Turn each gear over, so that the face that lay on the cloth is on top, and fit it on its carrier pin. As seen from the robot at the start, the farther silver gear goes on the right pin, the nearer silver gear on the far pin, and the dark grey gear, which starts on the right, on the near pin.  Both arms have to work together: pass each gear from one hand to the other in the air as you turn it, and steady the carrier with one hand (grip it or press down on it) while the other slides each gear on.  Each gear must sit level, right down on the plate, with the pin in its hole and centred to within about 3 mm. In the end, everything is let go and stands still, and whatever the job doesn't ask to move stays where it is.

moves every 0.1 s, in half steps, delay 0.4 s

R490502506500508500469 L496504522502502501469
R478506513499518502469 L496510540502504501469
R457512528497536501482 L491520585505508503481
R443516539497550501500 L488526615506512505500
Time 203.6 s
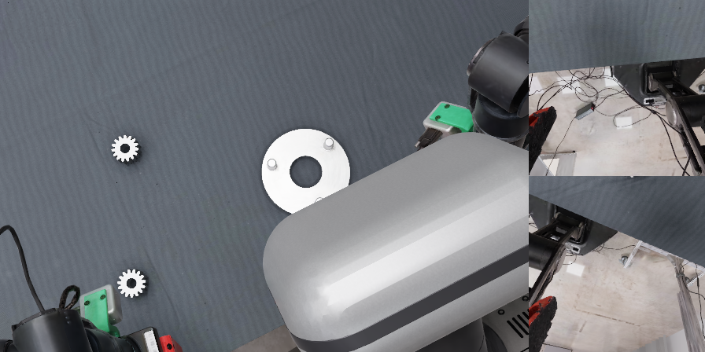C581 R573710282519594471564510576099 L462714222516597484593491536100

R438518545498554504500 L488528632508514506500
R438520545498554504500 L493530635509514504500
R438520543496554503500 L493530635509514504500
R438520543495552502500 L494530633508514506500
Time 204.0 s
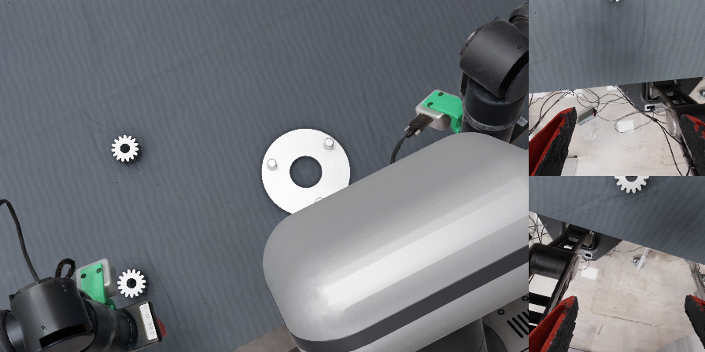C581 R568711285513594467575512564069 L459717233514598486594492534070

R438520543496552503500 L497530632508514506500
R438520543496552503500 L497528632506514505500
R438520540496550503500 L499532633507512504500
R437522542496552503500 L500534634509512504500
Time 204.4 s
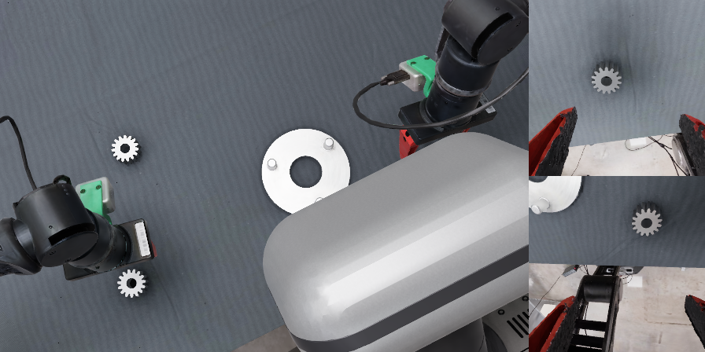C581 R553715294495593463595516527069 L453724262507599492597495525069

R444520537496546503500 L506542614507512504500
R451518531497540501500 L511552595505510503500
R465514521497526501500 L515548559504508502500
R478510513499514502500 L521540530
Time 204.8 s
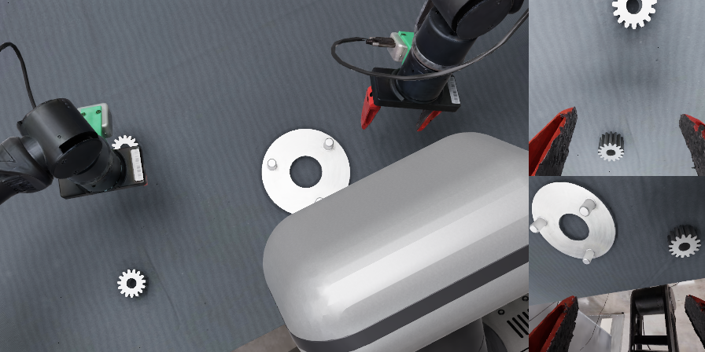C581 R542717302481592465598518494069 L449729285502600496598499518069

R489508508500508500500 L519524512
R496506504 L513512502
R499504502 L512506499
R499504502 L510504498
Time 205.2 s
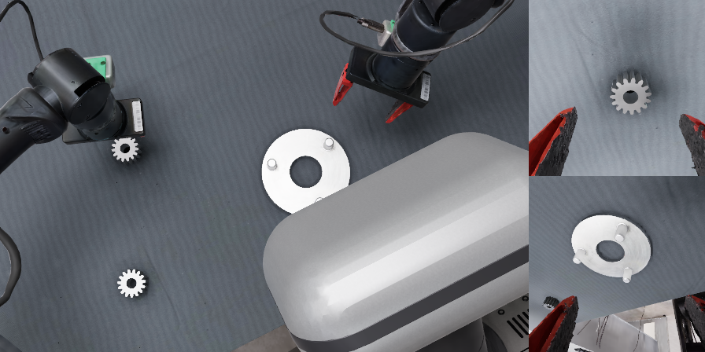C581 R533720307471591469593519469069 L447737302498600501599502512069

R499504502 L510504498
R499504502 L510504498
L508504497
L505504498
hold
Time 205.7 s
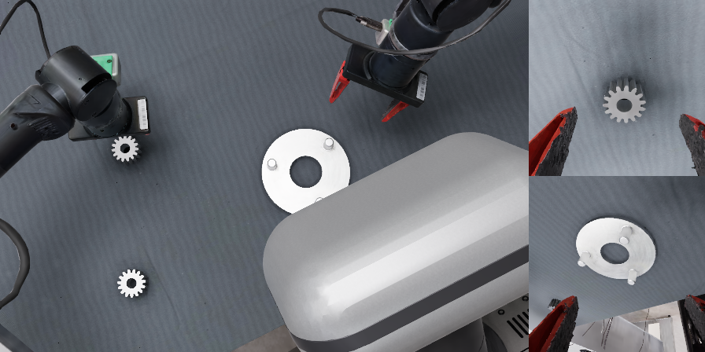C581 R532720308471591469593519468069 L448738303499600500599501512069

hold
hold
hold
L498508495
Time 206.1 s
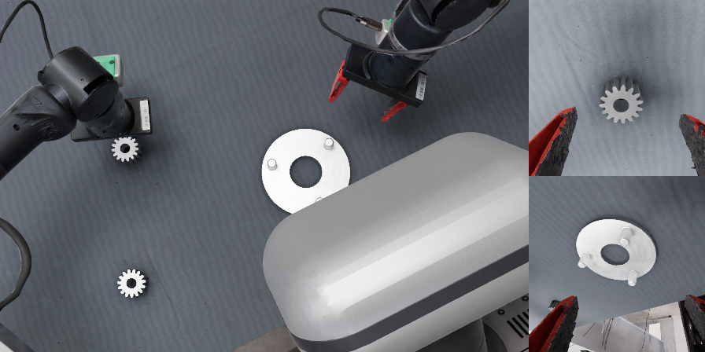C581 R532720308471591469593519468069 L448738303499600500599501511069

L496516489
L492538485
L490554479
L490560479
L492556485
L493540492
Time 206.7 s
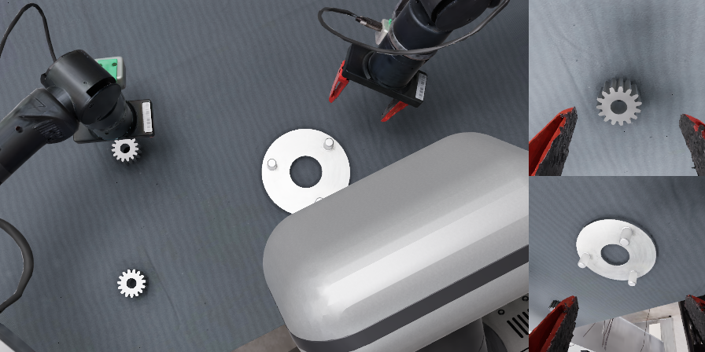C581 R532720308471591469593519468069 L449741302499600501599501511069

L498526495
L498512499
L500506500
hold
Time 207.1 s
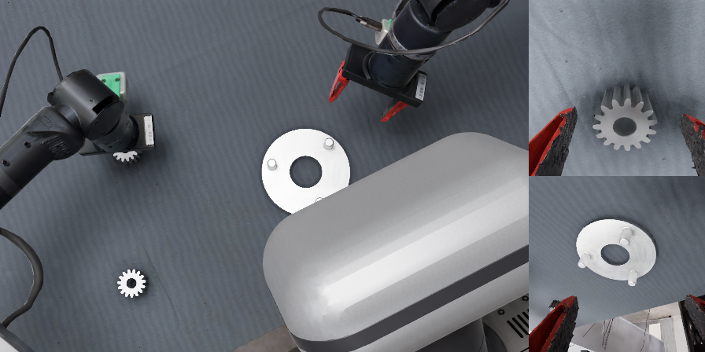C581 R532720308471591469593519468069 L448751300499600500599501511069

hold
hold
hold
hold
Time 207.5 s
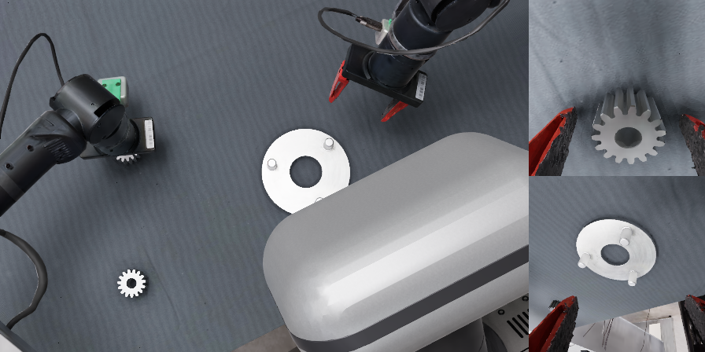C581 R532720308471591469593519468069 L447752300499600500599501511069

hold
L498500499500500500460
L498500499500500500460
L498500499500500500460
L498500499500500500460
L500500500500500500460
L500500500500500500460
R497496501496500509500 L500476500502502496490
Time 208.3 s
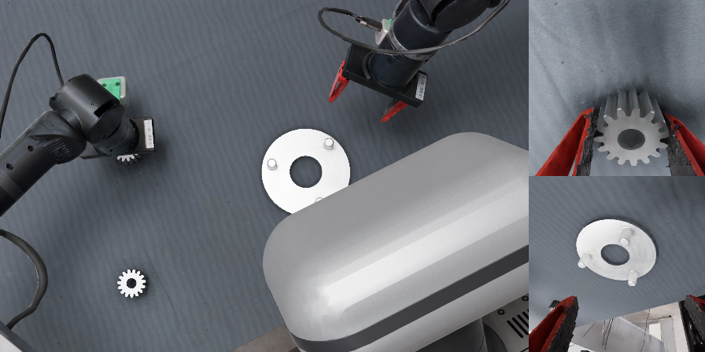C581 R532720308471591469593519468069 L447752300499600500599501511043

R492492503492500516500 L500452500503502495490
R490484511484502528500 L516412504513512473490
R484478514479502539500 L526378515524520456490
R486478520477506542500 L539386517531518446490
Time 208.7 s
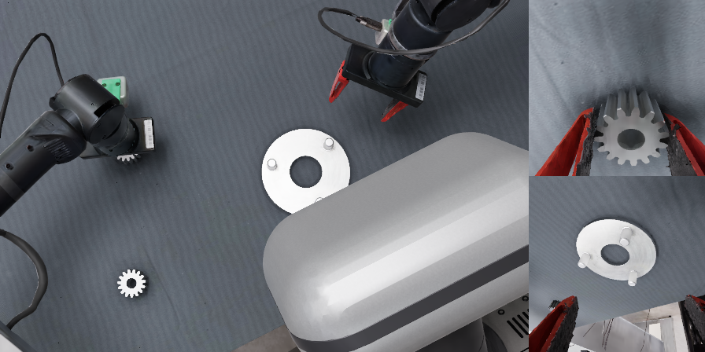C581 R531720307469590468593521469069 L448752299500600500599500511043

R487480518477506542500 L547408519533514443490
R487482518475506541500 L564432511532510440490
R485482517476506539500 L571444510534508441490
R484484514477506538500 L577454507536506442490
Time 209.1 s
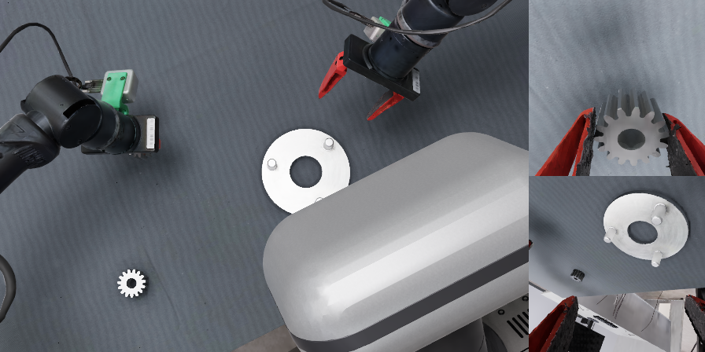C581 R527715308448573456585541466069 L458735301530595511595470494043

R482484509478504536500 L579458503534502441490
R480486508479502534500 L581460502536500442490
R477486506478502536500 L583462503536500444490
R471488499477500538500 L583464503533500452490
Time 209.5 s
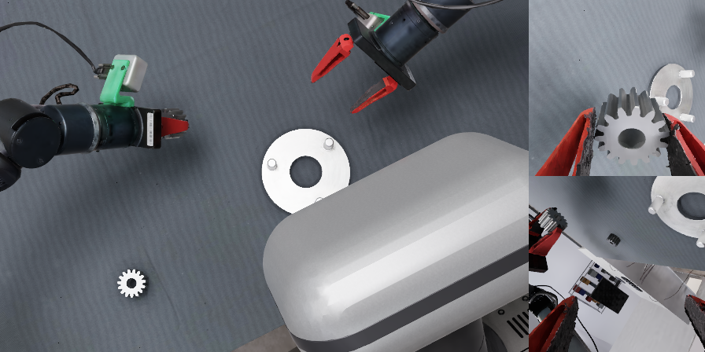C581 R523710311428545447569559457069 L473722305567568529574438472043

R470492492476500539500 L583468503528498456490
R470496488477500538500 L586466502524500465490
R472500484477498533500 L585466500520502470490
R478500485484498523500 L568470498515504478490
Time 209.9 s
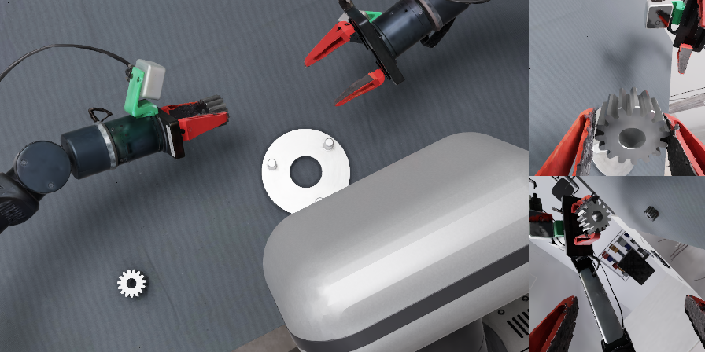C581 R518706313419516444550569448069 L488714306586528542548428450043

R484502488490498515500 L550478498507504486490
R494498495495498506500 L529486496504504493490
L515488496
L511490496
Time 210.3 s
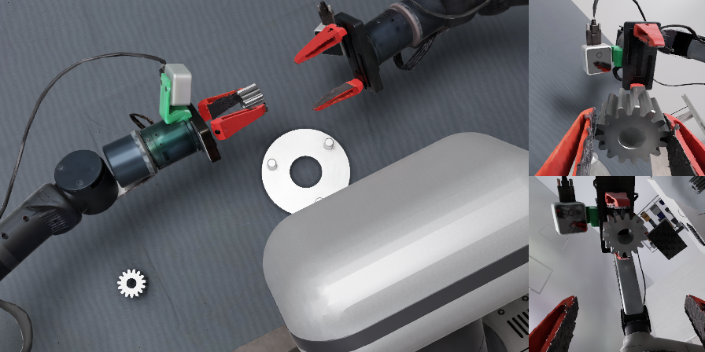C581 R514705312418491444534572439069 L500708308588506546537430439043

L508490497
L508490497
L508490497
L508490497
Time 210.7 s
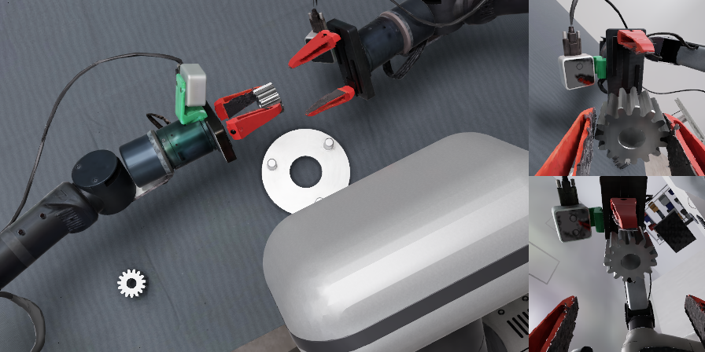C581 R513705310419486443531571437069 L504708308589502546534430437043

L504492500
L500496500
hold
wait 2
R492504498
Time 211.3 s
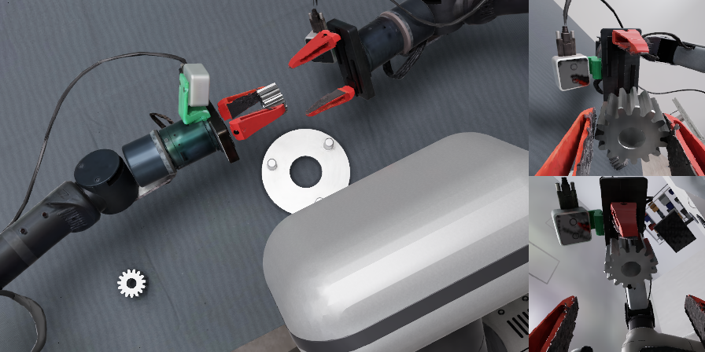C581 R513705310419485443531571437069 L505707308589501545532430436043

R484506496
R467508490
R456508485499502502500
R455506482
R459506480
R471504486
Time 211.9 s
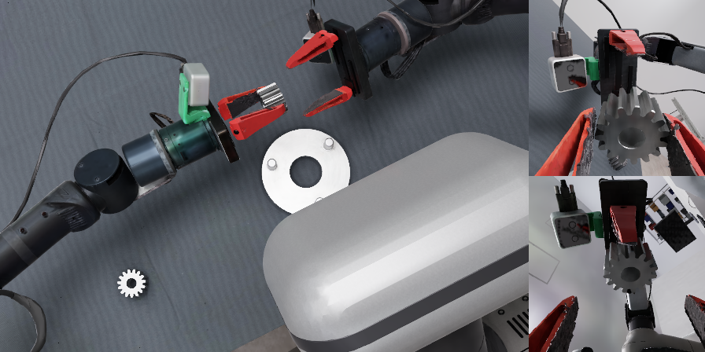C581 R510706310419486443531571437069 L505706308590501545532430436043

R481502488
R491504496503500499460
R496504498503500499460
R498502499500502500460
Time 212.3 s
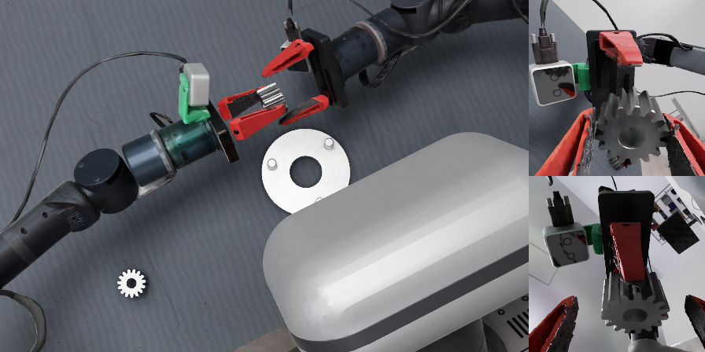C581 R503706307419484444531571436069 L505706308590501545532430436043

R497500501500502500460
R497502501500502500460
R499502502500502500460
L500500500500500500527
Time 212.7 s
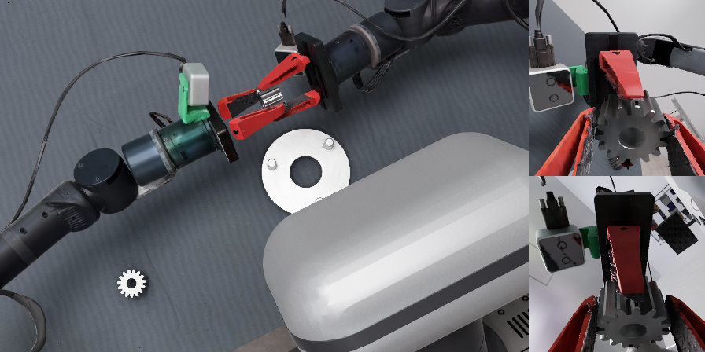C581 R502706306419485444531571437042 L505706308589500545532430436043

L500500500500498500527
R516502508501498498490 L480500490499498502522
R536498509501496498490 L461504479497500501505
R547514510509490473490 L450524462479500510500
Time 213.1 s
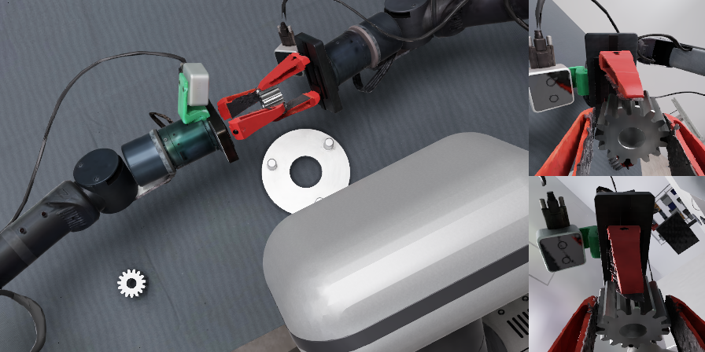C581 R502706306419485444530571436042 L505706308590500545532430436044

R554528504516484450490 L450544448462498517500
R544522502526484448490 L469546454465498521500
R536520500529486450490 L485544463467496522500
R529520495532486449490 L502538470471496522500
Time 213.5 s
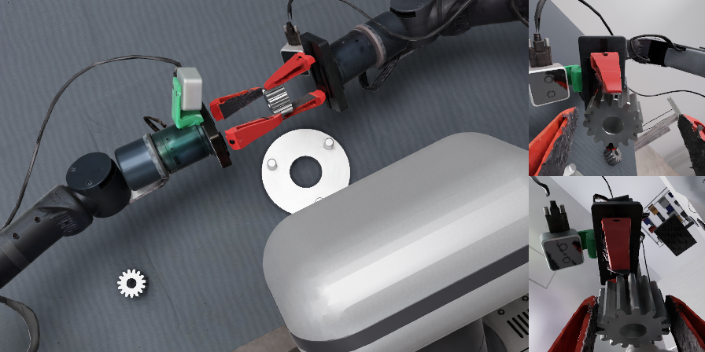C581 R507711307419494442540567438042 L501707303591504542531425441067

R525520490534486450490 L509532473475496519500
R522518491536488453490 L510532476474494521460
R521520490538490454490 L513534473473494522460
R517520488539492452490 L518536469471492526460
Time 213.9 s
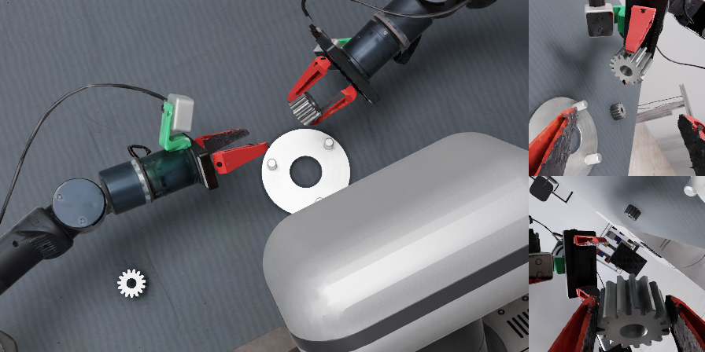C581 R515719306432537437571552454042 L499716294588528539543417465067

R513522487539494452490 L521540466466490528465
R512526486540498455490 L530548461463484531478
R510532485540500455490 L537558461460478536495
R505536485536502460490 L545564467464478531500
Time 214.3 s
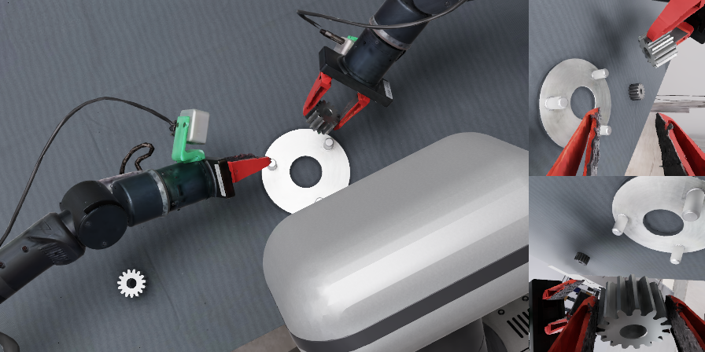C581 R521725305453570446588533466042 L500723290580548536555418486029

R499540484533504465490 L555568474468478524500
R496536485518500482490 L552554485479484514500
R493528483504496497490 L547536494488494505500
R497516496 L528520498
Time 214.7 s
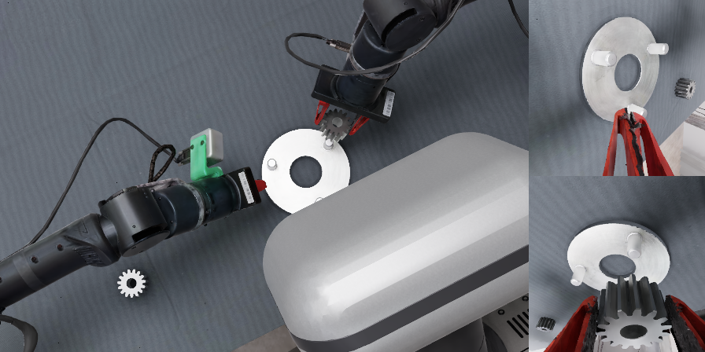C581 R526732304482594470595508469042 L501735283558576530574436521000

R498506504 L516510499
L507504499
L503504499
L503504499
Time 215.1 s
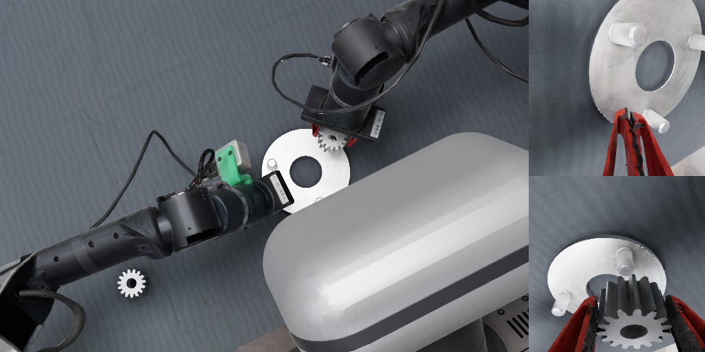C581 R525739301493598480595500468042 L508744281547585524577448537000

R500500504 L503504499
L503502499
hold
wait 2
R500502500 L502504501
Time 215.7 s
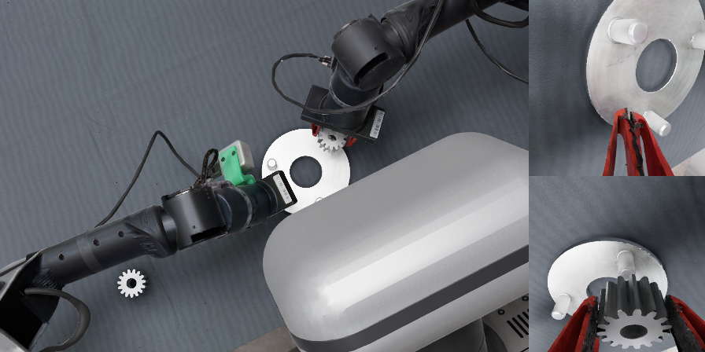C581 R525739301493598480595500468042 L509745281547585524577448537000

R500506500 L502510501
R498512499 L502518501
R499518497 L502524501
R500520496 L503524499
R500518496 L504522497
R500512496 L504516497
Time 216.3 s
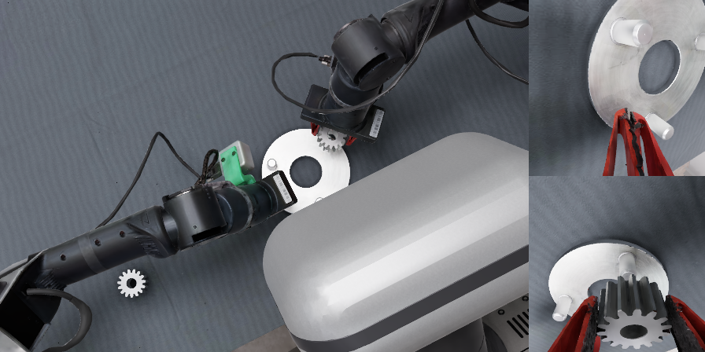C581 R525740302493598480595501468042 L509747281546585524577448538000

R497508496 L503510499
R497504496 L499510497
R497502496 L497508496
R498500495 L497508496
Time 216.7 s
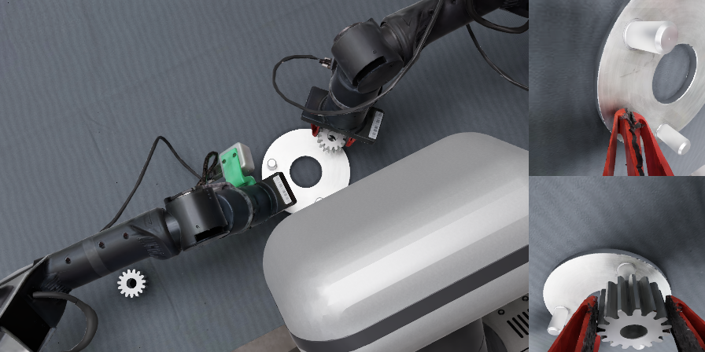C581 R526743302493598481595500468042 L509750281547585524576447537000

R498500495 L497508496
L496510496
L497508496
L497508496
L496508496
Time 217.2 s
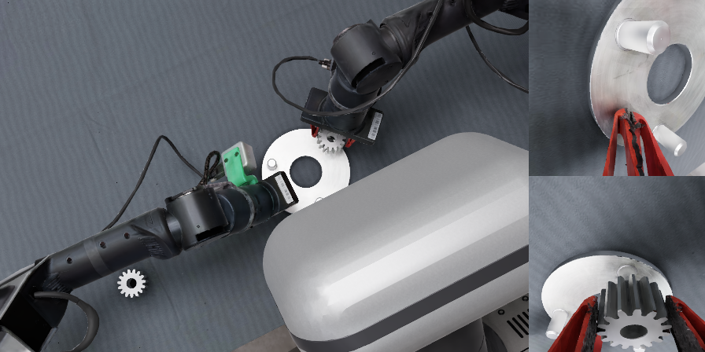C581 R525744302493598480595500468042 L510750282548584524576447537000

R500502500 L496508496
R500506500 L496508496
R501510498 L496508496
R500510500 L496508496
R500514500 L496508496
R500516500 L497508496
R499518497 L497508496
R501518498 L496508496
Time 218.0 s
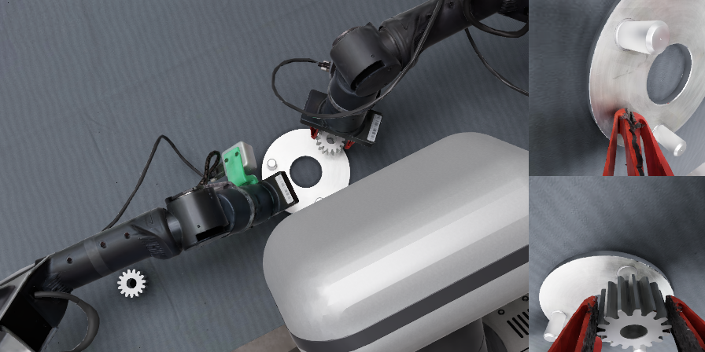C581 R525745302493598481595501468042 L510750282548584524576446536000

R500518500 L496508496
R500516500 L496508496
R500512500 L496508496
R499508497 L496508496
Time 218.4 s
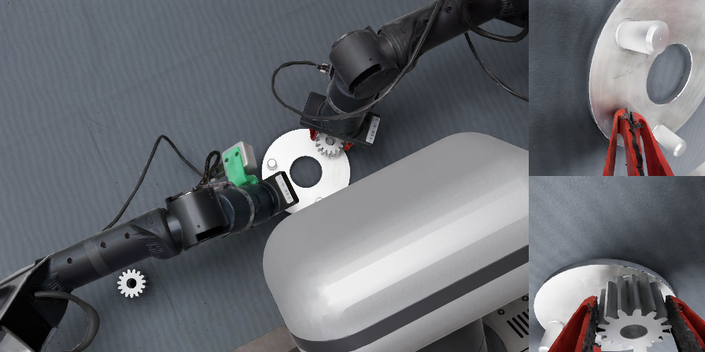C581 R525749302493598480595500468042 L510750282548584524576446536000

R500504500 L496508496
L496508496
L496508496
L496508496
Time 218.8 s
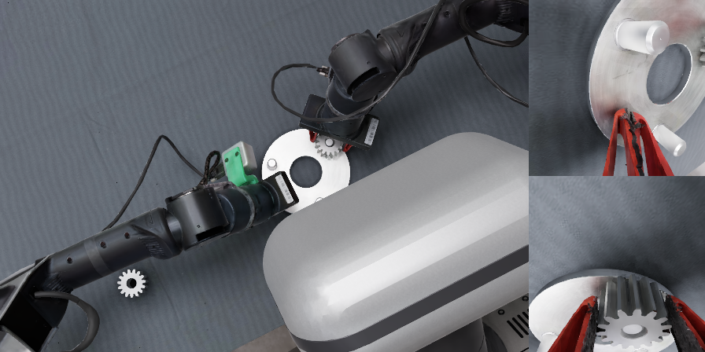C581 R525751302493598480595500468042 L510750282548584524576446536000

L496508496
L496508496
L496508496
L496508496
R500502500500500500527 L497508496
R499502502500500500527 L497508496
R500492500501500498522 L490486493
R503482495499500497505 L485464490
R502464496 L449440472496506512500
R502448501 L412424461496512521500
R503442508499498506500 L378446453497516530540
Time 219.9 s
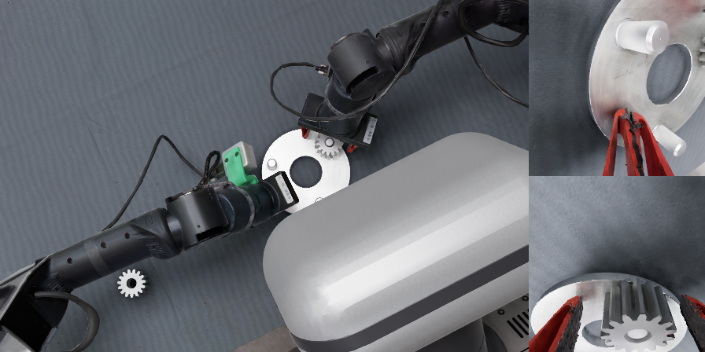C581 R525751302493598481595501468065 L510750282548585524576447536000

R506442510496498512500 L361472447497518534540
R513444515493500514500 L358486439493516537540
R516444517492502516500 L361490433490518538538
R519446521493502519500 L366490433490518538525
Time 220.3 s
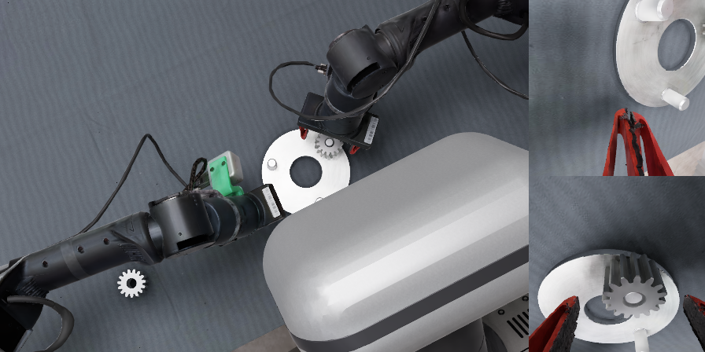C581 R524743301492597479595501469067 L498740273539591516585458531011

R523446520493502519500 L366492432491516536511
R525452521493502514500 L385510439493512528500
R523458520495502511500 L400528446494508521500
R515470514497502505500 L435532459496502513500
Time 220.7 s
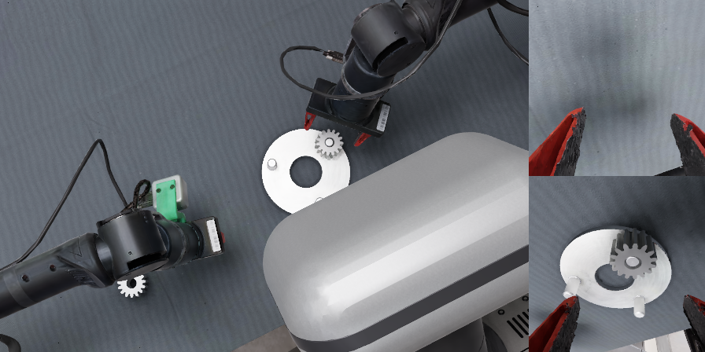C581 R525733302480594473594511469067 L472739260516599506597483519066

R511480510 L461530470496498507500
R507488504 L483516485
R503492499 L493506492
R504496497
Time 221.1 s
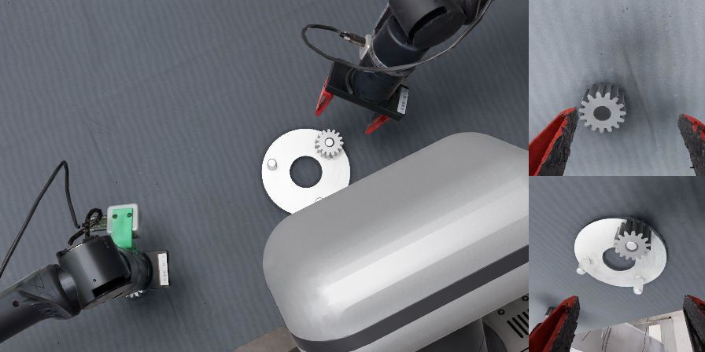C581 R529726306472591469593518467067 L453743250501600502599499511068

R503496499
R503496499
R503496499
R503496499
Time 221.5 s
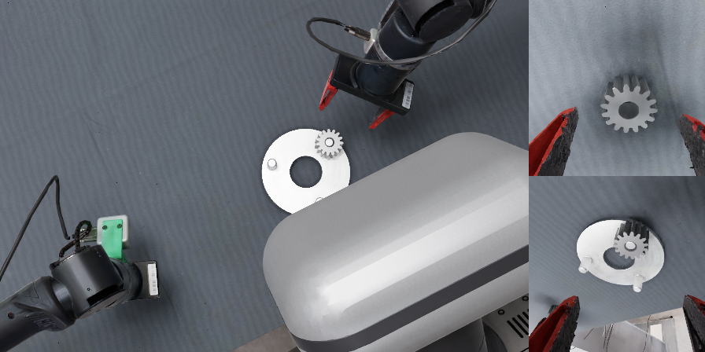C581 R529725306472591469593518467067 L451745248499600501599501511068

hold
hold
hold
hold
L502508501
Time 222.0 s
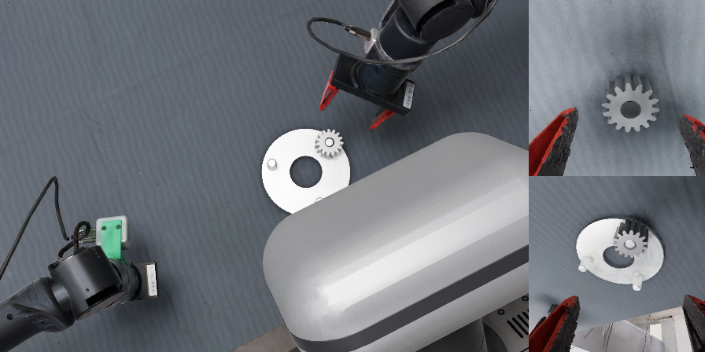C581 R529724306472591469593518467067 L451745248499600501599501511068

L504518502
L504532500
L505540498
L506534496
L509524495
L508512497498500499460
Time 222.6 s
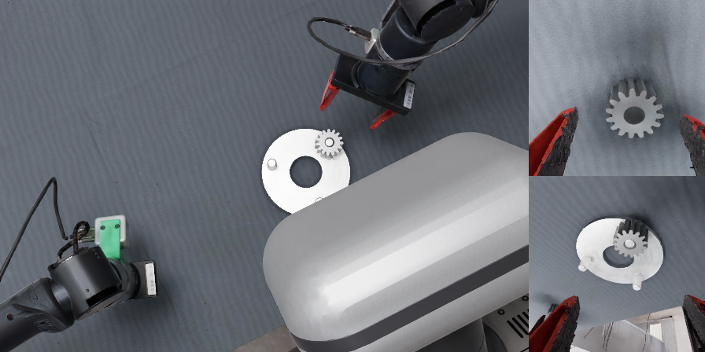C581 R529724306472591469593518467067 L450748249498600502599501512068

L507506499498500499460
L504502500498500499460
L503502499498500499460
L502502501498500499460
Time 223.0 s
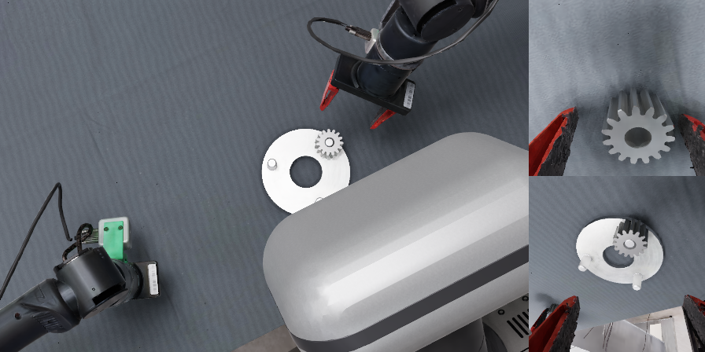C581 R529724306472591469593518467067 L451752248499600501599501512055

L502502501500500500460
R497496501496500509500 L502480501501502498490
R494492504492500516500 L503458499
R492486512488504525500 L514416516510510480490
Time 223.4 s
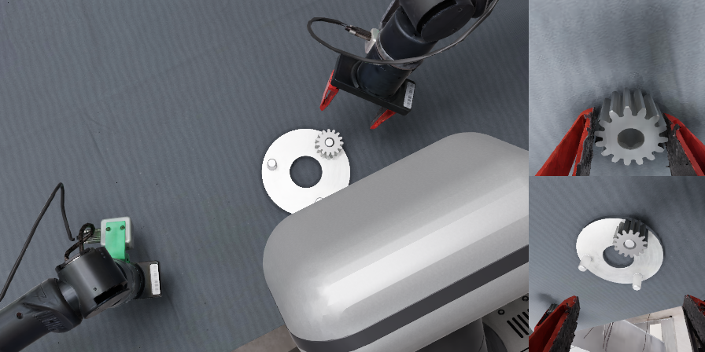C581 R529724306472591469593518467067 L451752248499600501599501511043

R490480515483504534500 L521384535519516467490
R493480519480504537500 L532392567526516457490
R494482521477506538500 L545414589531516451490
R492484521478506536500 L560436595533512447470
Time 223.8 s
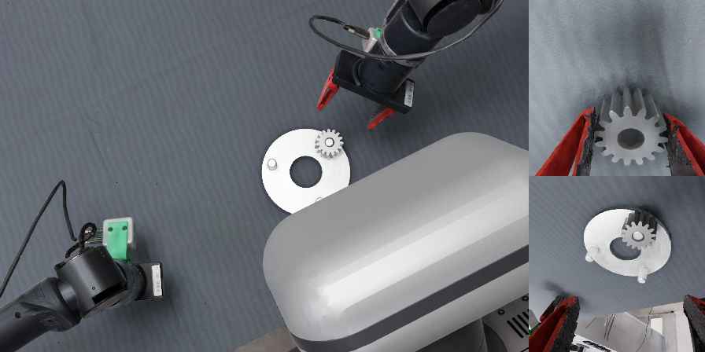C581 R527721306461585464591528468067 L455746248507600501600493507043

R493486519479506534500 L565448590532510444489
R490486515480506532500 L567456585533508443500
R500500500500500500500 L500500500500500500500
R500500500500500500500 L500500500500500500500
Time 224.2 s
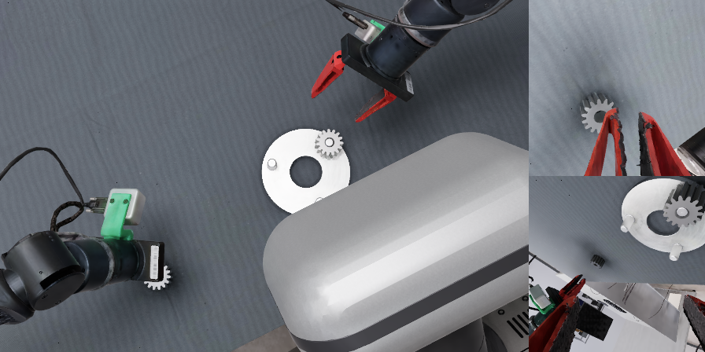C581 R524715308439564453580548463067 L466729263543589517590458489000

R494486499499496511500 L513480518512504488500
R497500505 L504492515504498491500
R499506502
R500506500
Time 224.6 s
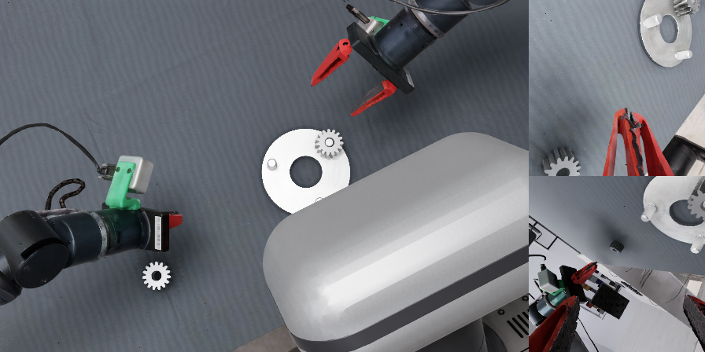C581 R523712309433554449574555461067 L473725270559578523581445479000

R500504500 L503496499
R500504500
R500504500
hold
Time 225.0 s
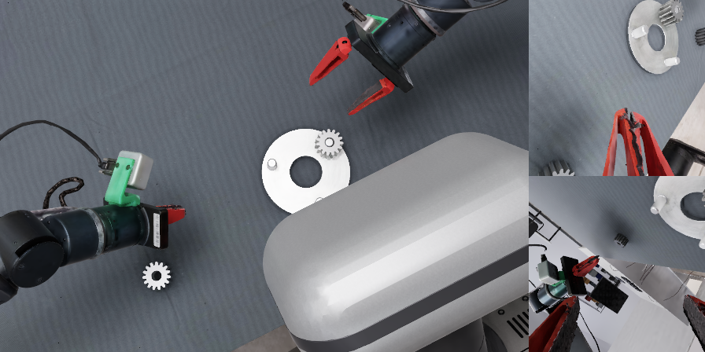C581 R523711310431552449572556460067 L473724273561575526579443478000

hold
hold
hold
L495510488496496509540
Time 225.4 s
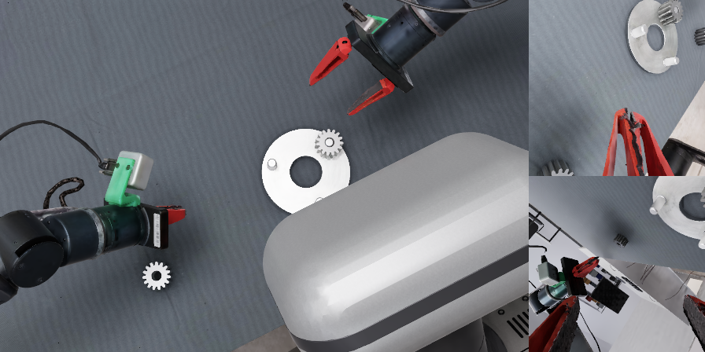C581 R523712310432552449572556460067 L473724272561575525579443478000

L487520478490492520540
L477536457482490536540
L468550442475486546538
L471556437473486549525
L477558435473486549511
L487556445475488541500
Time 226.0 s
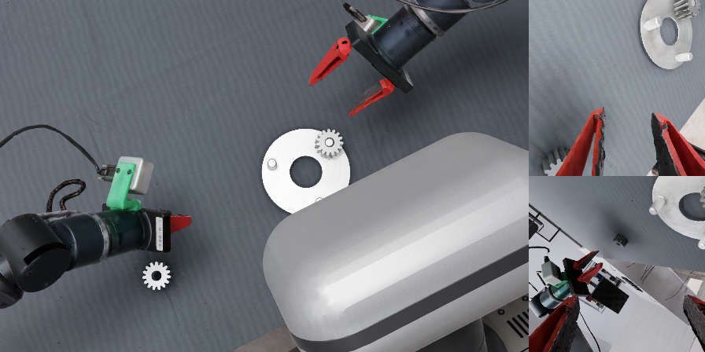C581 R523712310432552449573556460067 L469728268548585522588453488043

L494554453478492536500
L501540467484496523500
L511526478489498513500
L506514492496498507500
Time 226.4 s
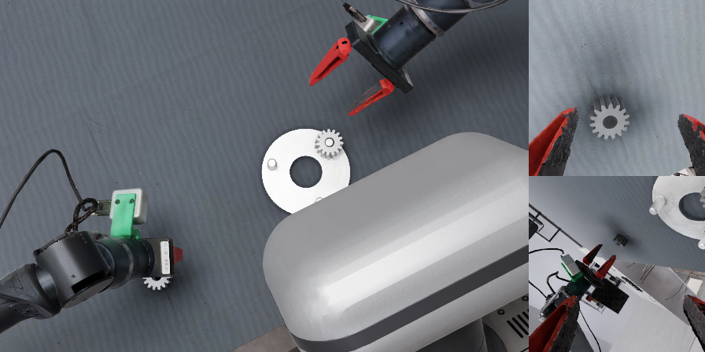C581 R523712310432552449573556460067 L462737257516598510598483506068

L505506498
hold
hold
hold
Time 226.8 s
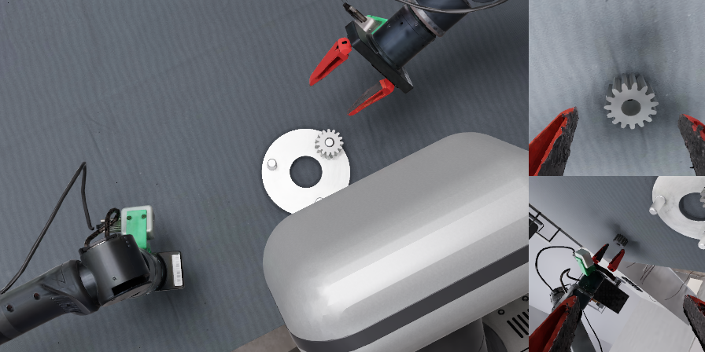C581 R523712310432552449573556460067 L461744251500600500599500511068

L500512500
L500520500
L504532497
L501542498
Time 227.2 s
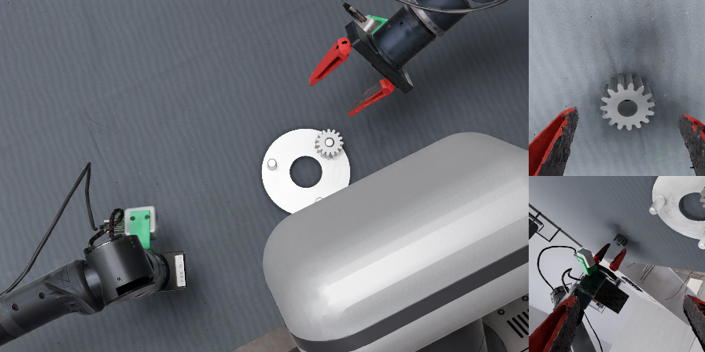C581 R523712310432552449573556460067 L461744251500600500599500511068

L504536496
L504524496
L504512497498500499460
L502506501500500500460
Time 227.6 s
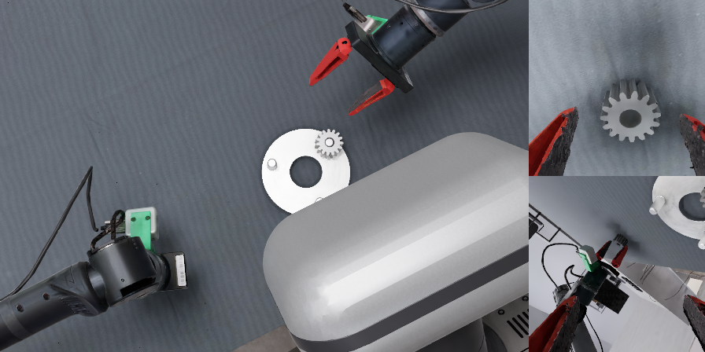C581 R523712310432552449573556460067 L460750251499600501599501511068

L501502503501500498460
L501502503501500498460
L502502501501500498460
L501502503500500500460
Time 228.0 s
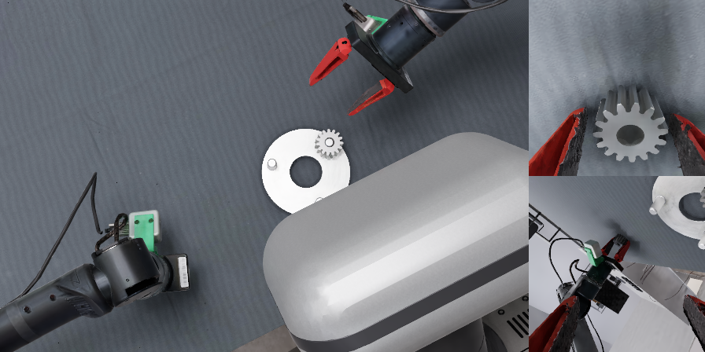C581 R523712310432552449573556460067 L461752251499600500599501512049

R499498502498500504500 L501480503501502498490
R498496504496500507500 L502456501502502496490
R496494507492502512500 L511414519511510478490
R496492509492502516500 L515384537520518463490
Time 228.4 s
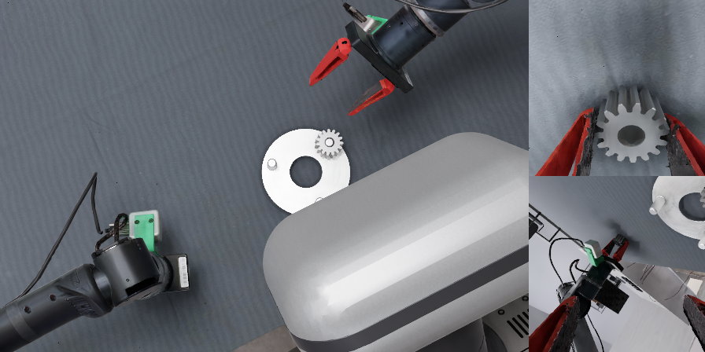C581 R523712310432552449573556460067 L461752251499600500599501511043

R496492509489502517500 L520392568529518454490
R494492508489502517500 L528414588532514449490
R493492510489502517500 L539436593533510447490
R491492509489502517500 L545446589534508445490
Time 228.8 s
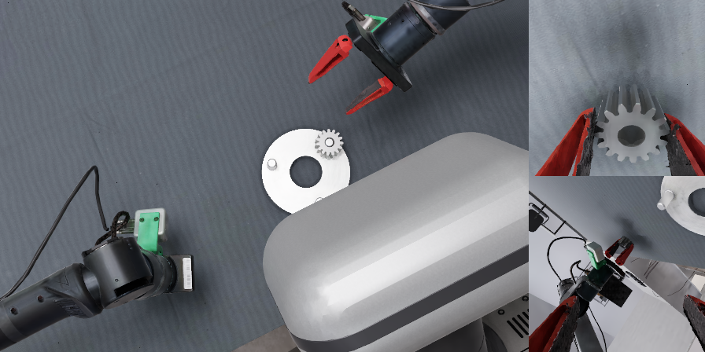C581 R522711310428544447568560458067 L468740253518598504598482502043

R488492505488502519500 L549452580532506444490
R487492503488500519500 L553456578532504444490
R487494500486500520500 L558462573533502447490
R483494498486500520500 L563464571533500447490
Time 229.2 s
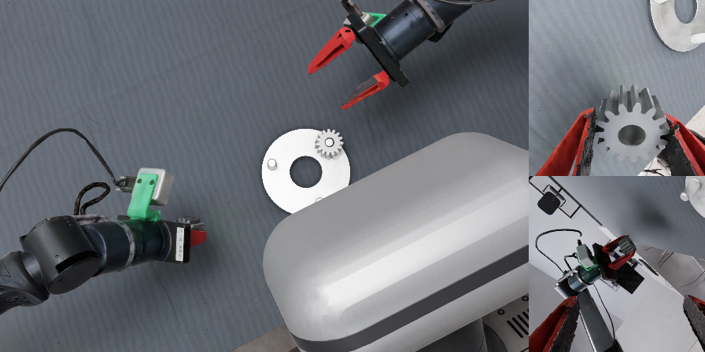C581 R521709312423533445560565453067 L476727268552583519585451484043

R482496496486500520500 L560468563529500454490
R481496493487500522500 L558472558526500461490
R482498491487500522500 L560470554524502465490
R482500491487500522500 L560468554523502467490
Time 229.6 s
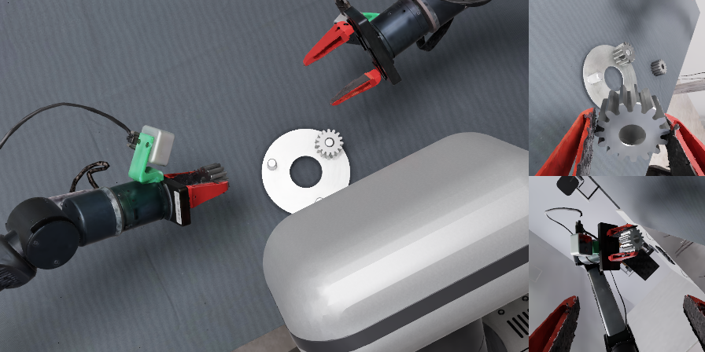C581 R518707313419515444549569447067 L487717286581545537558429460043

R484500492488500521500 L563466553520502472490
R485500490487500518500 L561466553517502475490
R488500492491500513500 L550470538513504482490
R491500496496500509500 L542474523509506487490
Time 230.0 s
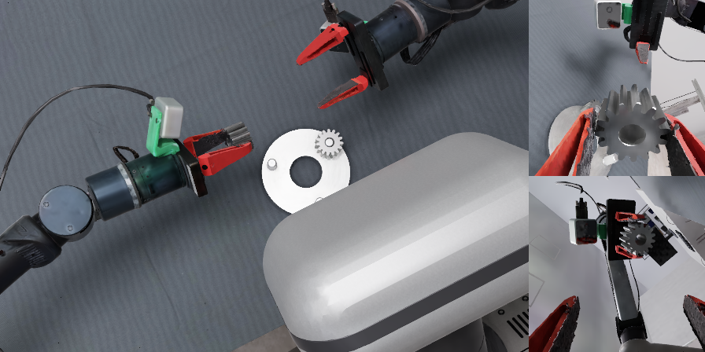C581 R515706312418497443538571441067 L496711298588516545542428444043

R496498500 L527480509504506491490
L516486499501504494490
L509488495
L507490495
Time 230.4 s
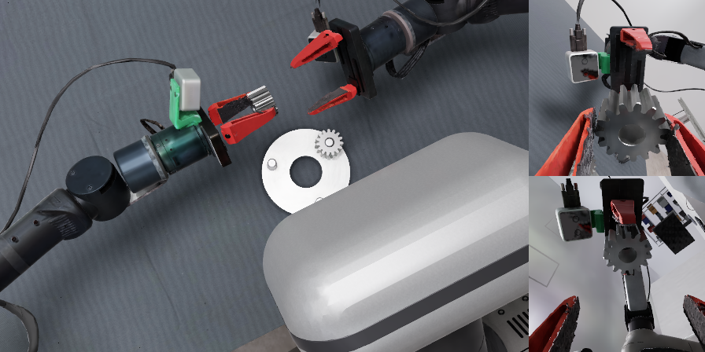C581 R513706311419486444532571437067 L503708308588502547535430438043

L507490495
L507490495
L506490496
L504492497
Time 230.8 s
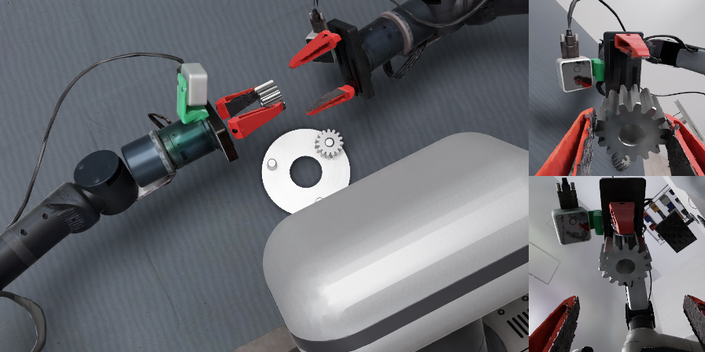C581 R513706311419485444531571437067 L504707308589501546534430437043

L503494499
L500496500
hold
hold
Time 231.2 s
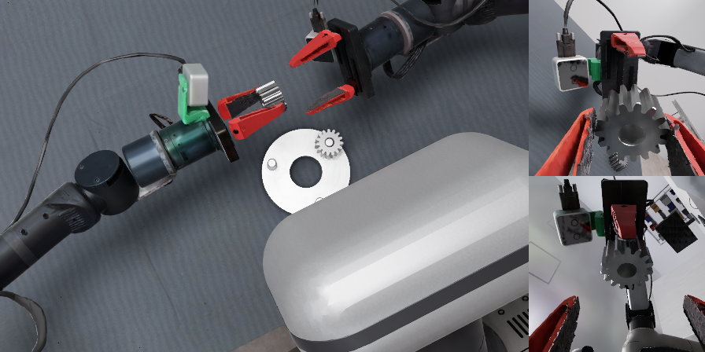C581 R513706311419485444531571436067 L505707308589500546532429437043

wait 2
R492502498
R484502496498496504500
R470502489496488509500
R456504485493484514500
R453502479495486511500
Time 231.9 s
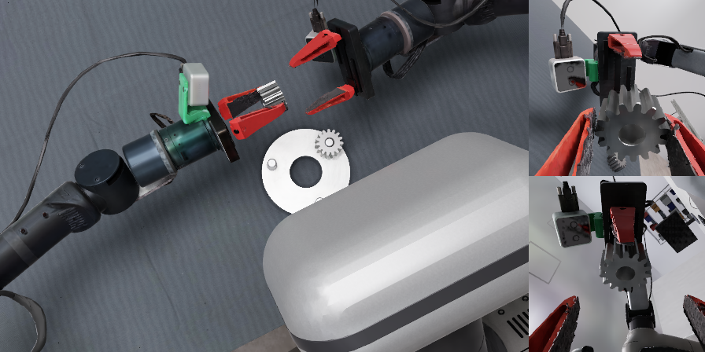C581 R513706311419485444531571436067 L505706308589500545532429437043

R454500475496492504500
R469498482
R482500491
R492502498500500500460
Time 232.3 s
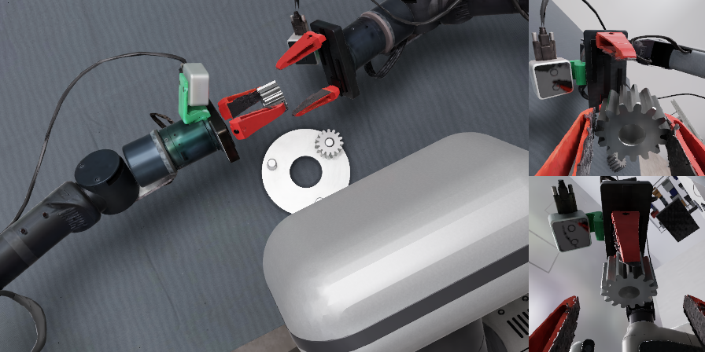C581 R506707310424478438531571437067 L505706308589500545532430437043

R497502501500500500460
R497500501500500500460
R498500499500500500460
R498500499500500500460
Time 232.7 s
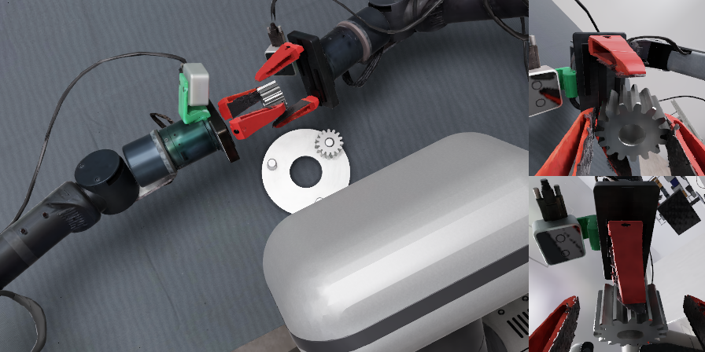C581 R502706307426476437531571437054 L505706308589500545532430437043

R498500499500500500460
L500500500500500500527
L500500500500500500527
R513500504 L480502490499500502522
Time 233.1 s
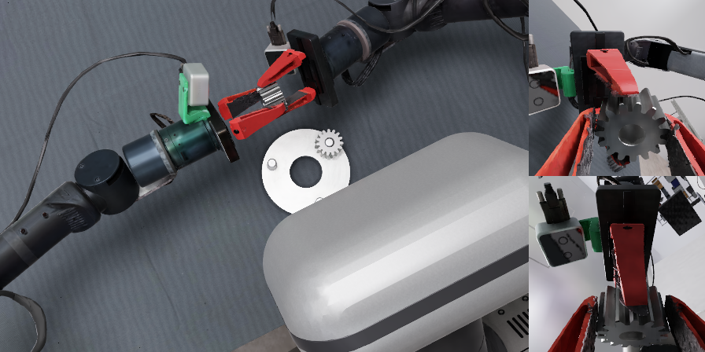C581 R502706307426476437531571436042 L505706308589500545532429437043

R528498512 L460506482497500501505
R529514501507494481490 L451524464470500501500
R525532490512488461490 L450542453445500504500
R513526487518486460490 L469546454445500506500
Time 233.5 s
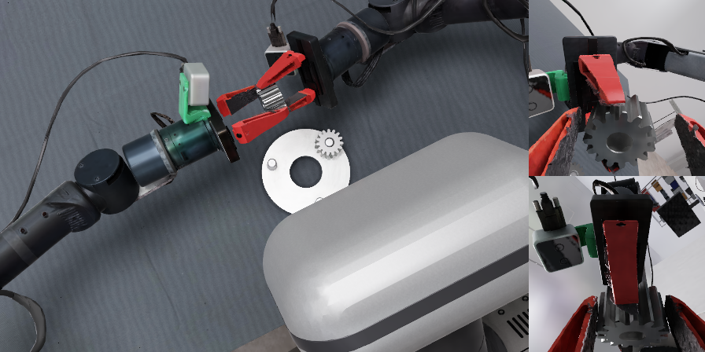C581 R502708307426476437531570436042 L505705307590499544530430436067

R501518489520488459490 L485544463451498509500
R494514486522488460490 L499540470454496511500
R495510484525488463490 L507536477458494513500
R491510487528490462490 L508532479462492514460
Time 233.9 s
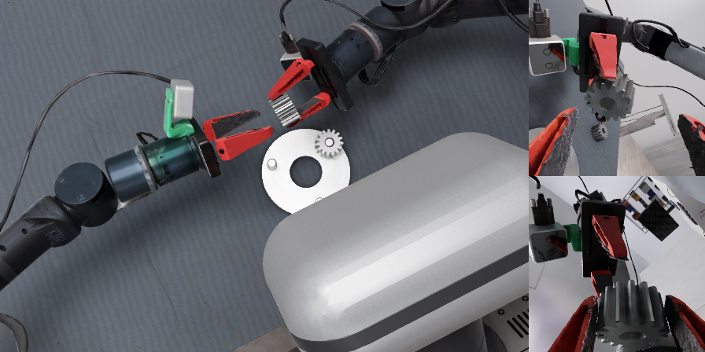C581 R507715305427498431551564443042 L499710298591512539528412461067

R491510487528492462490 L508530479464492514460
R487508485528492465490 L511528478463490515460
R489510481528492465490 L512530477461488516465
R487510480531494464490 L514532476460484518478
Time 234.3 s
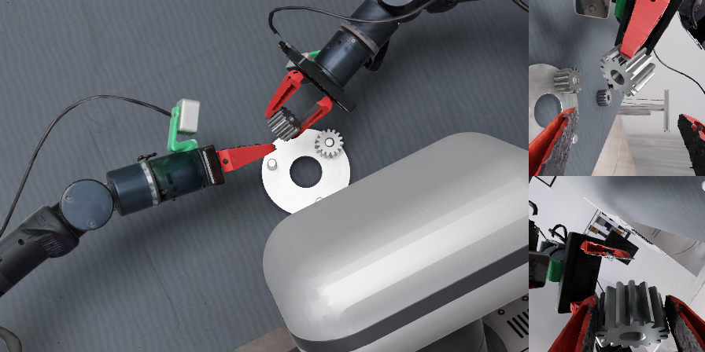C581 R507720302436527428572553456042 L501717293589529535534407491061

R487510480531496464490 L519534476457480519495
R486512479530498466490 L525536472456474521500
R486514479530498466490 L529538469456470521500
R486518479530500466490 L535544470457464519500
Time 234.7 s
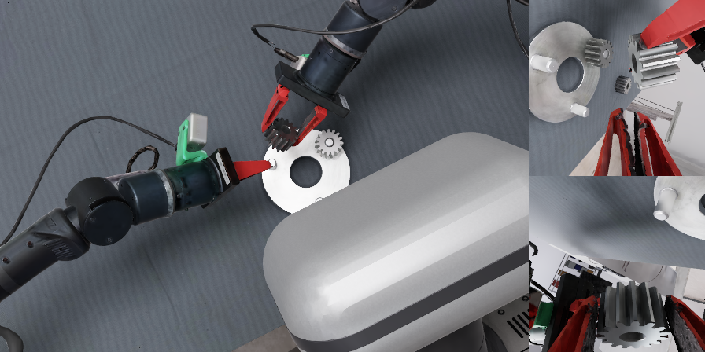C581 R506727299454562436589532468042 L502725287580552530544415529000

R486522479530504466490 L539550470457458519500
R487526480528504471490 L543556477462460513500
R487530482523504476490 L547556486469462509500
R491526487511500487490 L538546492479474505500
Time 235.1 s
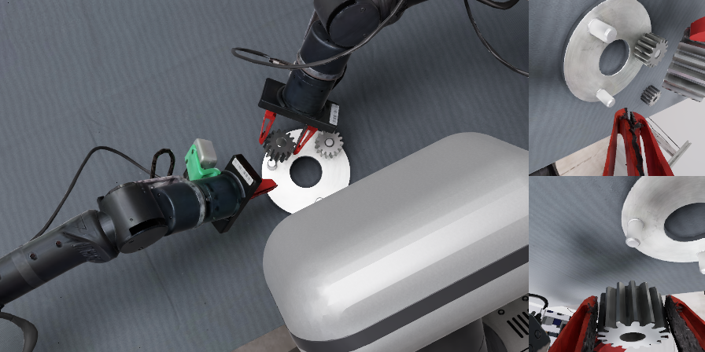C581 R505731297472582450594514470042 L504732283565571527544436562000

R492522489 L533532496488486501500
R499512497 L518520500494492499500
R498504504 L508512502
R498498504 L502506501
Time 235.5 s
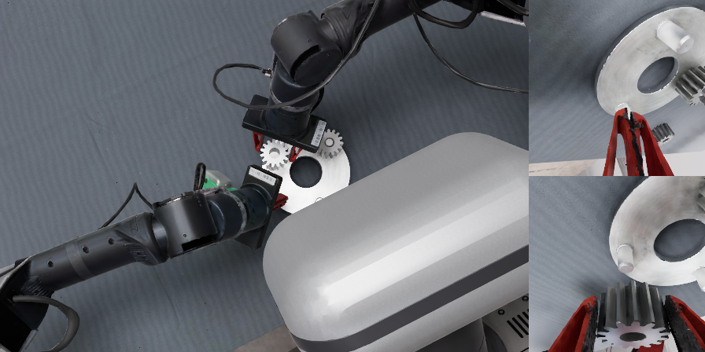C581 R504738293489594467595500468042 L510742279548584524526460588000

R500498504 L500506500
R500498504 L502506501
R498498504 L502506501
L500504500
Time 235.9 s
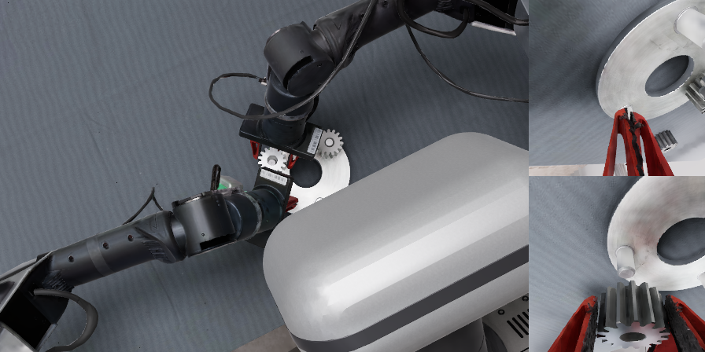C581 R504740293490594467595499468042 L512744279547585523524462590000

hold
hold
hold
R501500503 L499504502
R501504503 L499508502
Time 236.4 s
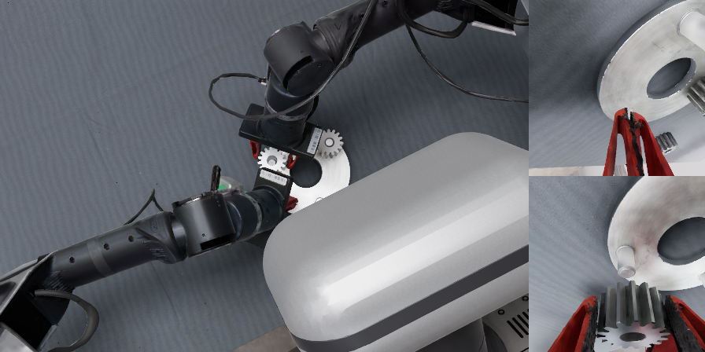C581 R503740293489594467595500468042 L512745279547585524523462590000

R500512504502502501490 L500518500
R498518504 L500524500
R503518499502500501490 L501524498
R504518497 L501520498
R503514495 L503514499
R503510495 L503510499
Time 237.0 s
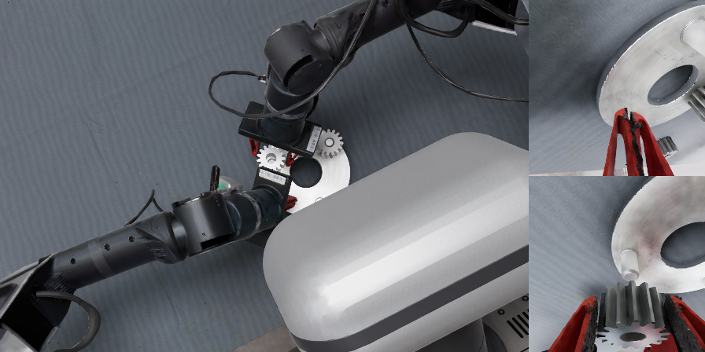C581 R503741295488594468595501468042 L512748279547585524522462590000

R502506496 L501506498
R502504496 L499506497
R500504496 L499506497
R500504496 L499506497
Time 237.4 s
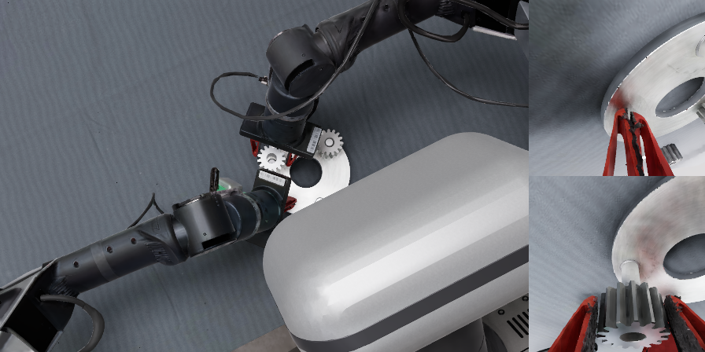C581 R503743294488594469595501468042 L512750280548584524522462590000

L499506497
L499506497
L497506496
L497506496
R500504500 L497506496
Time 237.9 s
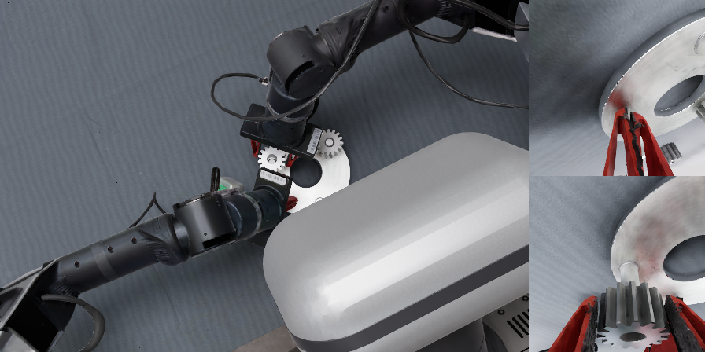C581 R503744294488594469595501468042 L512750280548584524522462590000

R502508501 L497506496
R502510501 L497506496
R500510500 L497506496
R500514500 L499506497
R500516500 L497506496
R501518498 L497506496
R501518498 L497506496
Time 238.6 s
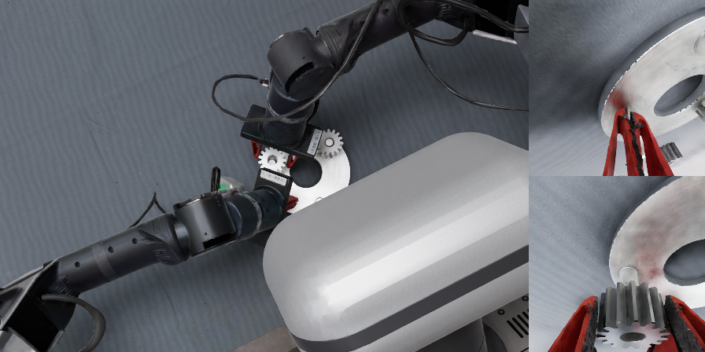C581 R504746294488594469595501468042 L513750280548584524522461589000

R501518498 L497504496
R499516497 L497504496
R499512497 L497506496
R501508498 L497506496
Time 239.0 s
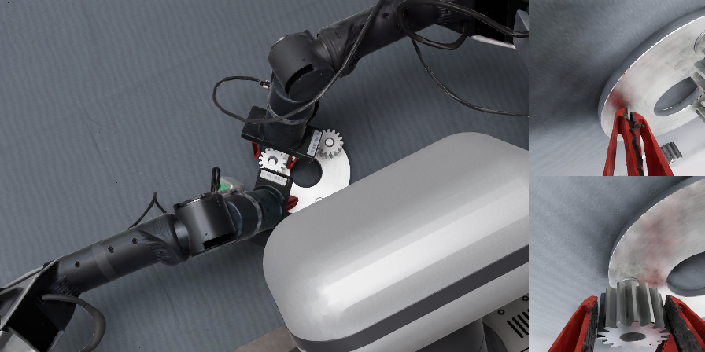C581 R504749294488594468595501468042 L513750280548584524522461589000

R498504499 L497504496
L497504496
L499504497
L499504497
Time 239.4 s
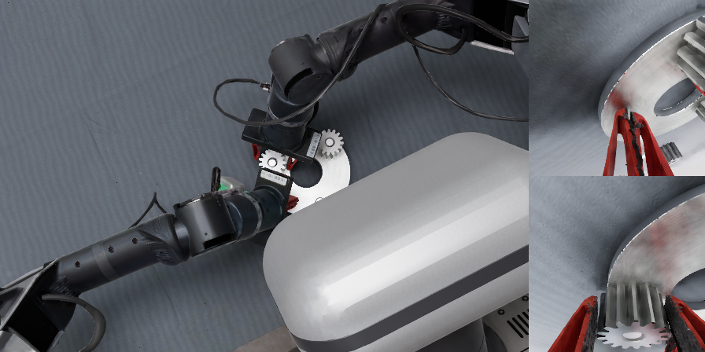C581 R504751294488594469595501468042 L513750280548584524522461589000

L497504496
L497504496
L497504496
L497504496
R500502500500500500527 L497504496
R500502500500500500527 L499504497
R500480500500500500522 L497494496
R504458497500500500505 L494484495
R535432497502494501500 L487460496
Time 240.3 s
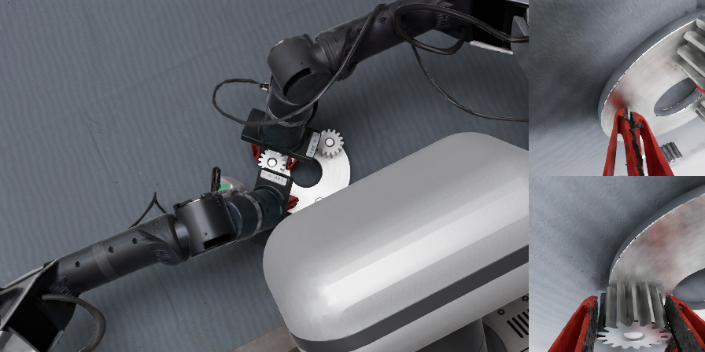C581 R503751294488594469595501468045 L513750280548584524522461589000

R569418501504488500500 L482438500497502501500
R606448506508482497500 L474428516496504503540
R626480507511476496500 L469426527495504506540
R637498499509474495500 L466428537492504507540
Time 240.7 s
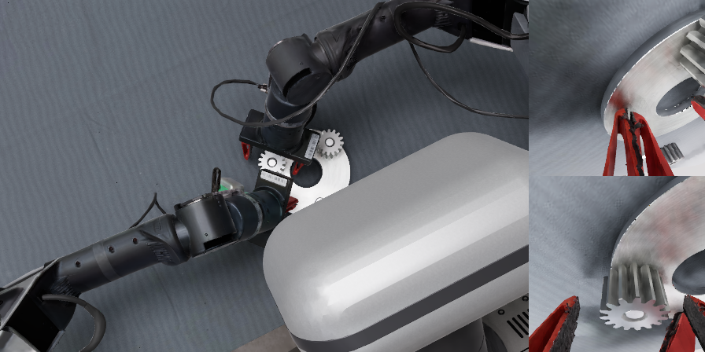C581 R504745292488594468595502470067 L512749278547585522522464590000

R640502493507472495500 L468430542493506505538
R638504492507474495500 L465434548495504506525
R638508492509476495500 L467434548495504506511
R622522493506480496500 L471440546497506505500
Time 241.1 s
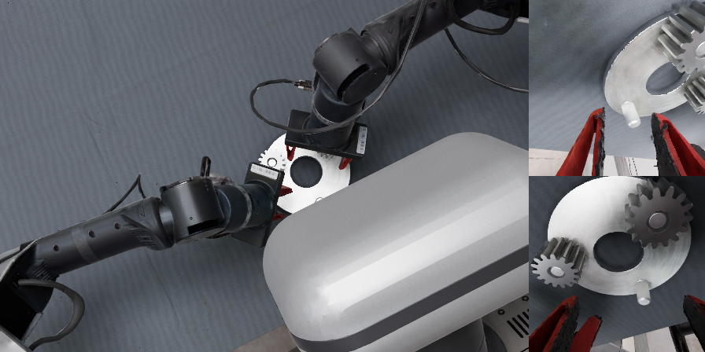C581 R526738292494596472599503487067 L508738279546588513525473593043

R606536494504486496500 L474446543497504505500
R572536495503494495500 L485460530
R546528492500498496500 L491470522
R522514495 L499480511
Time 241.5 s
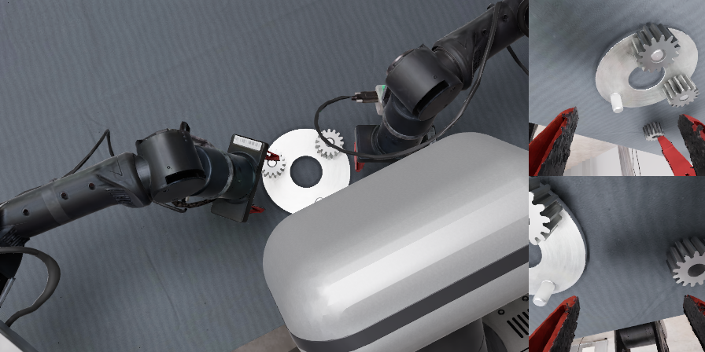C581 R547739290499597477600502505067 L502730285544590506528480594068

R513502497 L501486507
R506498501 L503488504
R504498500 L504488502
R504498500 L504488502
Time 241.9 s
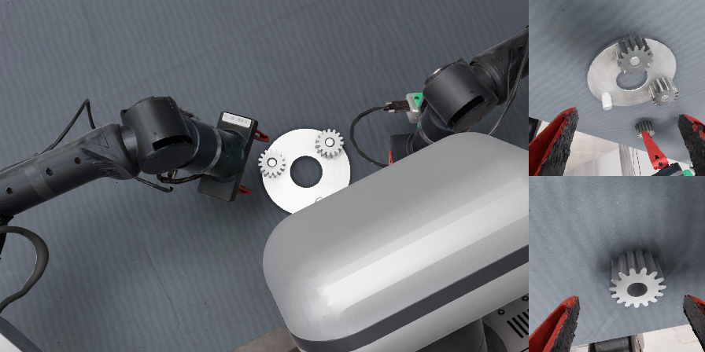C581 R559746289502598479599500510067 L498724290542591504529482594068

R504498500 L504488502
R503498499 L504492502
L502496501
hold
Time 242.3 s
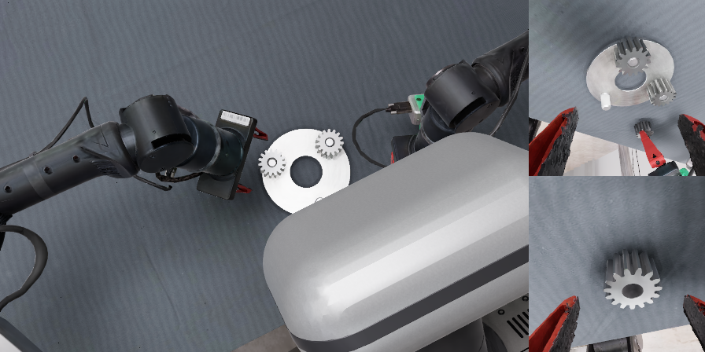C581 R559746289502598479599500510067 L498724290542591505529482594068

hold
hold
R502504501
R501510503
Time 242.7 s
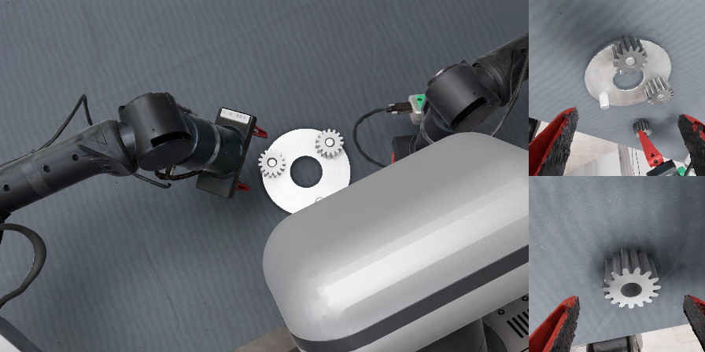C581 R560746289502598479599500510067 L498723290542591505529481594068

R501524503
R501534503
R501536498
R502532496
R500522496
R497516496
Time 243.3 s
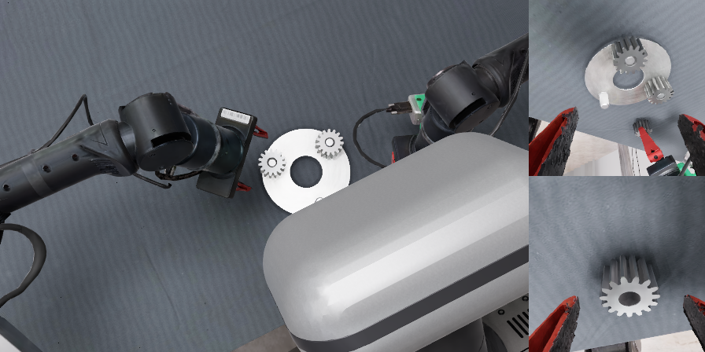C581 R560749290502598479599500511067 L498723290542591505529481594068

R496508498500500500460
R496504498500500500460
R496502498499500502460
R499502497500500500460
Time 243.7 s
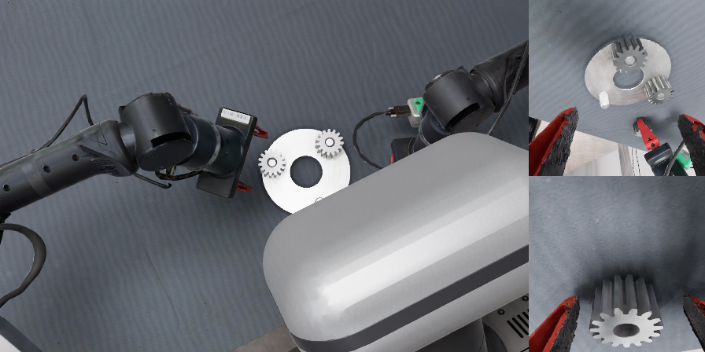C581 R561753290503598479599500510067 L498723290542591505529481594068

R499502497498500499460
R498502499498500499460
R498480499499498502490 L498496504501504494500
R498456499499496506490 L497492505503506486500
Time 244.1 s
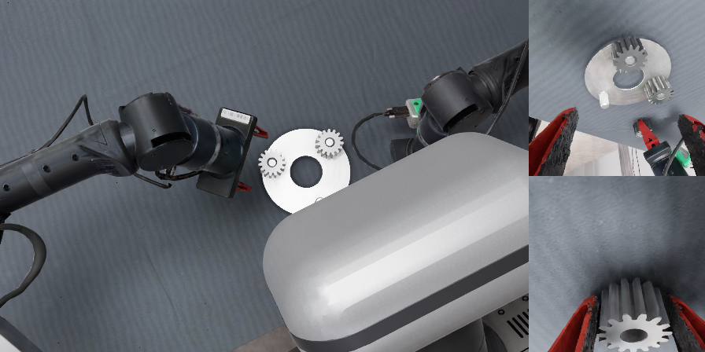C581 R560754290502598479599500511042 L498723290542591505529481594068

R484418505496478527490 L491486513506506474500
R471394519495466547490 L482484518508506466500
R457404532498466555490 L475484519508502462500
R448424537498468557490 L476486517507500459500
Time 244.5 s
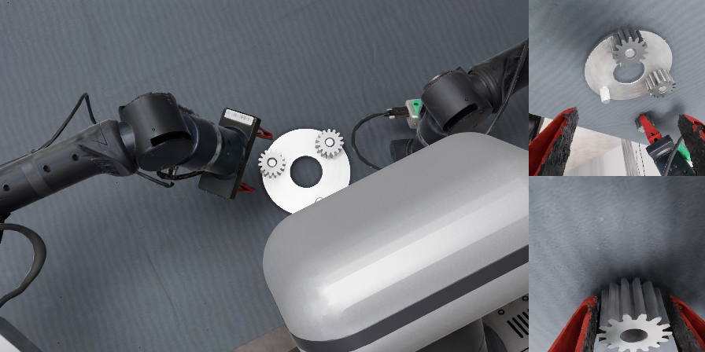C581 R560751288502597478599501512042 L500722290547588504533478592068

R438442536497470561490 L477488515507498459500
R433452536497474561490 L477488515506496461500
R435458537497478561490 L480488517506494461500
R437458533498478562490 L482488518507492459500
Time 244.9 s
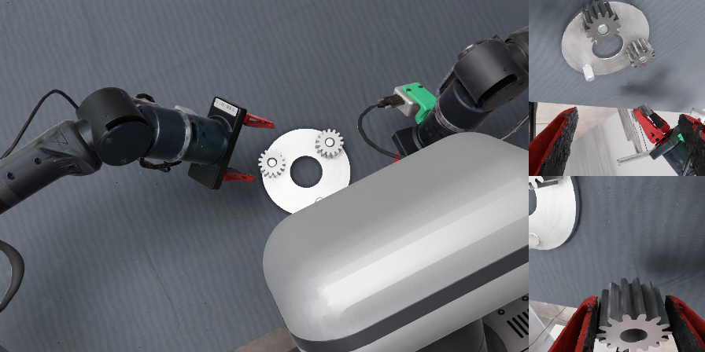C581 R552735290477593471588533535042 L500717293567574505533463587068

R438460532499482560490 L486490515507492459500
R437462527499484560490 L488492516509490460500
R438464525499486555490 L493492519511488461500
R437464523501486552490 L496492518511488461500
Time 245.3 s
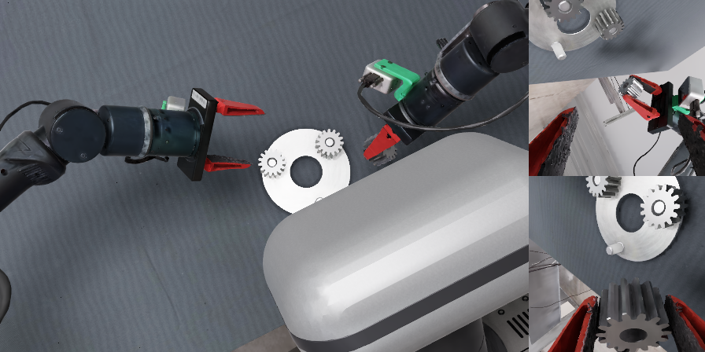C581 R538725296446574459553567551042 L497711296586549510521448583068

R436462522505486549490 L505496516512488461500
R434462521505488549490 L515500514514486462500
R431460522505490545490 L524506510512488466500
R430460519505490540490 L526512506510490471500
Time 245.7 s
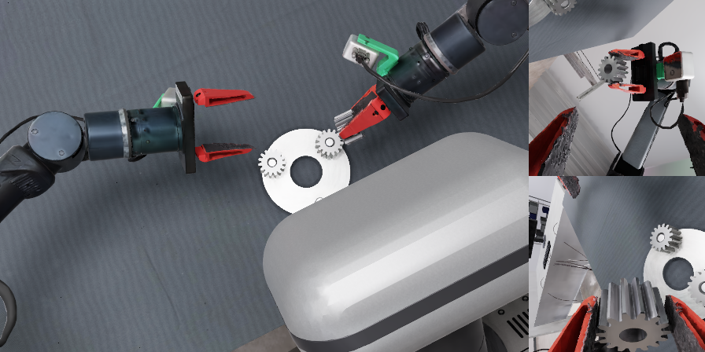C581 R525717302425543450507580559042 L496705301597517520496434575068

R445466513504490529490 L521512502508494479500
R456470507501494516490 L517510497504498487500
R477478502502496510490 L508508497501498494500
R490486502 L504506497
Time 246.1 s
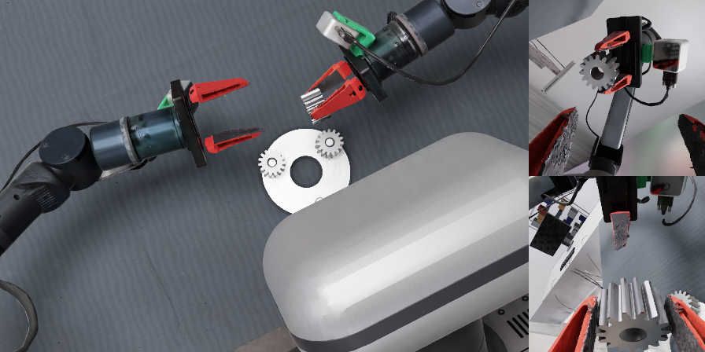C581 R513711307418520446476573564042 L498704305595492529474428565068

R497490501 L502504496
R497490501 L501504498
R497488501 L501504498
R497488501
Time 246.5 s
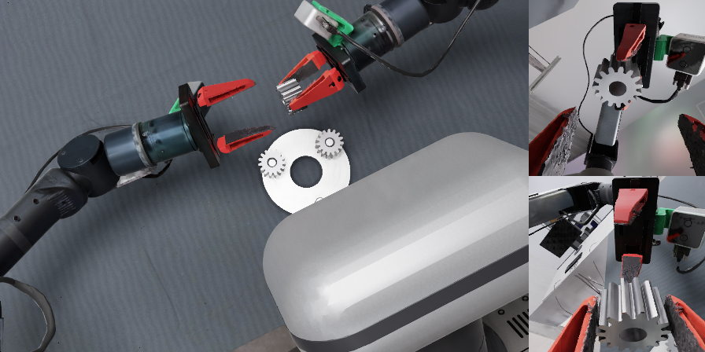C581 R508708308418515444470571564042 L500704305594485530469428562068

R498490499
R499494497
hold
hold
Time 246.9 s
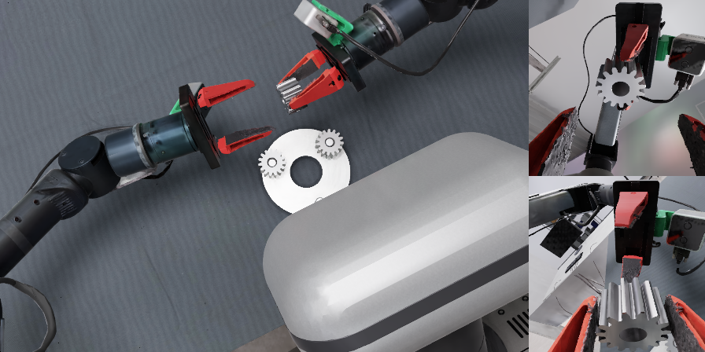C581 R508708309418515445470571564042 L500705305594485531469429563068

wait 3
L508500502
L515500505
L533498510
L548496515
L551494514
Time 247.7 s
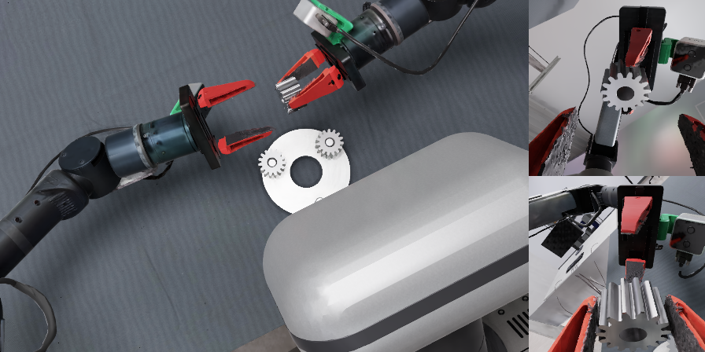C581 R508707308418514444469571563042 L500705305594486531468429563068

L547494514
L535496511
L523496507
L512498504500502500460
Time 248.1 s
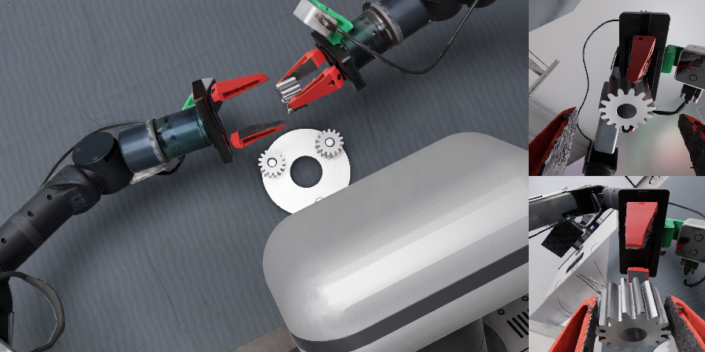C581 R508707308418514444469571563042 L505705307594486532468429563068

L505500503500502500460
L504500502500502500460
L502500501500502500460
L502500501500500500460
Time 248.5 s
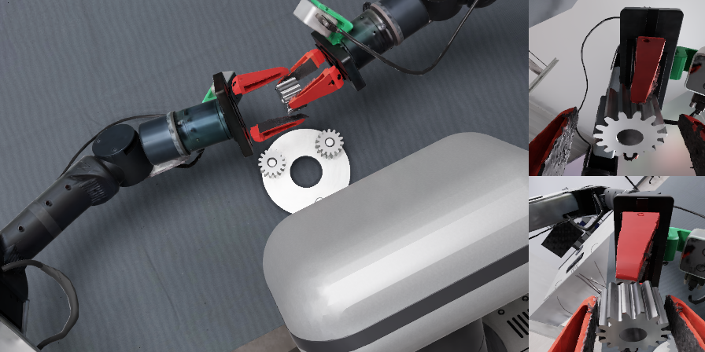C581 R508707308418514444469571563042 L511705309594485531469429563055

L501498503500500500460
R500500500500500500527
R500500500500500500527
R520502510501500498522 L486502488498502504490
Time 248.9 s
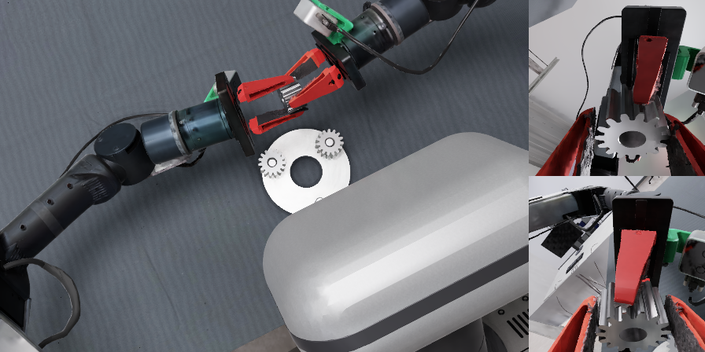C581 R508707309418514445469571563042 L511705309594485530469429563043

R539506521499502497505 L470504474496504504490
R548534524486510473500 L480518454484508523490
R551560523475516447500 L494534444472512542490
R530566508478520445500 L505524449479514547490
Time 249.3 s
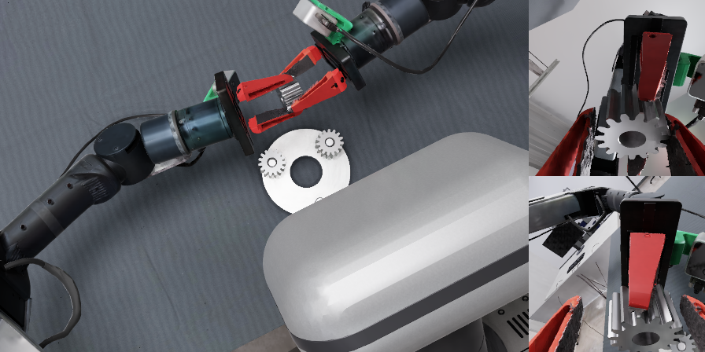C581 R508706308419514443468571563067 L511706309594487530470429564043

R508564497481520448500 L509516464484512546490
R497554487483520454500 L514512471486512547490
R491548487488520456500 L516512472485512548490
R489544486492520458460 L521512470487512554490
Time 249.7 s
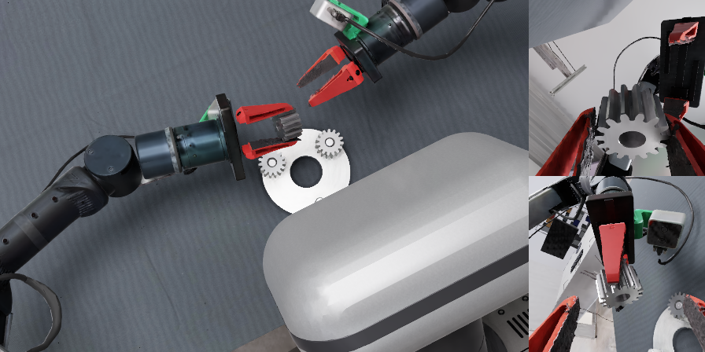C581 R516714311420530447497585553067 L511713298597515522492439579043

R489542486491522460460 L529512469488512556490
R489542486491524460460 L537512467488510561490
R489544486493528456465 L540514464489508564490
R486548484494534454478 L547518463490508564490
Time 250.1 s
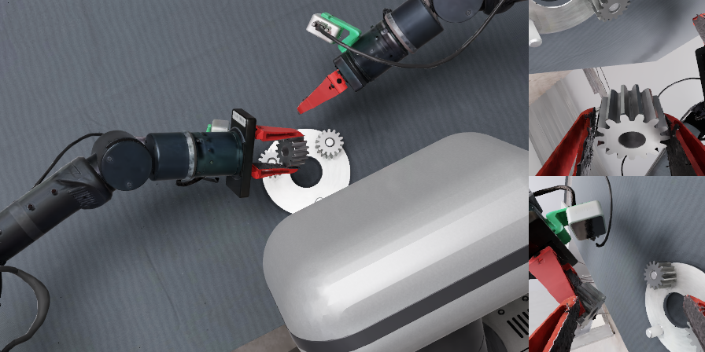C581 R515725309427551455535585539054 L513720291585552510516456588043

R480552481493536456500 L550524462489504564490
R478554480493534461500 L550534467490502555490
R478556478493534465500 L551544469490500547490
R481546479495524478500 L543544477493502523490
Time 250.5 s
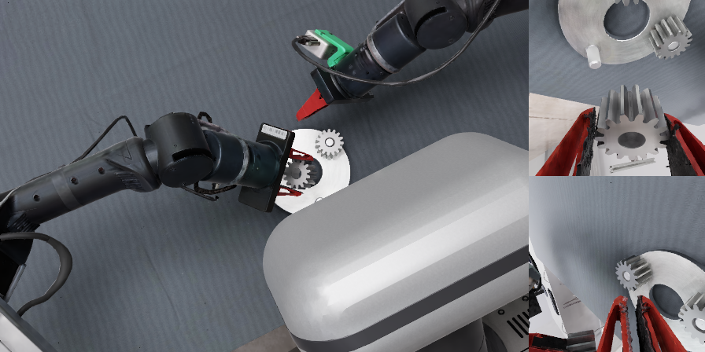C581 R514733307437569464565572523002 L515726285557582501530479593043

R486534484497512487500 L534534486497504505490
R494522495496506494500 L515520492
R500512500 L502508496
R504508502 L500502500
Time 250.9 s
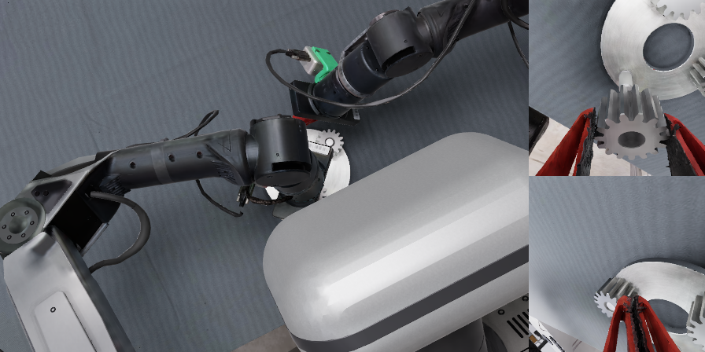C581 R510743305450583475586552500000 L520734280521598495531499595043

R504508502
R504506502
R504506502
R502506501
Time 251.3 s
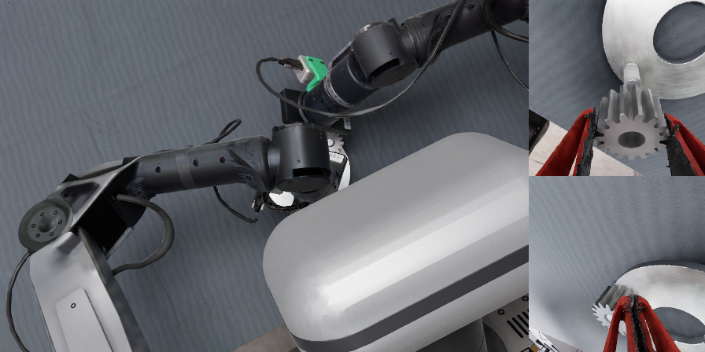C581 R509745304452585476588548497000 L523738278520598493531500595043

R502504501
hold
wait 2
R502504501 L500504500
R502510501 L498508499
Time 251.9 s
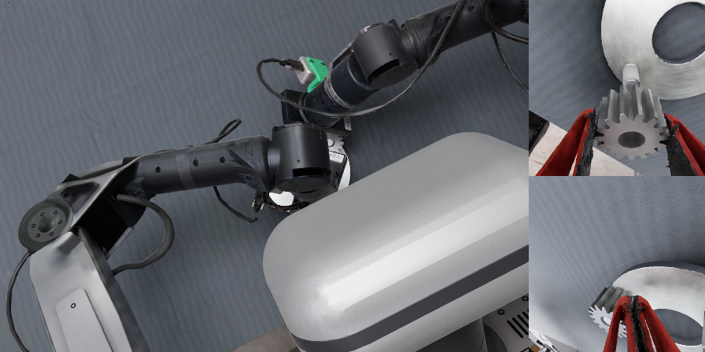C581 R509746303453585476588548496000 L523738278520598493532500595043

R504520502 L497516501501500498490
R504526502 L497522501
R503526499 L497522501502498501490
R501524498 L501520498
R499516497 L502514496
R501514498 L499510497
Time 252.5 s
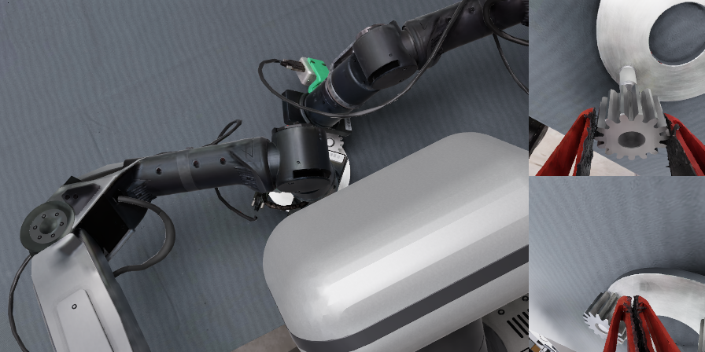C581 R510749304453585476588548496000 L523740279520598495533499595043

R503514499 L498506499
R504514497
R506514496
R506514496
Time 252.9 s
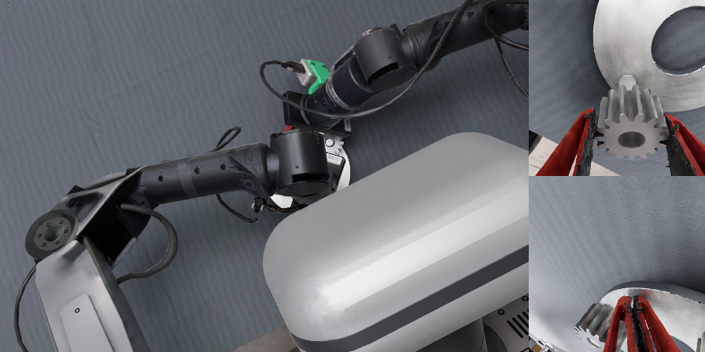C581 R509751304451584476587549496000 L523743278520598495532498595043

R505514498
R505512498
R506514496
R508514497
R507514499 L500502500
R506512496 L498506499
R506512496 L498510499
R507514499 L498512499
R508514497 L501514498
R506512496 L500516500
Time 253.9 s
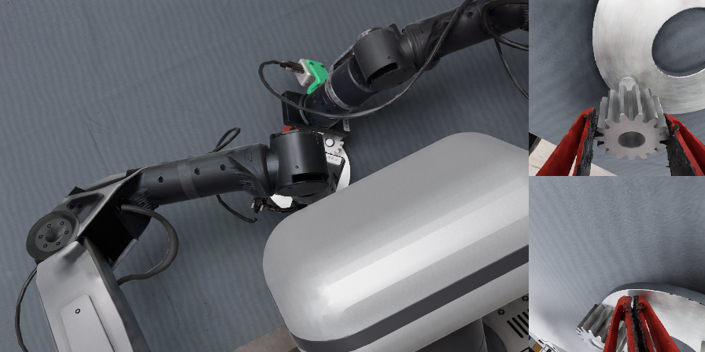C581 R509751304451584476587550496000 L523743279520598496532498595043

R508514497 L500518500
R508514497 L501520498
R508514497 L501518498
R506514496 L501518498
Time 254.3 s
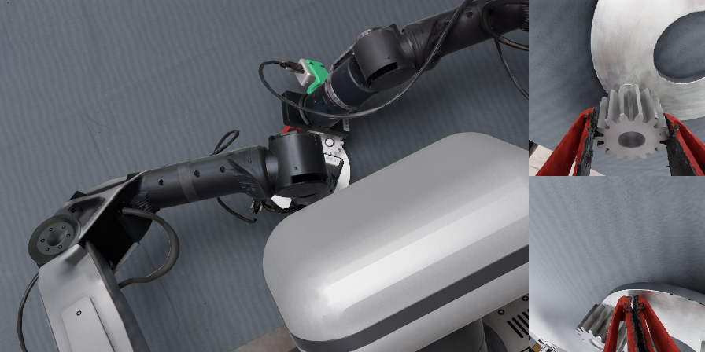C581 R509751304451584476587550496000 L523746279520598495532498595043

R506514496 L501514498
R508514497 L501510498
R508512497 L501504498
R508514497
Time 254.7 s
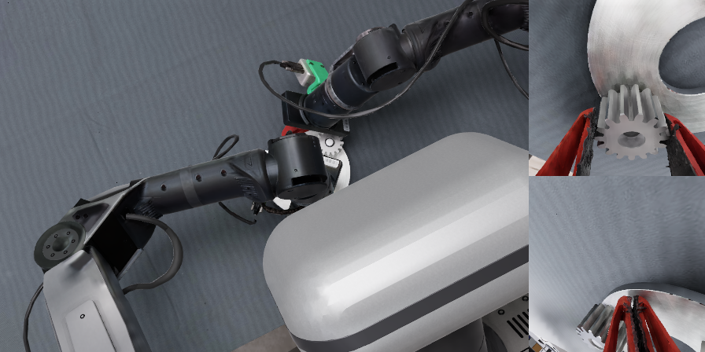C581 R509751304451584476587550496000 L523749279520598495532498595043

R506514496
R506512496
R507512499
R508512497
R508512497
R508512497
R508512497 L500502500501500498527
R508512497 L500502500501500498527
R513490500 L498478499498500499522
R516466504 L496448498498500499505
R544426520 L465410489
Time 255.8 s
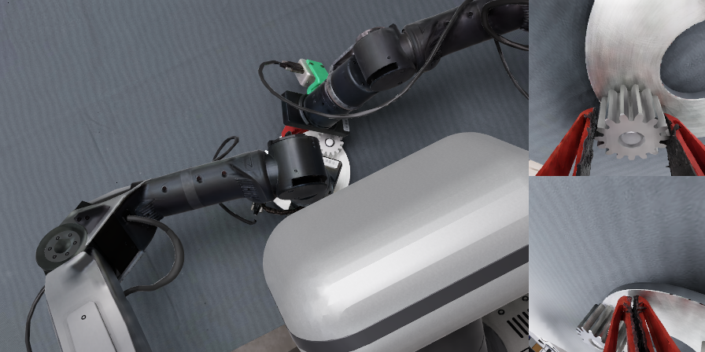C581 R509751304451584476587550496000 L523750279520598496532498595045

R562392542 L433386478
R581404558505502503540 L402406474504502504500
R586426561506504501540 L388432474506500505500
R567452544503504499540 L413458477
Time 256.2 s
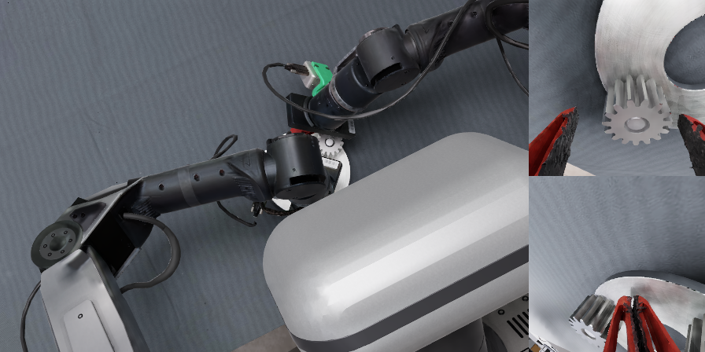C581 R513746303453584474588547496000 L522743276522597493532499595067

R541466529502502501538 L436472484
R515480514501500503524 L468484493
R502486505501500503510 L488490496
R497490501 L498494499
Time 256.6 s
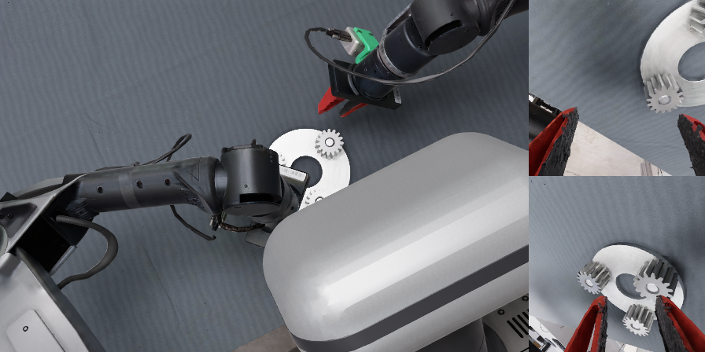C581 R528732312454585476588547495043 L506729270520598495533498595067

R496490500 L501494498
R496490500 L501494498
R496490500 L501494498
R496494500 L501494498
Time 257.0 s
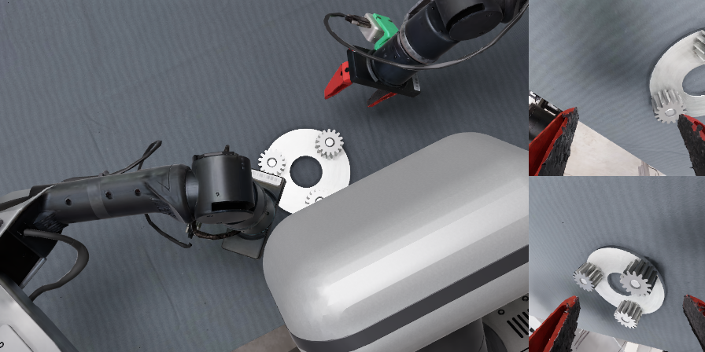C581 R531731314453585476588547495067 L502728269520598496531498595067

R496496498 L501496498
hold
hold
hold
hold
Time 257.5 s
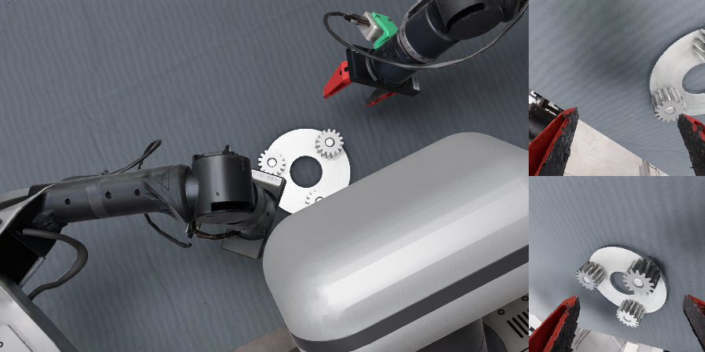C581 R530730314453585476588548496067 L502727269520598496532498595067

hold
hold
hold
hold
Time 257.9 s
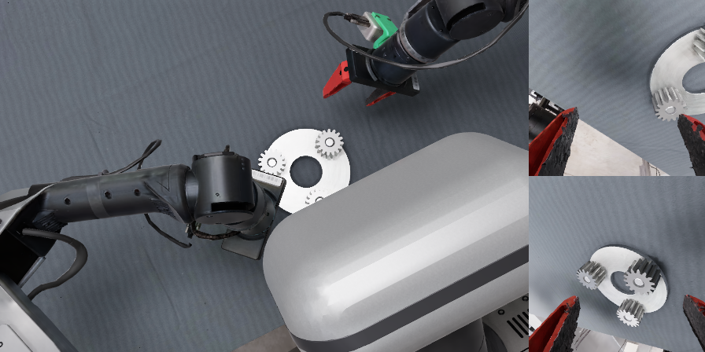C581 R530730314453585476588548496067 L502727269520598496532498595067

hold
hold
hold
hold
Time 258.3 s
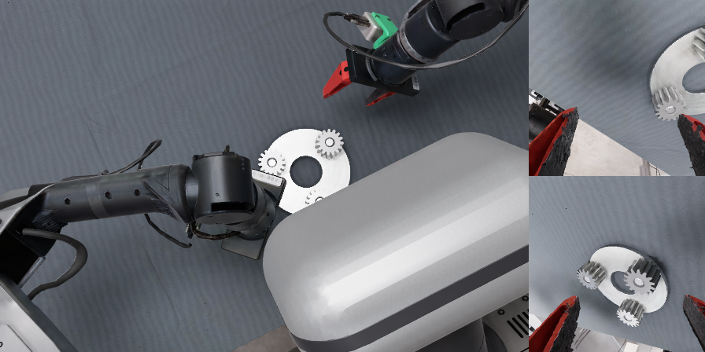C581 R530730314453585476588548496067 L502727269520598496532498595067

hold
hold
hold
hold
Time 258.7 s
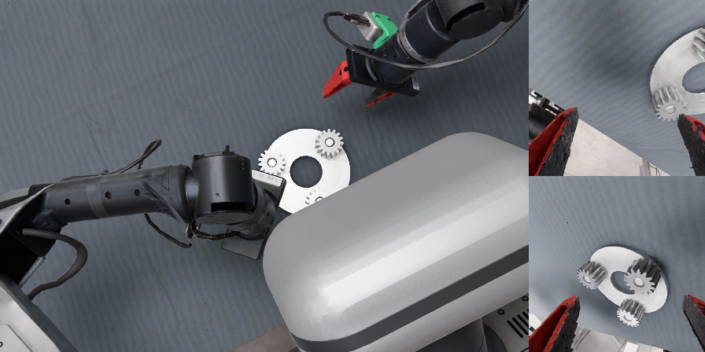C581 R530730314453585476588548496067 L502727269520598496532498595067

done
